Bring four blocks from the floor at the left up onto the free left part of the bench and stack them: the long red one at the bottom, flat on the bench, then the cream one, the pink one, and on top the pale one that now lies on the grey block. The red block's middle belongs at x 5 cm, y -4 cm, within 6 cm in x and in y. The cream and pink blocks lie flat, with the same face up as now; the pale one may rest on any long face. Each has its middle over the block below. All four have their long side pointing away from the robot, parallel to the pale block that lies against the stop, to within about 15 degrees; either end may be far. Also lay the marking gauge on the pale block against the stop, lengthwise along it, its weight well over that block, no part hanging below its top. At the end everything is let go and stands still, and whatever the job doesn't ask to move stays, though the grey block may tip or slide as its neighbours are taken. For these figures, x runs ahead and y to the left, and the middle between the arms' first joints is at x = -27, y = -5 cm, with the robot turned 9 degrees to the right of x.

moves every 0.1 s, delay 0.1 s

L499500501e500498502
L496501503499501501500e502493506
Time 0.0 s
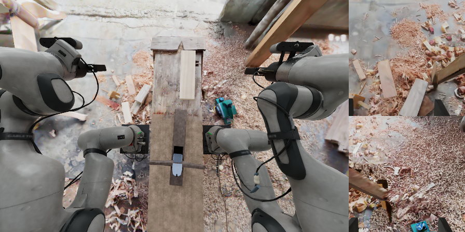C585 R604637320501588548600501496089e587589169 L405636325501587549600499499089e424586175

L491503507497502502500e503486514
L486505512495502502500e505477524
L482506516494503503500e505471532
L479509519494504503500e505470538
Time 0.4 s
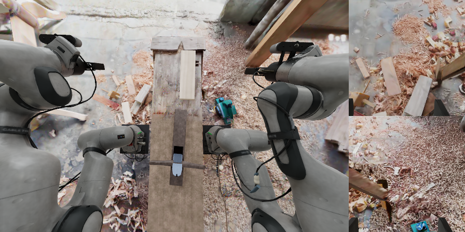C585 R604637320501588548600501496089e587589169 L401638328500590544600502496089e424581181

L475513521493505503500e504469544
L471518523491506503500e501467553
L467522526490506502500e498468561
L464527527490507502500e493472566
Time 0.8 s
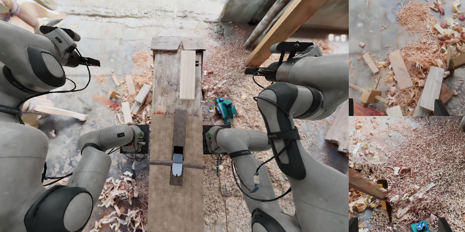C585 R604637320501588548600501496089e587589169 L390644336499594534599506488089e425569200

L460534527490508501500e489478570
L458540525490508500500e483484572
L456547524490509498500e477491575
L455554521490509497500e471499575
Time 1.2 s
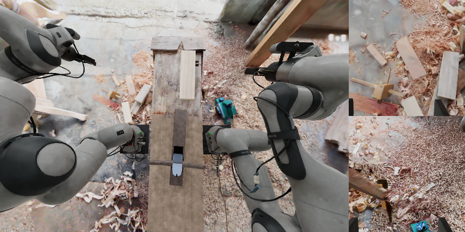C585 R604637320501588548600501496089e587589169 L374660346501598519597504476089e419561228

L455561517491509496500e466507573
L455565512492509496500e462515569
L457570506492509495500e459522563
L460573501493509494500e457529558
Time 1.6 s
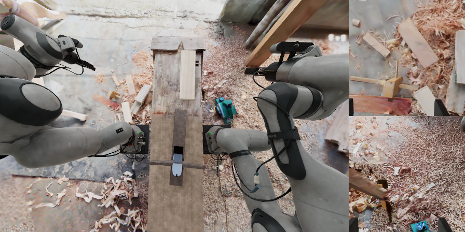C585 R604637320501588548600501496089e587589169 L355686351507600505593495463089e405564257

L465575497494509492500e455535551
L470574493495508492500e457538543
L474572489496507492500e459541535
L479568486497506493500e463541528
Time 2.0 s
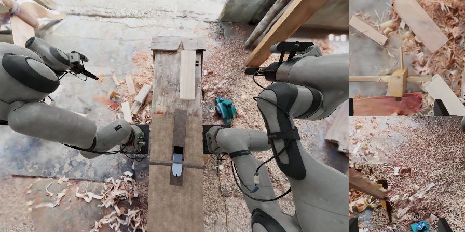C585 R604637320501588548600501496089e587589169 L341718348518598494586482453089e388578277

L484564484498506493500e467540522
L489556484499505493500e471537516
L492548486499504494500e476533512
L494538488499503495500e481527508
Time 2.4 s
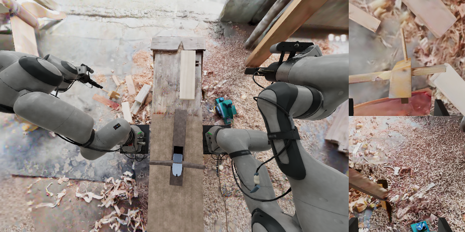C585 R604637320501588548600501496089e587589169 L335743340527596488580471447089e375593286

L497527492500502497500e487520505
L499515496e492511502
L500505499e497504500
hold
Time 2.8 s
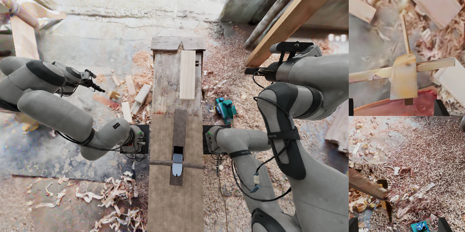C585 R604637320501588548600501496089e587589169 L334753337530595487578468446089e370601288

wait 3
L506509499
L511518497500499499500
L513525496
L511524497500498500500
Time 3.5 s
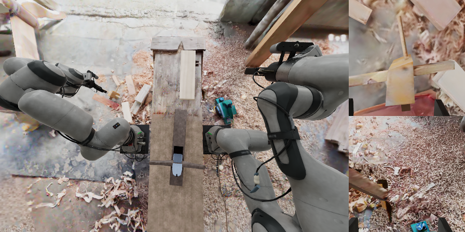C585 R604637320501588548600501496089e587589169 L337758336531594487578468446089e370603289

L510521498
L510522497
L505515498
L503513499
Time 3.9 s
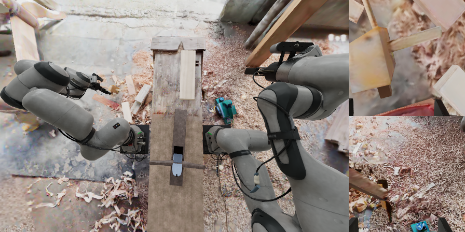C585 R604637320501588548600501496089e587589169 L341766334531594488579468447089e369608291

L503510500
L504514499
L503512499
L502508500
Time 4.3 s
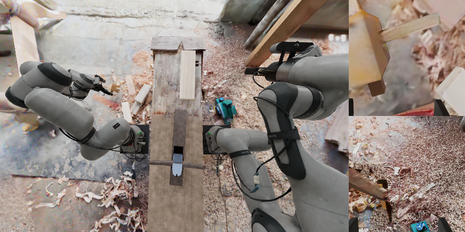C585 R604637320501588548600501496089e587589169 L343771334531594488579468447089e368611292

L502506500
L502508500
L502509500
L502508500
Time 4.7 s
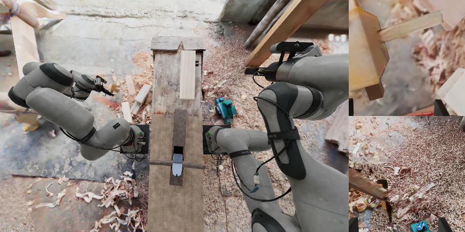C585 R604637320501588548600501496089e587589169 L343774333531594488579468447089e367612293

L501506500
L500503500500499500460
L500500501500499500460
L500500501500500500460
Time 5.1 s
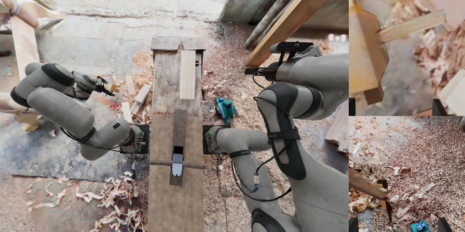C585 R604637320501588548600501496089e587589169 L344775333531594488579468448080e367614293

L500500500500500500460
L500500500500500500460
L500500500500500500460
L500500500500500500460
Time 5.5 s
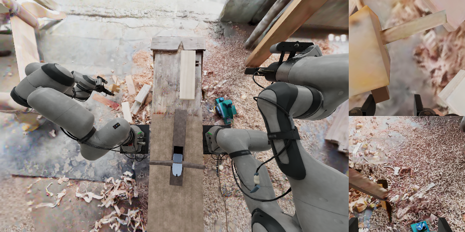C585 R604637320501588548600501496089e587589169 L344775334531594488579468448042e367614293

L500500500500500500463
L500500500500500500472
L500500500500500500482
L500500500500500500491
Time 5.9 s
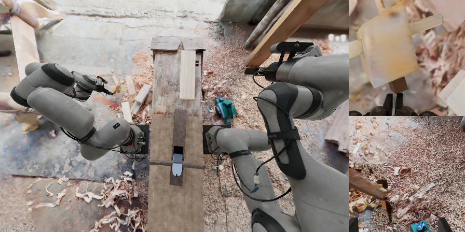C585 R604637320501588548600501496089e587589169 L344775334531594488579468448004e367614293

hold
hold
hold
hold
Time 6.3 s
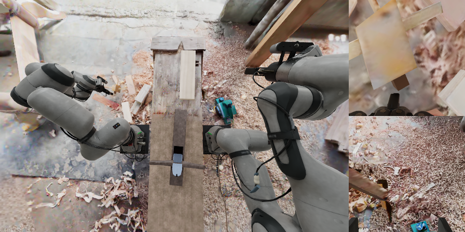C585 R604637320501588548600501496089e587589169 L344775334531594488579468448000e367614293

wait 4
L496490501500499500540
L493480501500499501540
L494472504502495504540
L498474506503491507540
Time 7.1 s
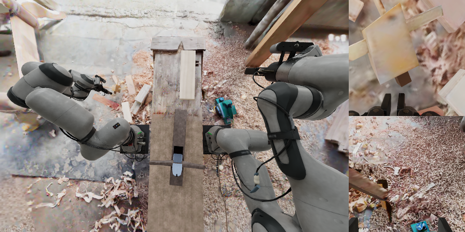C585 R604637320501588548600501496089e587589169 L342770335530595490580469449017e368610292

L505482511505489510540
L510487515505488511540
L513490518505488511540
L514491517505488511540
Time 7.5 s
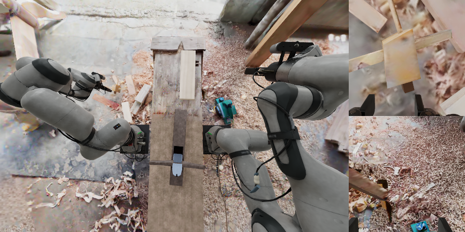C585 R604637320501588548600501496089e587589169 L343763340517599500591484462053e374602292

L513497517504489510531
L513502517504490509522
L509514513502495505513
L504522507
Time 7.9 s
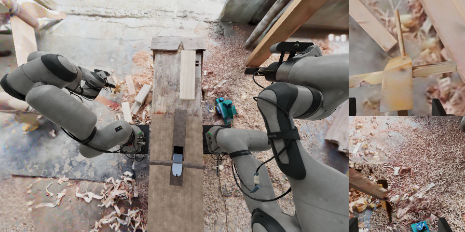C585 R604637320501588548600501496089e587589169 L349762348504600508597498475086e381600296

L498517501
L497512503
L501511502
L501515501
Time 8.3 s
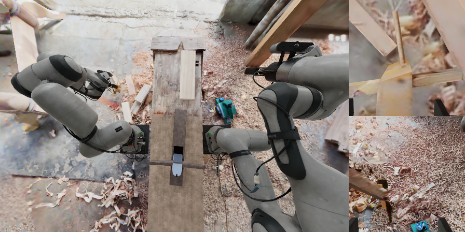C585 R604637320501588548600501496089e587589169 L350769349503600508597499475088e381606299

L499513501
L499508502
L499506502
L500508501
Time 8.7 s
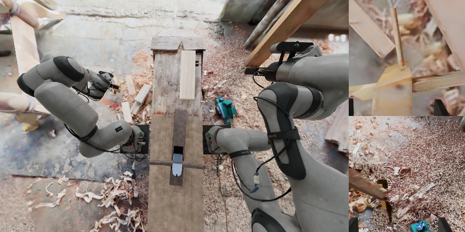C585 R604637320501588548600501496089e587589169 L350773349503600508597499475088e380610301

L500508501
L499508501
L499506501
L499503501500500500460
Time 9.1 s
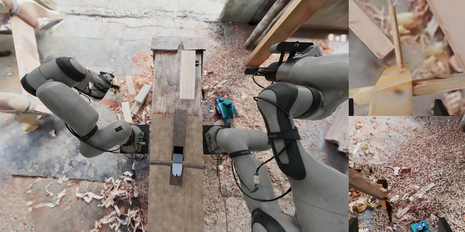C585 R604637320501588548600501496089e587589169 L350776350503600508597499475088e380612301

L500500500500500500460
L500500500500500500460
L500500500500500500460
L500500500500500500460
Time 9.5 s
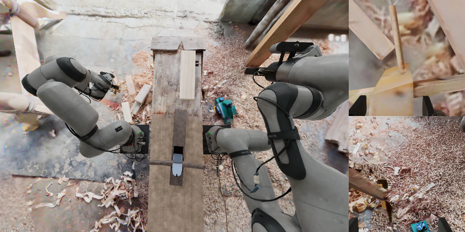C585 R604637320501588548600501496089e587589169 L350777350503600508597499475061e379613302

L500500500500500500460
L500500500500500500460
L500500500500500500460
L500500500500500500460
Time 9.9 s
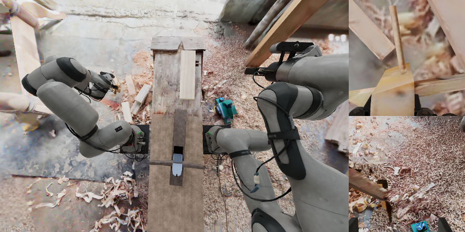C585 R604637320501588548600501496089e587589169 L350777350503600508597499475043e380612301

L500483498500500500460
L500466497
L507447493498500500490
L515443490497500501490
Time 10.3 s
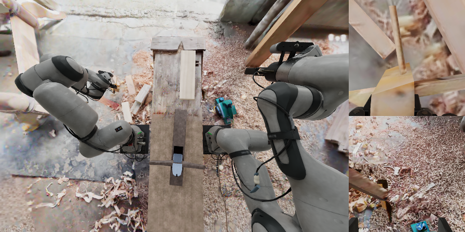C585 R604637320501588548600501496089e587589169 L350768349503600508597499475043e382606299

L527448489496501502490
L533453488495503502490
L533455486495505502490
L532453487496507502490
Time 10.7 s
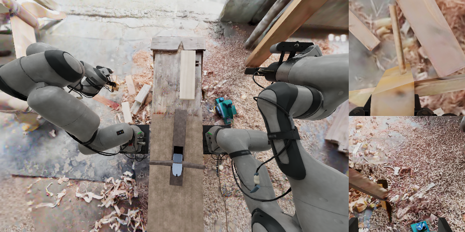C585 R604637320501588548600501496089e587589169 L361748346502600502596499472043e396587292

L533453485498509501490
L533453486499510501490
L532453487500510501490
L533454486500511501490
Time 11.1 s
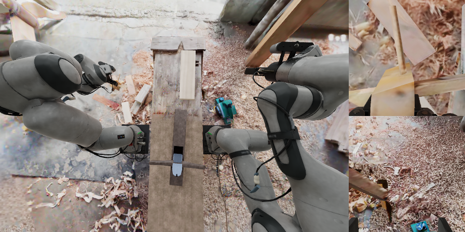C585 R604637320501588548600501496089e587589169 L375729341500600500591500459043e408572277

L534454486500512500490
L533454486500512500490
L533454487499512499490
L533454488498513498490
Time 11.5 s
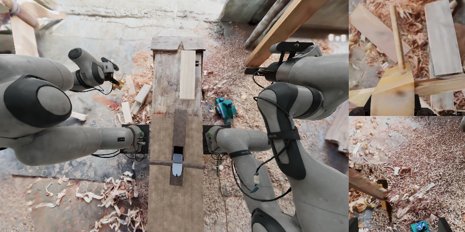C585 R604637320501588548600501496089e587589169 L389710336501600500582500443043e412562255

L534454488498514497490
L534454488498514496490
L534454487498515496490
L535455488498515496490
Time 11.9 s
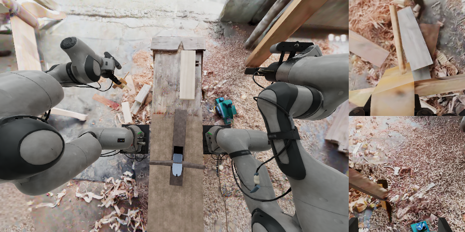C585 R604637320501588548600501496089e587589169 L403691331505600497569495428043e413560234

L535454489497515496490
L535454488496515495490
L534453489496514495490
L534453489496514495490
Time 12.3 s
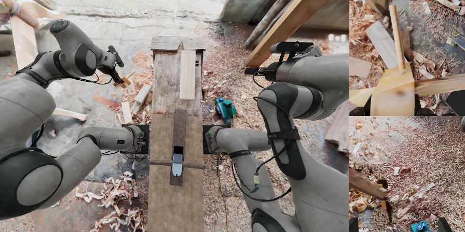C585 R604637320501588548600501496089e587589169 L417672326509599491550488414043e413561220

L535454488496515496490
L535454489495515496490
L535454489495514497490
L534453489495514497490
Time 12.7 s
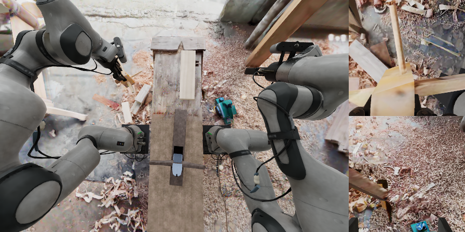C585 R604637320501588548600501496089e587589169 L432654321512598483530480407043e411562216

L534454489495513497490
L534454489495513497490
L534455490495513498490
L536455490495512499490
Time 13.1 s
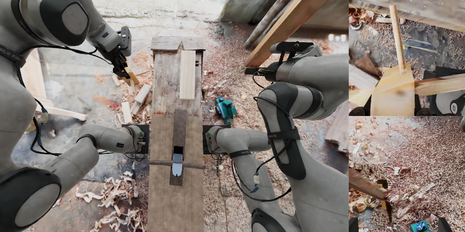C585 R604637320501588548600501496089e587589169 L446635316512596474509473404043e412562218

L539458490495511499490
L542461490496510499490
L540474492497508499490
L536485494498506500490
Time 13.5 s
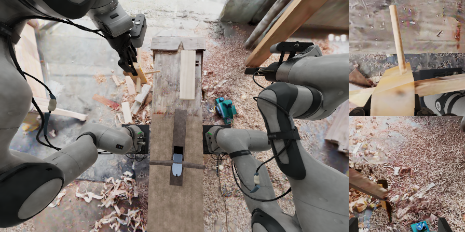C585 R604637320501588548600501496089e587589169 L463619311508594468494468405043e414560224

L533492495498505500490
L522493497499503500490
L523495497500502500490
L527499497500503499490
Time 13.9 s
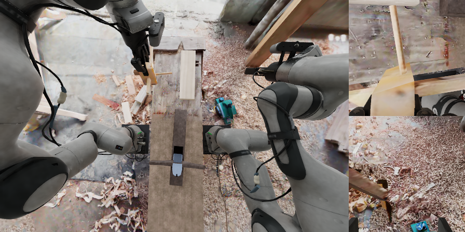C585 R604637320501588548600501496089e587589169 L474616309506594465487466407043e417560230

L539501496500504500490
L527500499
L523498499
L527498497
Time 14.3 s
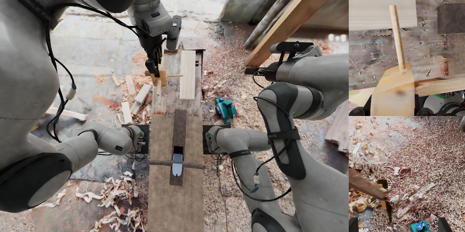C585 R604637320501588548600501496089e587589169 L486616308504594465484466407043e420560234

L538499495
L528501498
L524499499
L528498497
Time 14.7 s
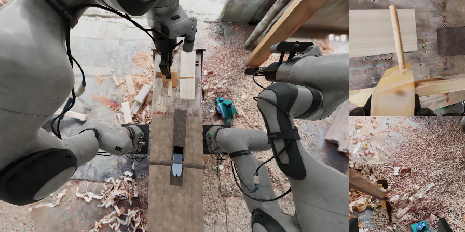C585 R604637320501588548600501496089e587589169 L498616306504594465484466407043e424560238

L537499495
L525501498
L518501500
L517501499
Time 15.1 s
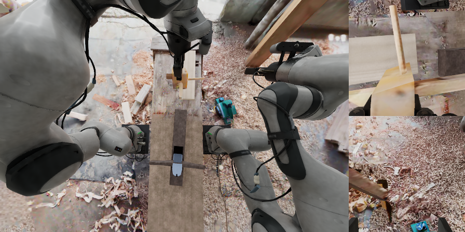C585 R604637320501588548600501496089e587589169 L509617305504594465484466407043e427560242

L521503497
L517503499
L510501501
L507501500
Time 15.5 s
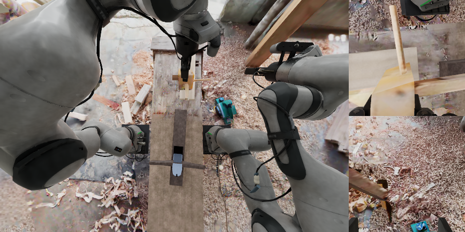C585 R604637320501588548600501496089e587589169 L516618304505594465484466407043e429561244

L506504499
L506506500
L506506500
L505505500
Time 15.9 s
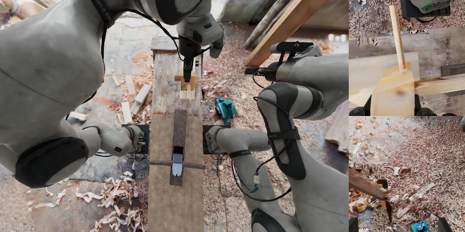C585 R604637320501588548600501496089e587589169 L518620304505594465484466407043e430561245

L505504500
L503502500
hold
hold
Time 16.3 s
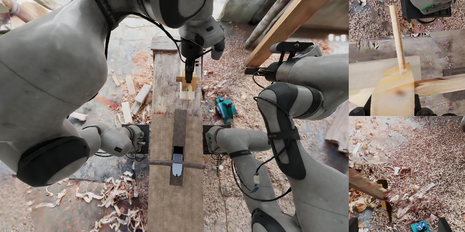C585 R604637320501588548600501496089e587589169 L520621303505594465484466407043e431561246

hold
L500503501
L500506501
L500507500
L500506500
L500506500
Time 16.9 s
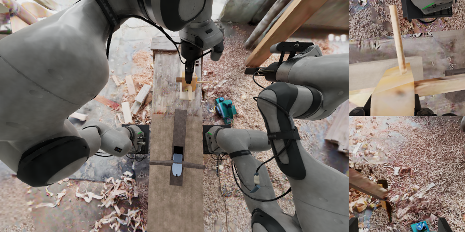C585 R604637320501588548600501496089e587589169 L520624304505594465484466407043e431561246

L499506500
L499509500
L500500500
hold
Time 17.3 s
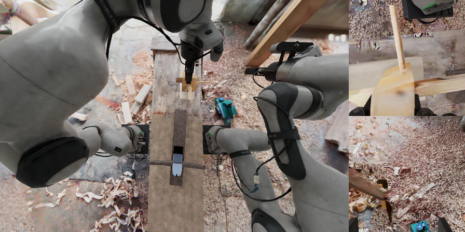C585 R604637320501588548600501496089e587589169 L520624304505594466484467407043e431561246

hold
hold
L500500500500500500540
L500500500500500500540
L499485505500500500540
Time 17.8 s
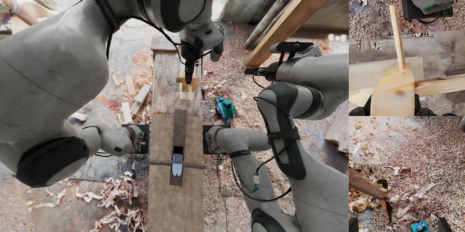C585 R604637320501588548600501496089e587589169 L520624304505594465484467407047e431561246

L498471511500500500538
L484461512500500500529
L472463509500500501520
L459467504500500500511
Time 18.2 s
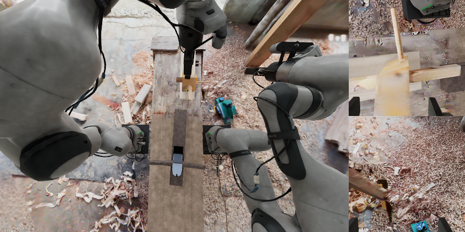C585 R604637320501588548600501496089e587589169 L516612307505594465484467407082e431561247

L455469501
L454473500
L457474500
L476485500
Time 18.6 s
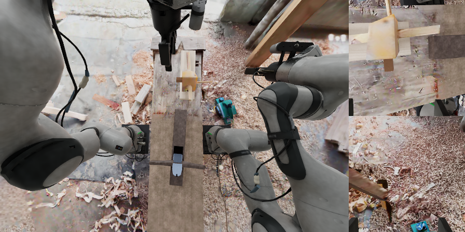C585 R604637320501588548600501496089e587589169 L498600308505594466484467407089e426560243

L493495500
L504504500
L502503501
hold
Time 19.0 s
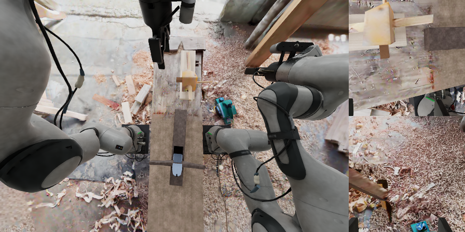C585 R604637320501588548600501496089e587589169 L495597308505594465484466407089e425560242

hold
hold
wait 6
L499502503e500500501
L496508514501499500500e501500505
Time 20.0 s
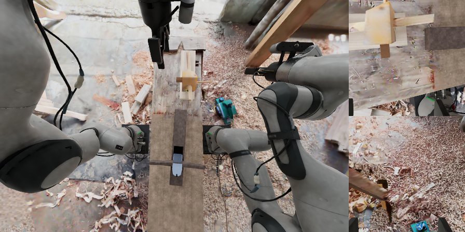C585 R604637320501588548600501496089e587589169 L494597309505594466484467407089e425560242

L491518530501498499500e502501510
L485530546502497499500e503502516
L477539558502496499500e503503520
L468547566504496499500e501504523
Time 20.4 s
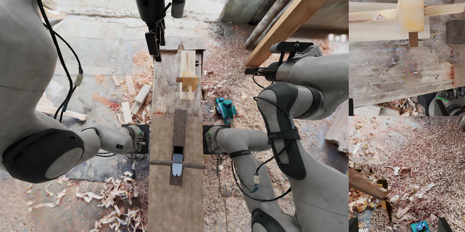C585 R604637320501588548600501496089e587589169 L489606323507595468487469406089e425561246

L456554572505496499500e499505526
L442564575505496500500e497506528
L430571573505497501500e494508532
L417577569506498502500e490510534
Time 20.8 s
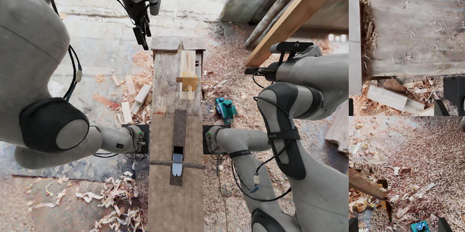C585 R604637320501588548600501496089e587589169 L468630353509597475493476403089e424563257

L404582561506499502500e483511534
L394586548506500503500e478513533
L389589534505502504500e475515533
L385591518504504504500e471517530
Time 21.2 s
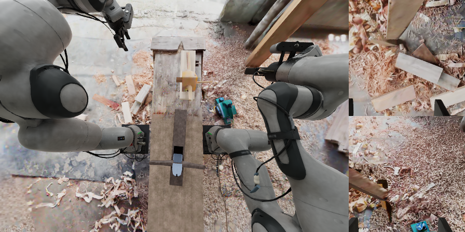C585 R604637320501588548600501496089e587589169 L426665376505598483495484401089e417568270

L384590502504505504500e467519527
L387590487503506504500e462520524
L395587472503507503500e460521519
L405584460502508502500e457523515
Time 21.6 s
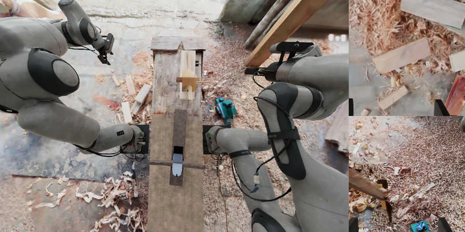C585 R604637320501588548600501496089e587589169 L378703374498599488488487402089e403576281

L416579450502509501500e456524510
L431574443502509500500e456524505
L445568440503509499500e457524500
L457562439503509499500e459524496
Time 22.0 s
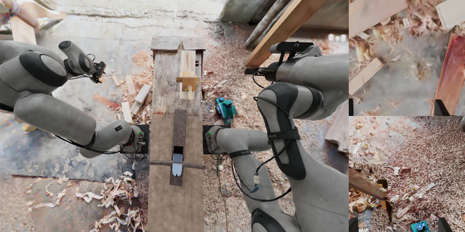C585 R604637320501588548600501496089e587589169 L345736352496599490475489404089e386585285

L469555440503508498500e461523493
L479547444503507498500e465522491
L488540450504507498500e469520489
L495533457504506498500e473518489
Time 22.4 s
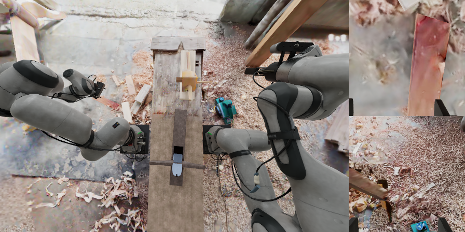C585 R604637320501588548600501496089e587589169 L333757327497600494463494407089e371594282

L499527464504504498500e477516489
L500520473503503498500e482513491
L501514481502503499500e487509493
L501508490e493506496
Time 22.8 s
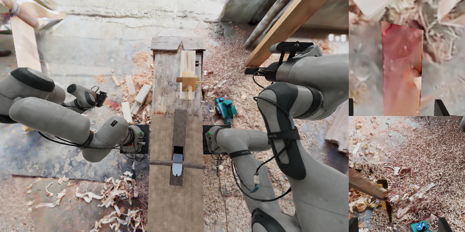C585 R604637320501588548600501496089e587589169 L332768312500600499456499410089e362600279

L500503498e497502498
hold
hold
hold
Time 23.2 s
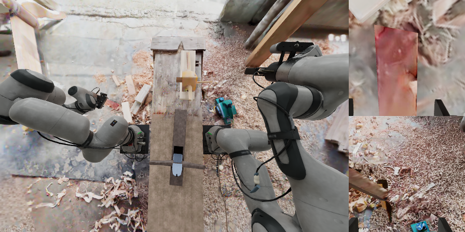C585 R604637320501588548600501496089e587589169 L332769311499600500455499411089e361601278

hold
L493507504
L485513507501499499500
L481519509
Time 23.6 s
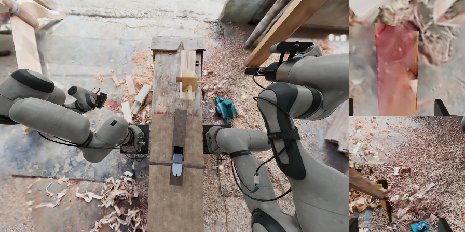C585 R604637320501588548600501496089e587589169 L331770312500600499456499410089e360603278

L481519509
L485519509
L486519510500499500500
L489522506
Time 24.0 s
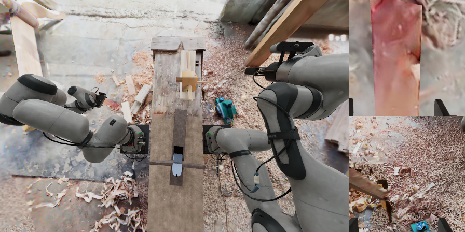C585 R604637320501588548600501496089e587589169 L324778315500600500456500410089e355611277

L491523504
L495515502
L497512502
L499512500
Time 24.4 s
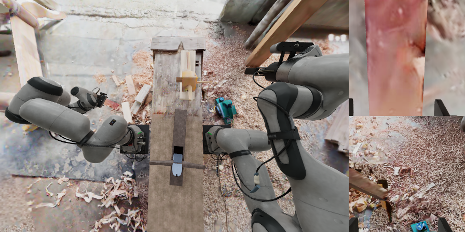C585 R604637320501588548600501496089e587589169 L321785316500600500457500410089e352620279

L499515500e495515499
L499513501e495513499
L498507501
L499506500
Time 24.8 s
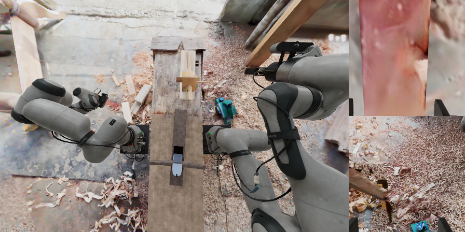C585 R604637320501588548600501496089e587589169 L321790316500600500457500410089e351624279

L500508500
L500509501
L499508501
L499505501
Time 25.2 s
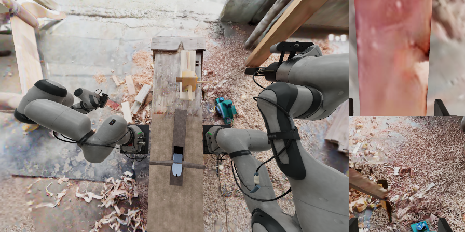C585 R604637320501588548600501496089e587589169 L321793316500600500457500410089e351626279

L499502500500500500460
L499500500500500500460
L500500500500500500460
L500500500500500500460
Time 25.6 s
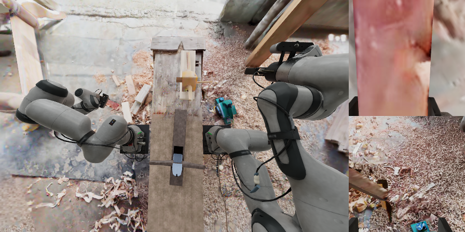C585 R604637320501588548600501496089e587589169 L321794317500600500457501410071e350627279

L500500500500500500460
L500500500500500500460
L500483500500500500460
L500465500
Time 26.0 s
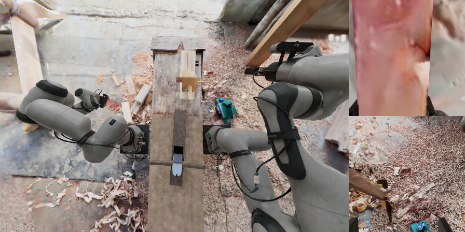C585 R604637320501588548600501496089e587589169 L321794317500600500457501410067e351625279

L504446500
L509441498
L523447499498498501490
L533451500497495502490
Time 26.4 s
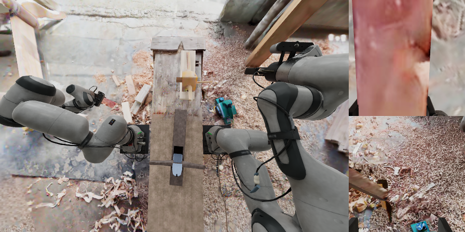C585 R604637320501588548600501496089e587589169 L323774317500600500457500410067e356609276

L541455503496490503490
L540455504496486504490
L538457501498484503490
L539457501500483502490
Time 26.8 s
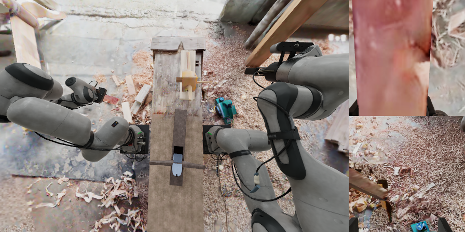C585 R604637320501588548600501496089e587589169 L338755318497600495472494404067e371590278

L538458500501482501490
L536459500500481501490
L535462502500481501490
L534464502501481501490
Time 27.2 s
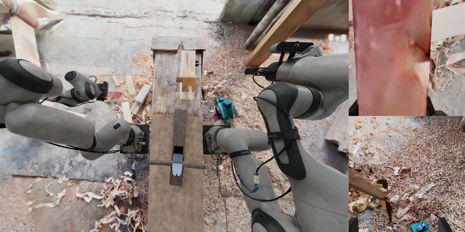C585 R604637320501588548600501496089e587589169 L353739319496600495499495400067e387576273

L533466501501481501490
L532466500501481500490
L531466501501482500490
L531466502501482500490
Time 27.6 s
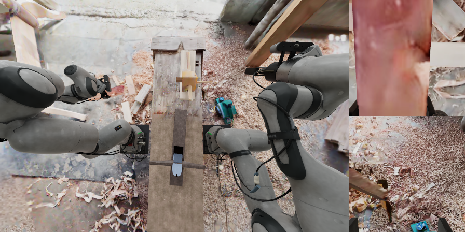C585 R604637320501588548600501496089e587589169 L366725320496600495527496404067e401566262

L531468500500481500490
L531468501501481500490
L530468501501481500490
L531468500501481500490
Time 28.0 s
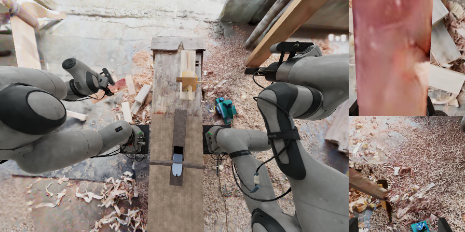C585 R604637320501588548600501496089e587589169 L379712321498600496552498415067e413561249

L531468500500481499490
L531468501500481499490
L531467500500481499490
L532466500501481500490
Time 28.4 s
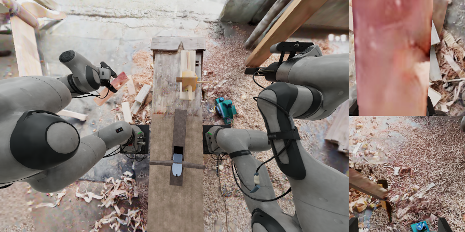C585 R604637320501588548600501496089e587589169 L391699321500600496574497433067e422560235

L533465500501481500490
L533465500500482500490
L535464500500482499490
L536462501500481499490
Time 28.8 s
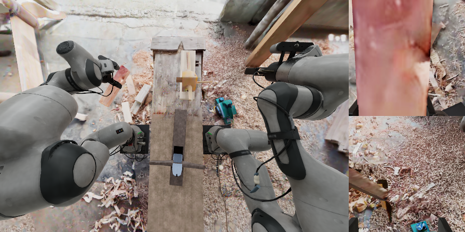C585 R604637320501588548600501496089e587589169 L405685321501600497590498456067e431562221

L538459499500481500490
L540458499499482500490
L541457500499484500490
L540458500500485500490
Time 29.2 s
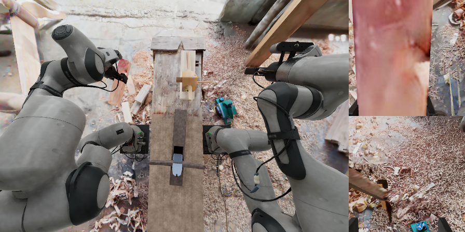C585 R604637320501588548600501496089e587589169 L421668322503600498598497481067e437566209

L539458500500489500490
L540458499500494500490
L541460498
L543462499
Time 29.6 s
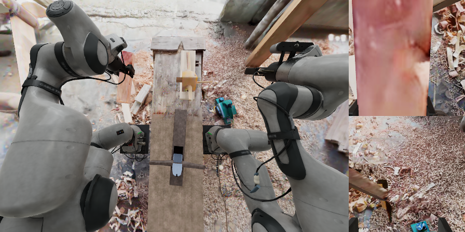C585 R604637320501588548600501496089e587589169 L437651321503600498600497494067e440569204

L539471497
L534479497
L530485497
L520490498
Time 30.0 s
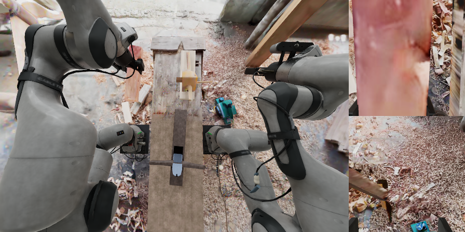C585 R604637320501588548600501496089e587589169 L453640320503600498600497494067e440570202

L523493497
L528498495
L538498494
L525497496
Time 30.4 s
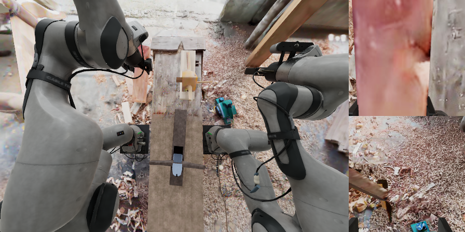C585 R604637320501588548600501496089e587589169 L464638318503600498600497494067e441570202

L522500497
L527502496
L536503494
L523500496
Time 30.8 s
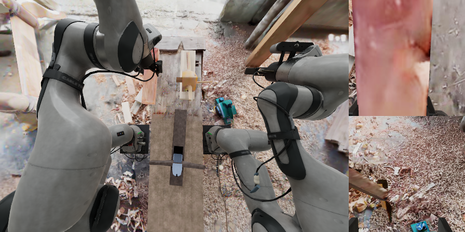C585 R604637320501588548600501496089e587589169 L476639316503600498600497494067e441570203

L515505498
L514509499
L518511498
L514508498
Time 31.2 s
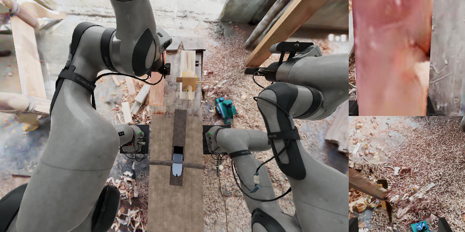C585 R604637320501588548600501496089e587589169 L483641315503600498600497494067e442570203

L508504499
L504506501
L502507501
L501508501
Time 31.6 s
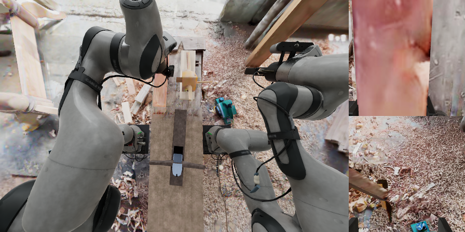C585 R604637320501588548600501496089e587589169 L486644314503600498600497494067e442570203

L502507500
L502507500
L502507500
L501504501
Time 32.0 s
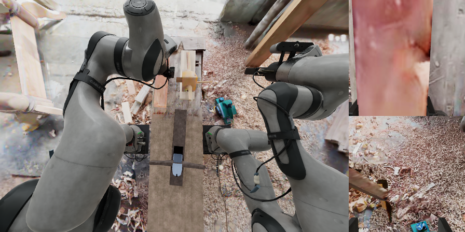C585 R604637320501588548600501496089e587589169 L487647314503600498600497494067e442570204

hold
hold
hold
hold
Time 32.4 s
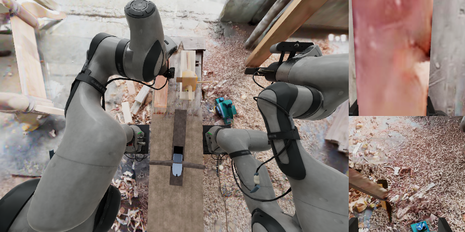C585 R604637320501588548600501496089e587589169 L487648314503600498600497494067e442570204

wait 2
L500503500
L500506500
L499507500
L500507500
L500507500
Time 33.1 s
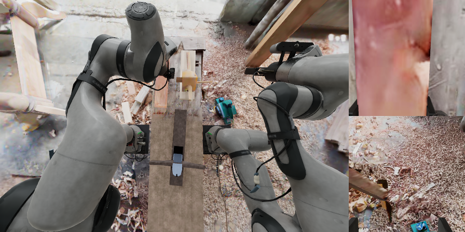C585 R604637320501588548600501496089e587589169 L487649314503600498600497494067e442570204

L500500500
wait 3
L500500500500500500522
L500500500500500500522
L500486500500500500522
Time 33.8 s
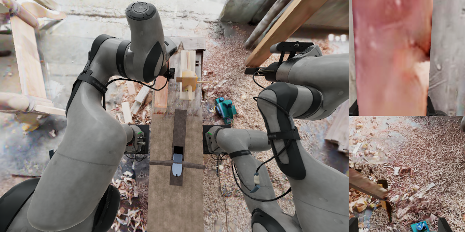C585 R604637320501588548600501496089e587589169 L487649314503600498600497494070e442570204

L499473500500500500516
L484465499500500501507
L470468499
L461473500
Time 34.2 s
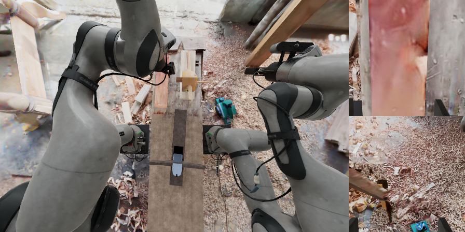C585 R604637320501588548600501496089e587589169 L484638314503600498600497494089e441570203

L461475500
L476486500
L492497499
L502503499
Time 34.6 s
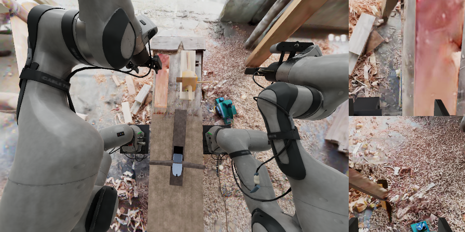C585 R604637320501588548600501496089e587589169 L472630315503600498600497494089e440571201

hold
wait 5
L497502503e500499503
L492505511500499499500e497495509
L483512524500498497500e494490518
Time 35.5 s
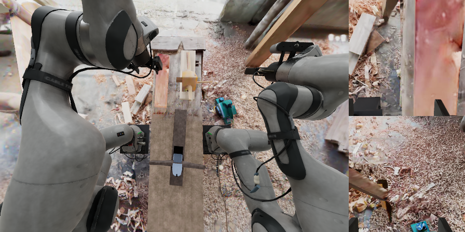C585 R604637320501588548600501496089e587589169 L471631315503600498600497495089e440570202

L474520535499496496500e490485528
L464528543500495496500e487483536
L457536547500495496500e483483541
L449546548500494496500e480484547
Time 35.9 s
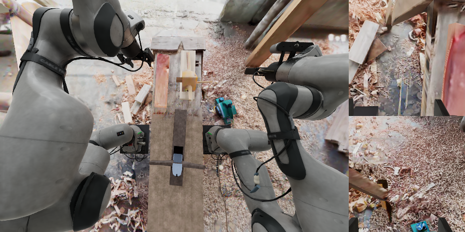C585 R604637320501588548600501496089e587589169 L459640330508600498600492501089e436565213

L442559546500494497500e477486554
L437569542500494498500e474490558
L433579532499493499500e471495560
L430587521498493500500e469501563
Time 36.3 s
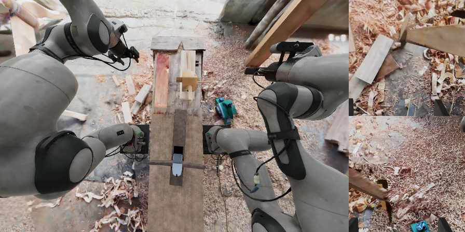C585 R604637320501588548600501496089e587589169 L434665348513599499599488511089e427561235

L429594508498494501500e466507563
L433598494498495502500e466513561
L437599480497496503500e466520559
L443596468497497503500e464525556
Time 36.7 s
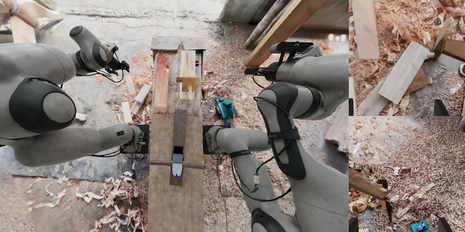C585 R604637320501588548600501496089e587589169 L405705348512599496597490520089e413564260

L448591457496498503500e464530551
L456584447496499503500e467533546
L466575442496501503500e470536541
L472565440496501503500e472536534
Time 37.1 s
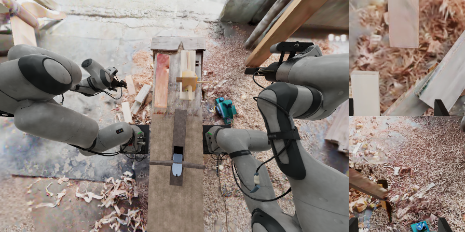C585 R604637320501588548600501496089e587589169 L385742328508599490597494524089e399576281

L478555440496501503500e475536529
L484545444497501502500e478534524
L490535450498502502500e482530518
L493525459498502501500e487524513
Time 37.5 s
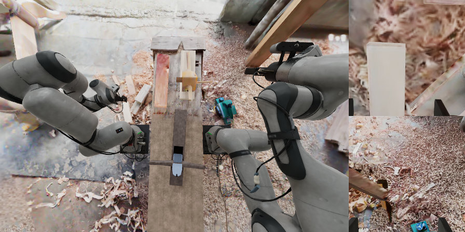C585 R604637320501588548600501496089e587589169 L377763304505599484597499522089e389590292

L495517471e491518509
L497510484e495511505
L500504494e499504503
hold
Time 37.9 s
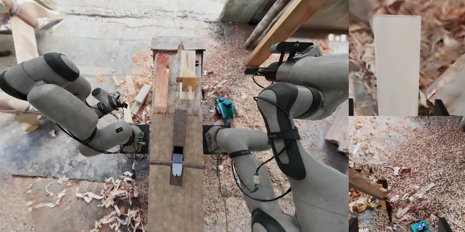C585 R604637320501588548600501496089e587589169 L375770293504598483598499521089e385597295

hold
hold
hold
L498509506499500500494
L496517513499500501494
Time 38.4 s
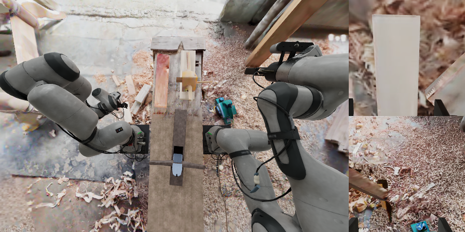C585 R604637320501588548600501496089e587589169 L375770293504598483598499521089e385598296

L496525516499499501494
L497526513
L497525508
L496524506499500500500
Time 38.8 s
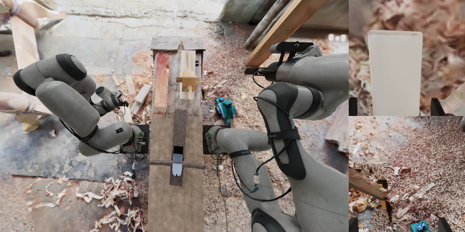C585 R604637320501588548600501496089e587589169 L374779299504598482598501522082e385606301

L499516503
L500514502
L501512501
L501516500
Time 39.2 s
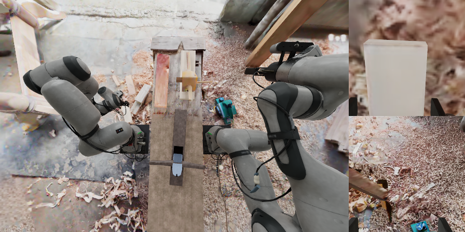C585 R604637320501588548600501496089e587589169 L373785300504598481598500522082e383613304

L500513501
L499509501
L500507501
L500508500
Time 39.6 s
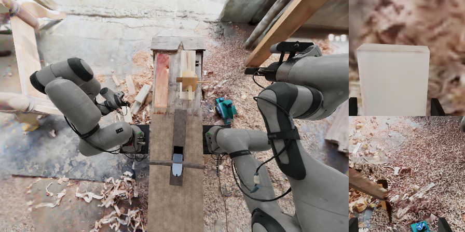C585 R604637320501588548600501496089e587589169 L373790300504598481598501521082e383617305

L500509500
L500509500
L500507500
L500503500500499500460
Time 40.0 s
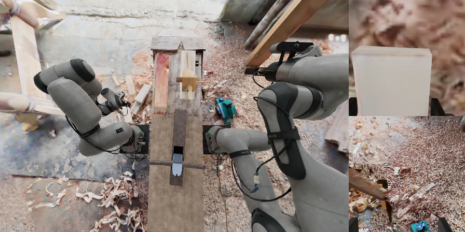C585 R604637320501588548600501496089e587589169 L373793300504598481598501521082e382620306

L500500500500499500460
L500500500500500500460
L501500500500500500460
L501500500500500500460
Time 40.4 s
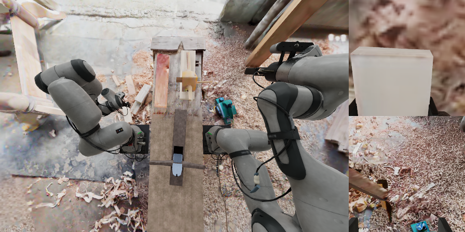C585 R604637320501588548600501496089e587589169 L373793300504598481598501522071e382621306

L500500500500500500460
L494496499
L488492498
L488484498
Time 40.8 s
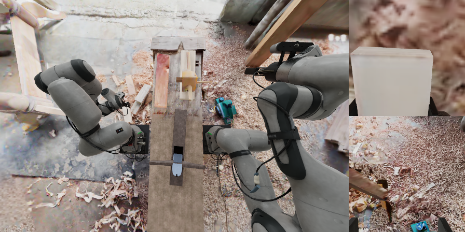C585 R604637320501588548600501496089e587589169 L372793300503598481598501522071e382620306

L494479498
L504469501
L508462504
L517453510
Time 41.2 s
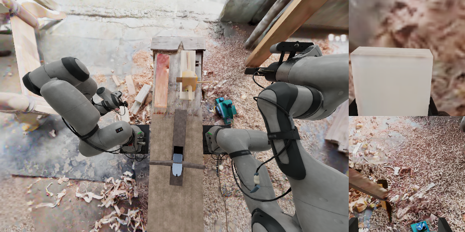C585 R604637320501588548600501496089e587589169 L370784300504598481598500522071e383611302

L523450513500501500490
L529451515500502500490
L529452515499502500490
L528452516499503500490
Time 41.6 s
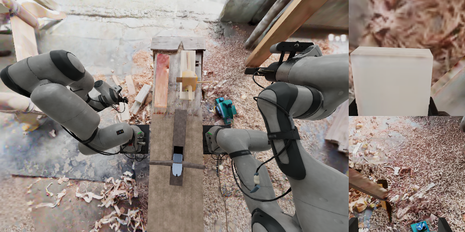C585 R604637320501588548600501496089e587589169 L380764306504598481598500520071e394592295

L527452517499503500490
L528452515500503499490
L527453515500503499490
L527452515500503500490
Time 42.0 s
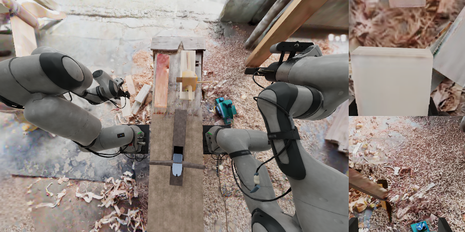C585 R604637320501588548600501496089e587589169 L392745314504598481599499515071e407576282

L528452515499504500490
L528452513499504500490
L527452513499503500490
L528452512499504500490
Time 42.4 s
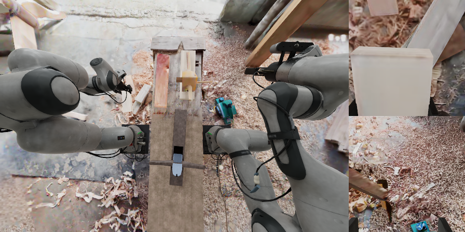C585 R604637320501588548600501496089e587589169 L404725320504598481599498510071e414565265

L529452512499504500490
L528452510500504500490
L528451510500503499490
L530451508499503499490
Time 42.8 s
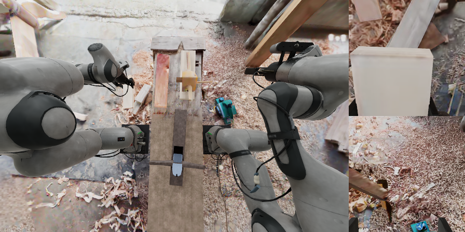C585 R604637320501588548600501496089e587589169 L416706325503598480600498504071e417561249

L530451508499503499490
L530451507499503500490
L530451506500503500490
L529451505499503500490
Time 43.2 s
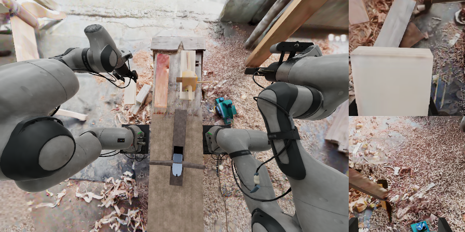C585 R604637320501588548600501496089e587589169 L428686328503598480600497499071e419560238

L530451504499502499490
L529451503499502500490
L530450503
L530450502
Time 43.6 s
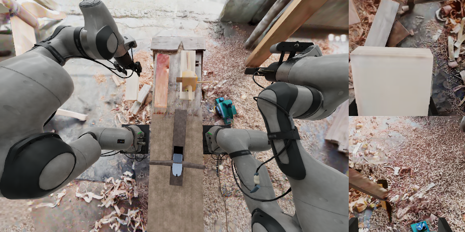C585 R604637320501588548600501496089e587589169 L441666330503598479600496495071e420560232

L529450503
L530452503
L534453502
L540460499
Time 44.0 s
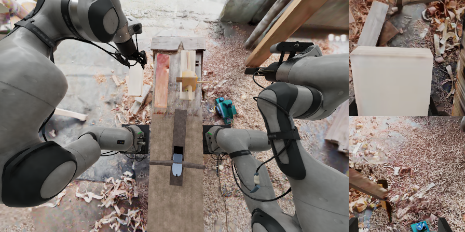C585 R604637320501588548600501496089e587589169 L454646330502598480600496495071e421560231

L544465497
L541481495
L536492494
L531499494
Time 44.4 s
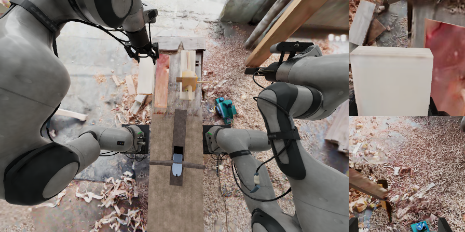C585 R604637320501588548600501496089e587589169 L471634328502598479600497495071e423560233

L520498497
L516501497
L514505497
L518507496
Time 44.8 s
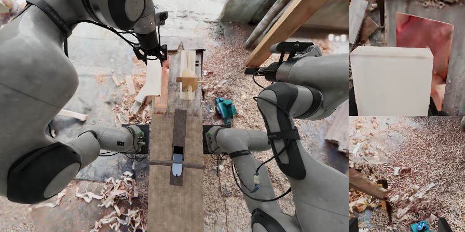C585 R604637320501588548600501496089e587589169 L480635326502598479600497495071e424560235

L515505498
L508503499
L506505500
L504506500
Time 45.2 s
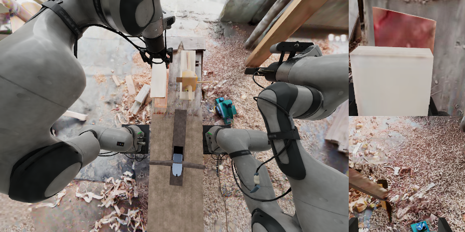C585 R604637320501588548600501496089e587589169 L485637325502598479600497495071e425560236

L503507500
L503506500
L504506500
L504506500
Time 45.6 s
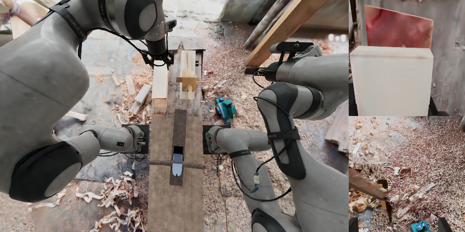C585 R604637320501588548600501496089e587589169 L486640324502598479600497495071e425560236

L502503501
hold
hold
hold
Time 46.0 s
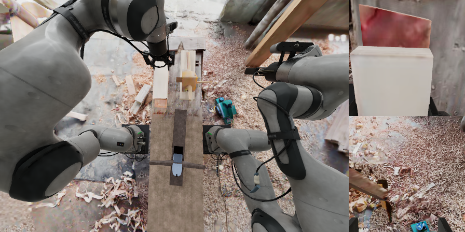C585 R604637320501588548600501496089e587589169 L487641324502598479600497495071e425560237

L500502501
L500506501
L500506501
L500507500
L500508500
L500500500
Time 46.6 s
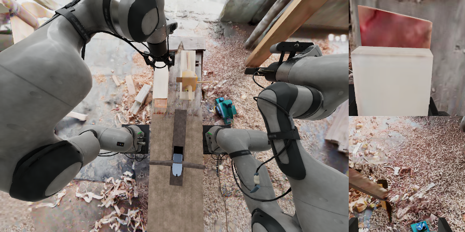C585 R604637320501588548600501496089e587589169 L487642325502598479600497495071e425560237

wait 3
L500500500500500500517
L500500500500500500518
L499486500500500500518
L499471500500500500511
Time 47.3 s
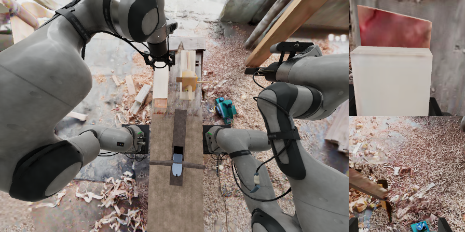C585 R604637320501588548600501496089e587589169 L487642325502598479600497495082e425560237

L483462500
L468465500
L455472502
L456473501
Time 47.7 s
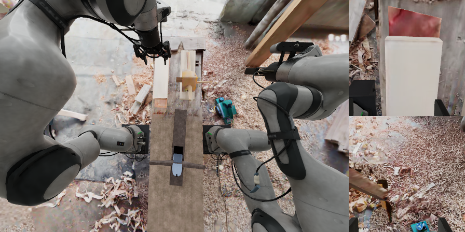C585 R604637320501588548600501496089e587589169 L479628325503598479600496496089e424560234

L457474501
L458475501
L475485500
L492496499
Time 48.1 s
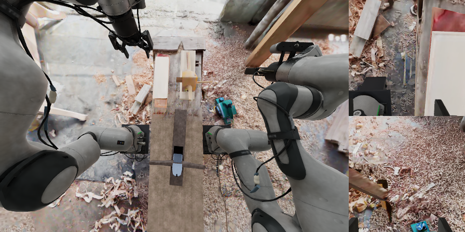C585 R604637320501588548600501496089e587589169 L463617326503598479600496496089e421560230

L502503500
L500502501
L498500501
hold
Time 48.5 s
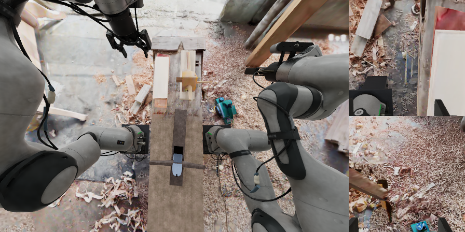C585 R604637320501588548600501496089e587589169 L462617325502598479600497495089e421560230

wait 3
L498502504e500500503
L495510514500498500500e501500508
L490521528501496501500e502499517
L484533541502495501500e503500526
L477543550503494502500e502501532
L469552556503493502500e501502538
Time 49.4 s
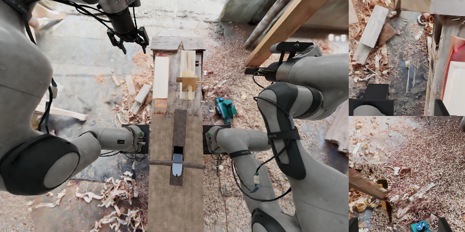C585 R604637320501588548600501496089e587589169 L457627338502598481600498501089e422560238

L463562559503493503500e499505544
L457572559504493503500e497508549
L451579556504493503500e494512550
L445586550504494503500e490516552
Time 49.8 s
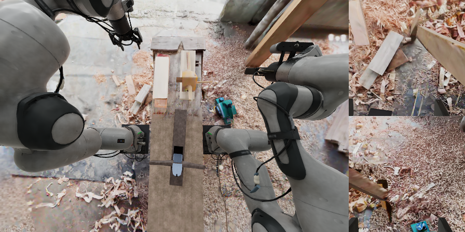C585 R604637320501588548600501496089e587589169 L440654362500599485599502512089e421563256

L441591544504495503500e485521553
L441595535504495503500e481525552
L443596524504495503500e480529549
L445596513504496502500e477532545
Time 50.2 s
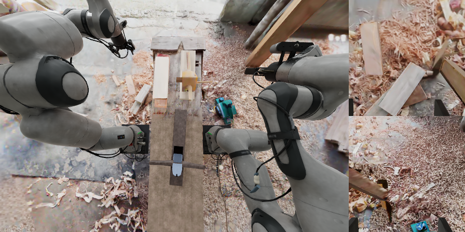C585 R604637320501588548600501496089e587589169 L415693378496599490598506521089e415572278

L448595503504497501500e474535540
L454591495504498500500e473537536
L462585489504499500500e473538531
L469577483503499499500e474537525
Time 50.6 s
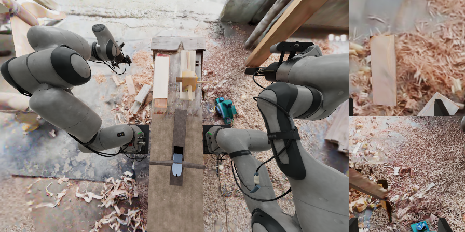C585 R604637320501588548600501496089e587589169 L394733378496600494597506525089e404587295

L476569479503499499500e475535519
L482559478503499498500e478532515
L488549479503499498500e481528511
L492537482503499498500e485522507
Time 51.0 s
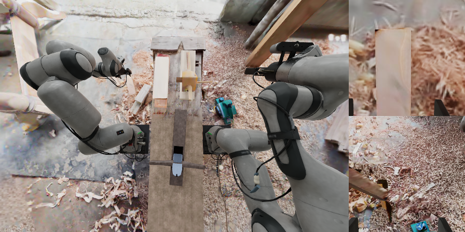C585 R604637320501588548600501496089e587589169 L385761369498600497596502527089e395601303

L495526487e489516504
L498514492e494509502
L500504498e499502501
hold
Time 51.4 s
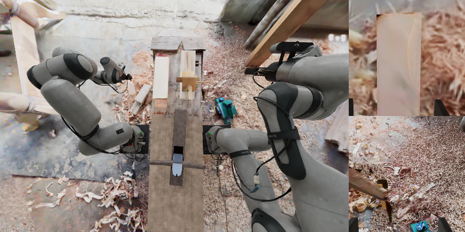C585 R604637320501588548600501496089e587589169 L383771364500600499596501528089e390608305

hold
hold
hold
L500509501
L499519501500499499500
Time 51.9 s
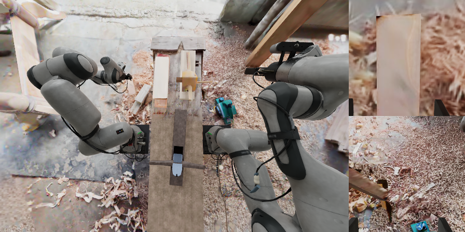C585 R604637320501588548600501496089e587589169 L383771364500600499596501528089e390609305

L499527503
L499527504
L499524503501499500500
L499523503
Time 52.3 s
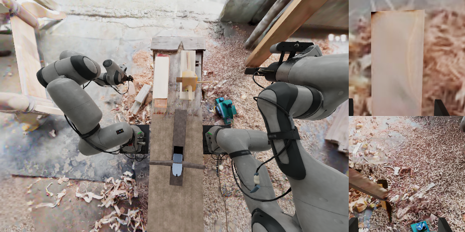C585 R604637320501588548600501496089e587589169 L383780364501600499596500529089e389616308

L500515502
L500513502
L499511502
L499515501
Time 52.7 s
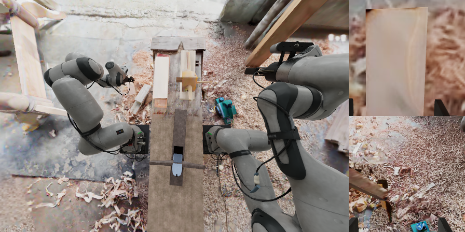C585 R604637320501588548600501496089e587589169 L382786365500600500596500529089e389622309

L500513502
L499508502
L499507502
L500508501
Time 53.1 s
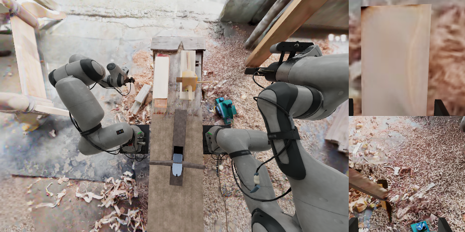C585 R604637320501588548600501496089e587589169 L382790365500600500596500529089e389626310

L500509501
L500508501
L499505501501500500460
L500503501501500500460
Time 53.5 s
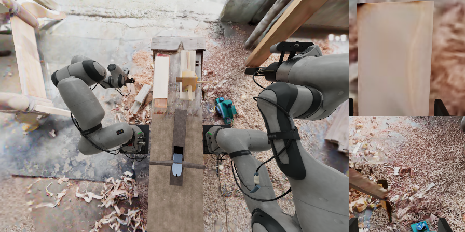C585 R604637320501588548600501496089e587589169 L382793365500600500596500529087e389628311

L500501501500500500460
L500501500500500500460
L500501500500500500460
L500501500500500500460
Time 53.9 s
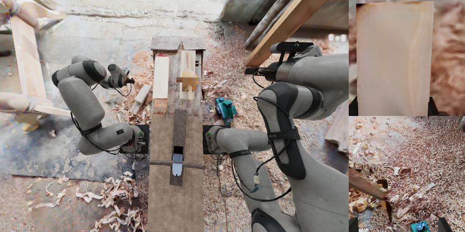C585 R604637320501588548600501496089e587589169 L382793365500600500596500529072e389629311

L500501501500500500460
L501484500
L502468500
L508449495
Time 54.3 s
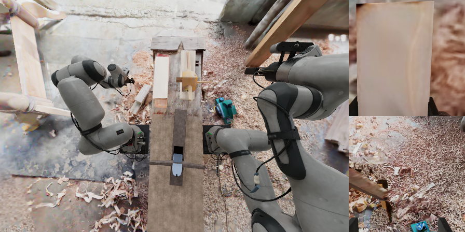C585 R604637320501588548600501496089e587589169 L382791365500600500596500529072e390626310

L513443491
L521447486500501499490
L524449485500502499490
L525450483499503499490
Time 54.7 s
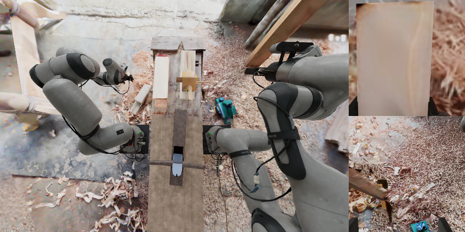C585 R604637320501588548600501496089e587589169 L388770362501600500596499528072e393606304

L525449484499503500490
L525449484500503500490
L525450484500504500490
L524450483499504499490
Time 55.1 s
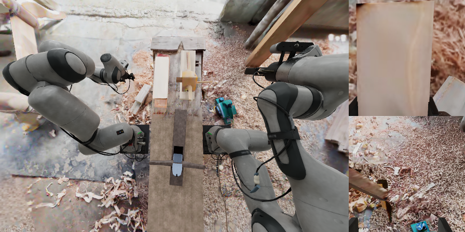C585 R604637320501588548600501496089e587589169 L399750357501600500597499523072e399588294

L523449484499504499490
L523449484500505499490
L524450483500505500490
L525450483499505499490
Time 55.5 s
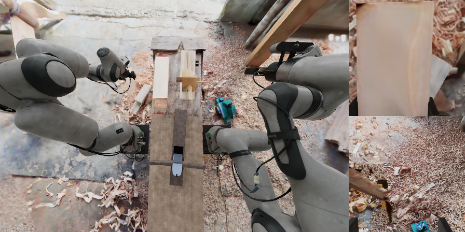C585 R604637320501588548600501496089e587589169 L409729351502600500599498517072e405574278

L524450484499505499490
L523450484499505499490
L523451483499505500490
L524451483499504500490
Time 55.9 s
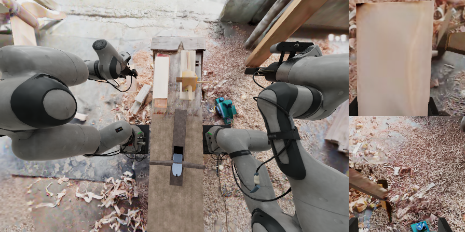C585 R604637320501588548600501496089e587589169 L419709345503600499600497509072e416564259

L524451484500504500490
L524451484500505499490
L524451484499505499490
L523451484499504500490
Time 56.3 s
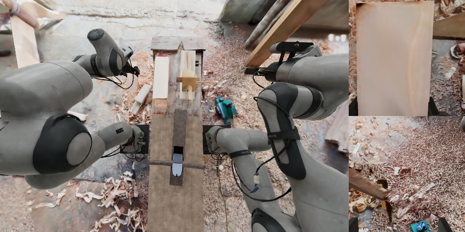C585 R604637320501588548600501496089e587589169 L430689339503600499600497502072e428560239

L522451485499503500490
L523451484499503500490
L522451484499503500490
L523451485
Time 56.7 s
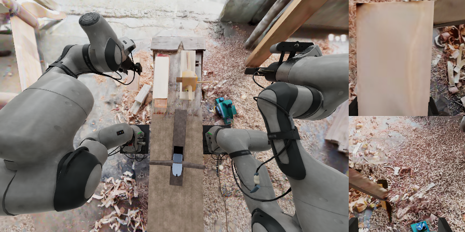C585 R604637320501588548600501496089e587589169 L440669334504600498600496497072e433562222

L522452484500501500490
L522452484
L522452484
L525453485
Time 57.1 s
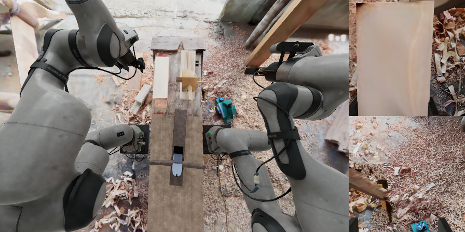C585 R604637320501588548600501496089e587589169 L450649328504600498600496495072e435565211

L527454484
L533461483
L538466483
L538482486
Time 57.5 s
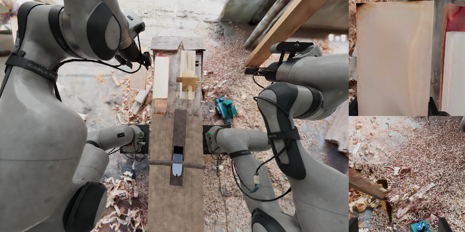C585 R604637320501588548600501496089e587589169 L464632321504600498600495494072e434567206

L533493489
L529501491
L517500496
L513501497
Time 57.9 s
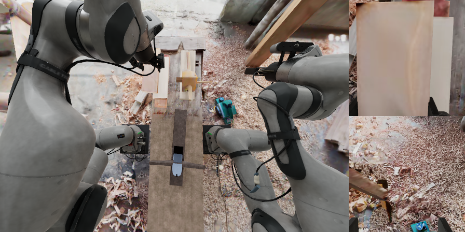C585 R604637320501588548600501496089e587589169 L478629316504600498600496494072e435567206

L512505497
L517507496
L513505497
L506503498
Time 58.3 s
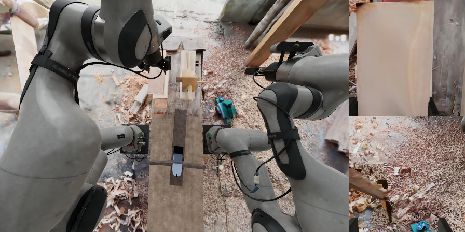C585 R604637320501588548600501496089e587589169 L484630315504600498600496494072e435567206

L503505499
L503507500
L502508500
L502507500
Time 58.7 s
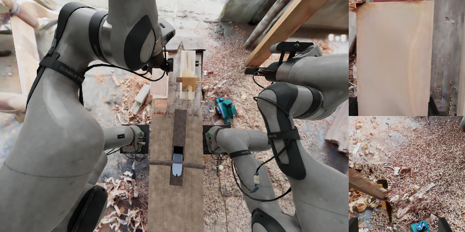C585 R604637320501588548600501496089e587589169 L486632314504600498600496494072e435567206

L502506499
L502506500
L500504500
L499502501
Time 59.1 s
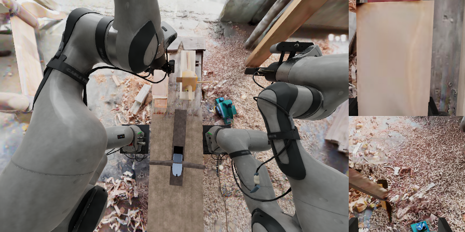C585 R604637320501588548600501496089e587589169 L487635314504600498600496494072e435567206

L498500500
hold
hold
hold
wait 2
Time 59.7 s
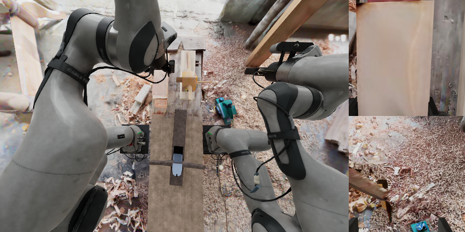C585 R604637320501588548600501496089e587589169 L487635314504600498600496495072e435567206

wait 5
L500503500
L500506500
L500506501
L502506501
L502507500
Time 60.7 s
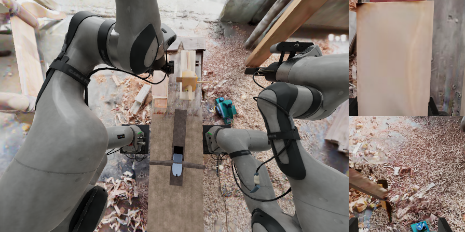C585 R604637320501588548600501496089e587589169 L486636314503600498600496495072e435567206

L501508500
L500500500
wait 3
L501500500500500500517
L501500500500500500516
L499483500500500500516
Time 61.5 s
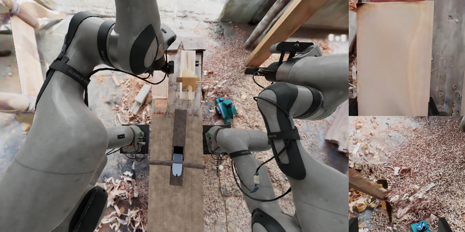C585 R604637320501588548600501496089e587589169 L486636314504600498600496495075e435567206

L496467500500500500511
L477459500
L461464500
L452470501
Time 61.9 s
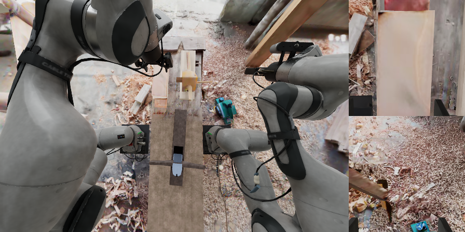C585 R604637320501588548600501496089e587589169 L481624314504600498600496495088e434567206

L453470500
L474483499
L492496500
L504504500
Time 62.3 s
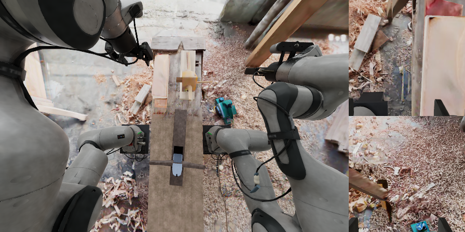C585 R604637320501588548600501496089e587589169 L466614315504600498600496495088e432567204

L502502501
hold
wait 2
L499503504e500499503
L493509515e498496510
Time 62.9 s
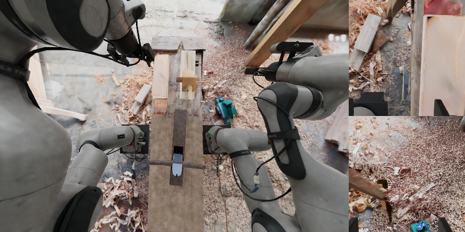C585 R604637320501588548600501496089e587589169 L466615315503600498600496495088e432567205

L486519529e495491521
L477531543500499501500e492487532
L472543552e489486542
L468554557500500502500e487487549
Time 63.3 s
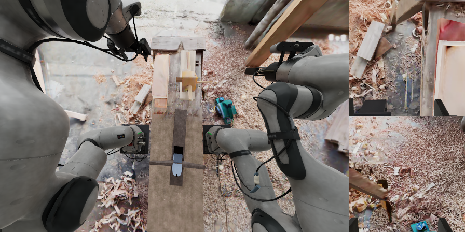C585 R604637320501588548600501496089e587589169 L460624328503600498600497496088e430564214

L465567558499501502500e486489557
L463579555499502503500e486493563
L462590549499504504500e486499566
L463599540499505504500e486505568
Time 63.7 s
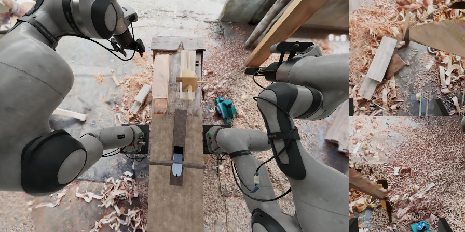C585 R604637320501588548600501496089e587589169 L445654351500600496600500495088e425560238

L466605530499507504500e487512569
L469609518499509504500e489519569
L474607505498510503500e490524565
L479603493498510501500e491529560
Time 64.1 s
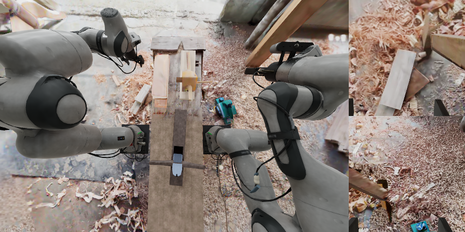C585 R604637320501588548600501496089e587589169 L431698361494600493599504484088e420566266

L482597484498511501500e494533555
L488588476498511500500e496534548
L492575472498510499500e497533541
L495562471498509498500e497531533
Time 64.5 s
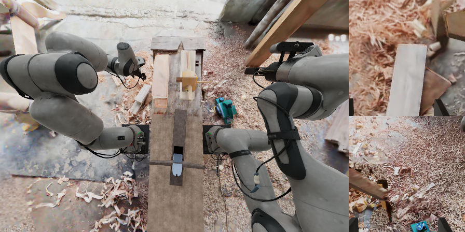C585 R604637320501588548600501496089e587589169 L425738352493599490595503469088e417579288

L497549473498507499500e498526525
L499534479499505499500e500520517
L499518489500503500500e501511509
L499505496e501503502
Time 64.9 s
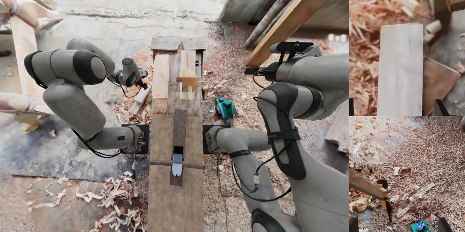C585 R604637320501588548600501496089e587589169 L424757342495599487592500461088e416589298

hold
hold
hold
hold
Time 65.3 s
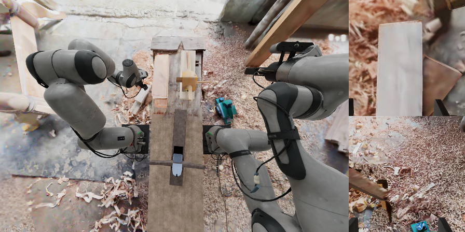C585 R604637320501588548600501496089e587589169 L424758341495599488592500460088e416590299

L500511496
L500523493
L500532492500500501500
L498530495
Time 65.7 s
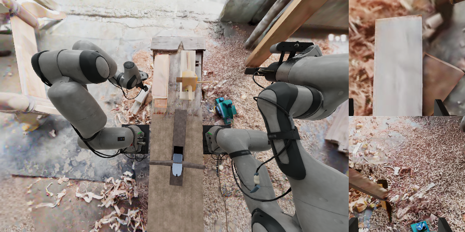C585 R604637320501588548600501496089e587589169 L423763339494599487592500460088e417593301

L498516500
L499513499
L498514498
L498518497
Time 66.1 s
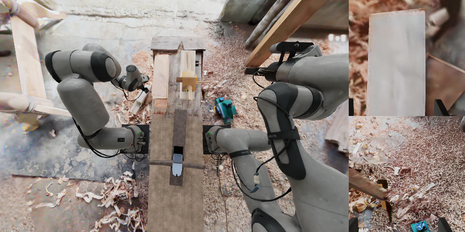C585 R604637320501588548600501496089e587589169 L423770338493599487592501460088e419600306

L500514499
L499509500
L499507499
L499509499
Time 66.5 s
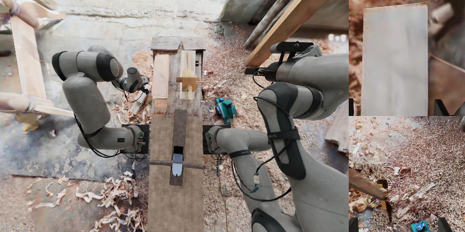C585 R604637320501588548600501496089e587589169 L422775337493599487592501460088e420604308

L500510499
L499509500
L499508499
L500505500500500501460
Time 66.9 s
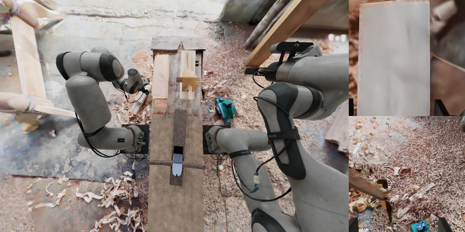C585 R604637320501588548600501496089e587589169 L422778336493599487592501460088e420607309

L500502501500500501460
L501501501500500500460
L500501500500500500460
L500501500500500499460
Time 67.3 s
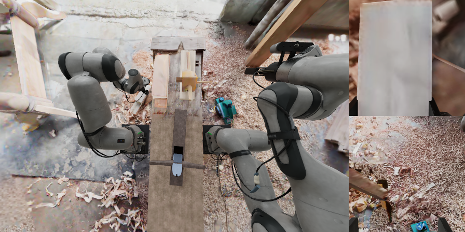C585 R604637320501588548600501496089e587589169 L422779336492599487592502460074e421607310

L500501500500500500460
hold
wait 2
L500483499
L500466499
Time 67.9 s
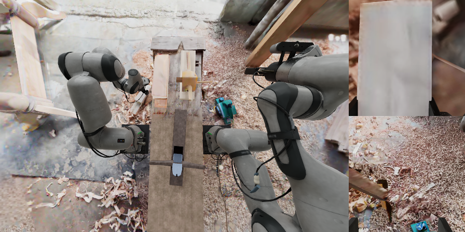C585 R604637320501588548600501496089e587589169 L422779336492599487592502460074e421605309

L501444497
L501437496500499499490
L502438493501498498490
L502440491502497498490
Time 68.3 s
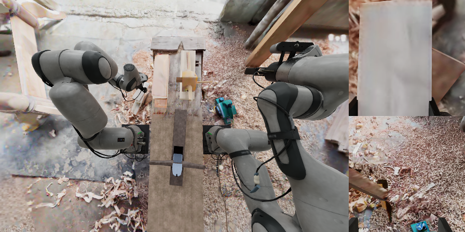C585 R604637320501588548600501496089e587589169 L422758336493599488592502461074e418589298

L502440491502496498490
L503439491502495498490
L503440491502495498490
L503440490502495498490
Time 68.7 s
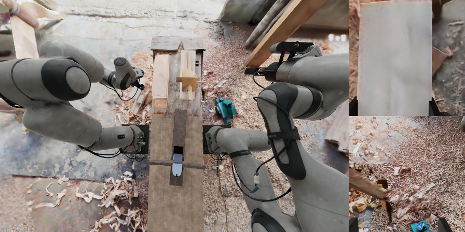C585 R604637320501588548600501496089e587589169 L423734333496600492594501467074e416572277

L507440491503495498490
L508440492503495498490
L510441491503494498490
L512442490503494497490
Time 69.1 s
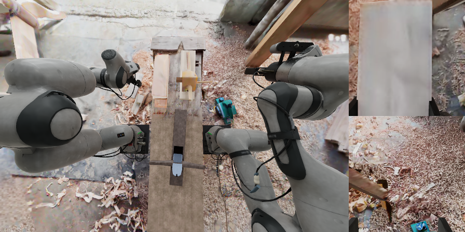C585 R604637320501588548600501496089e587589169 L425710331499600496597500475074e421561250

L515442491503494498490
L516443490503494498490
L519443492503495498490
L520444492503495498490
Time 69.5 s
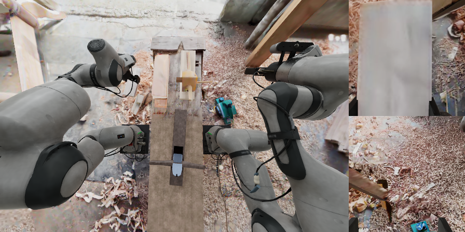C585 R604637320501588548600501496089e587589169 L431687328502600502599499483074e426561224

L522445492503495498490
L523446491503495499490
L526446491502496499490
L527447491502496499490
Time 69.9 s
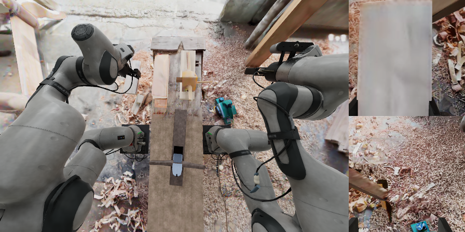C585 R604637320501588548600501496089e587589169 L440664326503600507600497490074e427566206

L527447493501497499490
L526448492501498499490
L528448491
L530448491
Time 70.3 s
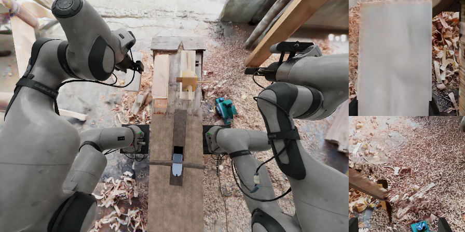C585 R604637320501588548600501496089e587589169 L450643323504599509600496494074e427569199

L536454489
L541458488
L541476488
L537489490
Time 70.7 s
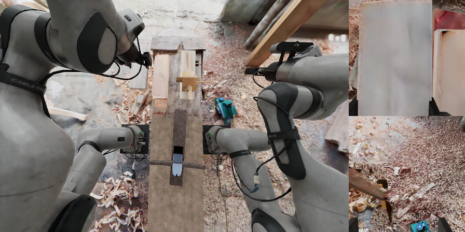C585 R604637320501588548600501496089e587589169 L465625319504599510600496494074e427569199

L534498491
L523497494
L519499494
L517504494
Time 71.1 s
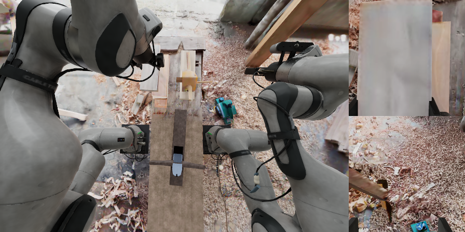C585 R604637320501588548600501496089e587589169 L477623316504599509600496494074e427568200

L521506493
L517503495
L511501496
L508503497
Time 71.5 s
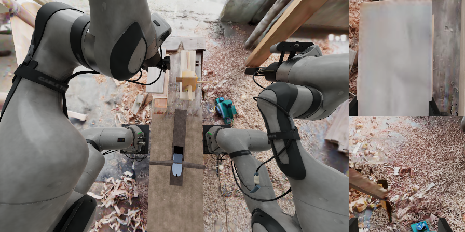C585 R604637320501588548600501496089e587589169 L483625314504600509600496494074e428568201

L506505497
L505506498
L505506498
L505506498
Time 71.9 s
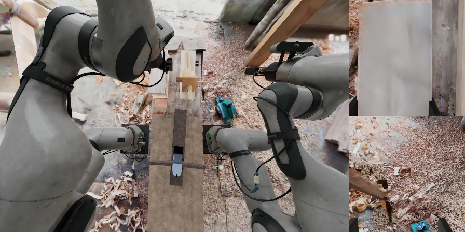C585 R604637320501588548600501496089e587589169 L485627314504600509600496494074e428568201

L505506497
L504503498
L503500498
L501499498
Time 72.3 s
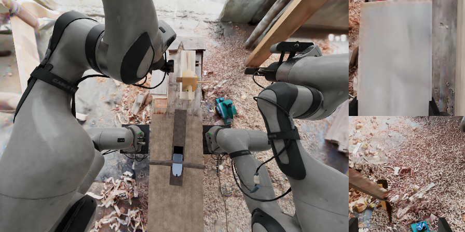C585 R604637320501588548600501496089e587589169 L486629314504600509600496494074e428568201

L501499498
L501499498
L501499498
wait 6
L500503500
L500506500
L500506500
L500508501
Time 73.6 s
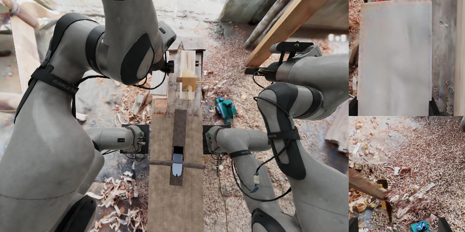C585 R604637320501588548600501496089e587589169 L486629313504600509600496494074e428568201

L500500500
hold
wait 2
L500500500500500500515
L500500500500500500515
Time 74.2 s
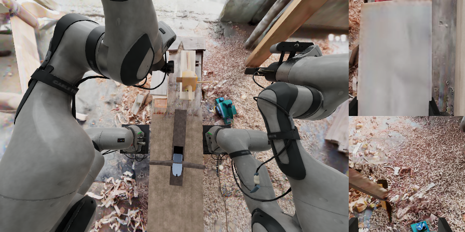C585 R604637320501588548600501496089e587589169 L486629313504599509600496494074e427568201

L500487500500500500515
L500474500500500500509
L499460500
L499457501
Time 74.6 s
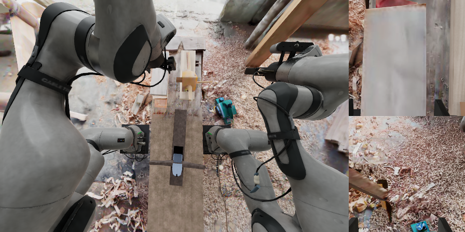C585 R604637320501588548600501496089e587589169 L487622313505599510600495494089e427568201

L499457502
L499457502
L499475501
L500493501
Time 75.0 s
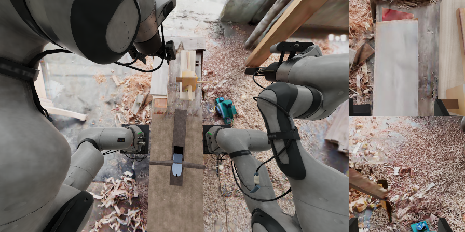C585 R604637320501588548600501496089e587589169 L486605313505599509600495494089e427566205

L500505501
L500503502
hold
hold
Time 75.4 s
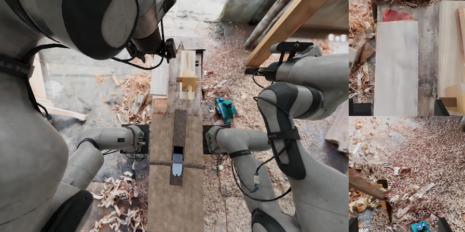C585 R604637320501588548600501496089e587589169 L486604313505599509600496494089e427566206

hold
hold
hold
hold
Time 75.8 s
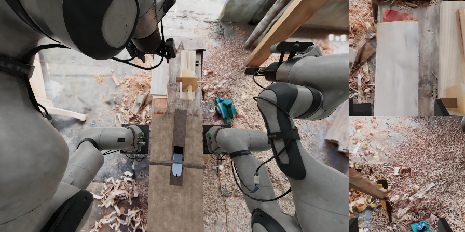C585 R604637320501588548600501496089e587589169 L486604313505599509600496494089e427566206

hold
hold
hold
hold
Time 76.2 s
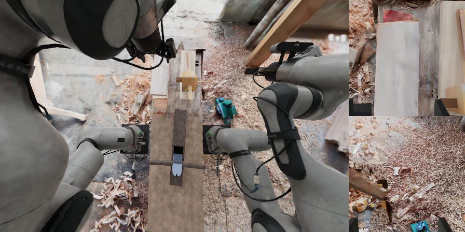C585 R604637320501588548600501496089e587589169 L486604313505599509600496494089e427566206

hold
hold
hold
hold
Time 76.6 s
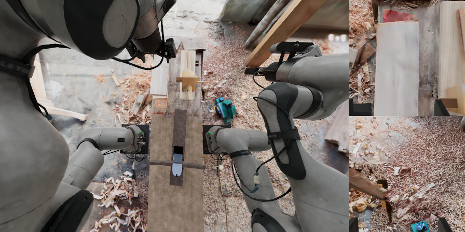C585 R604637320501588548600501496089e587589169 L486604313505599509600496494089e427566206

done
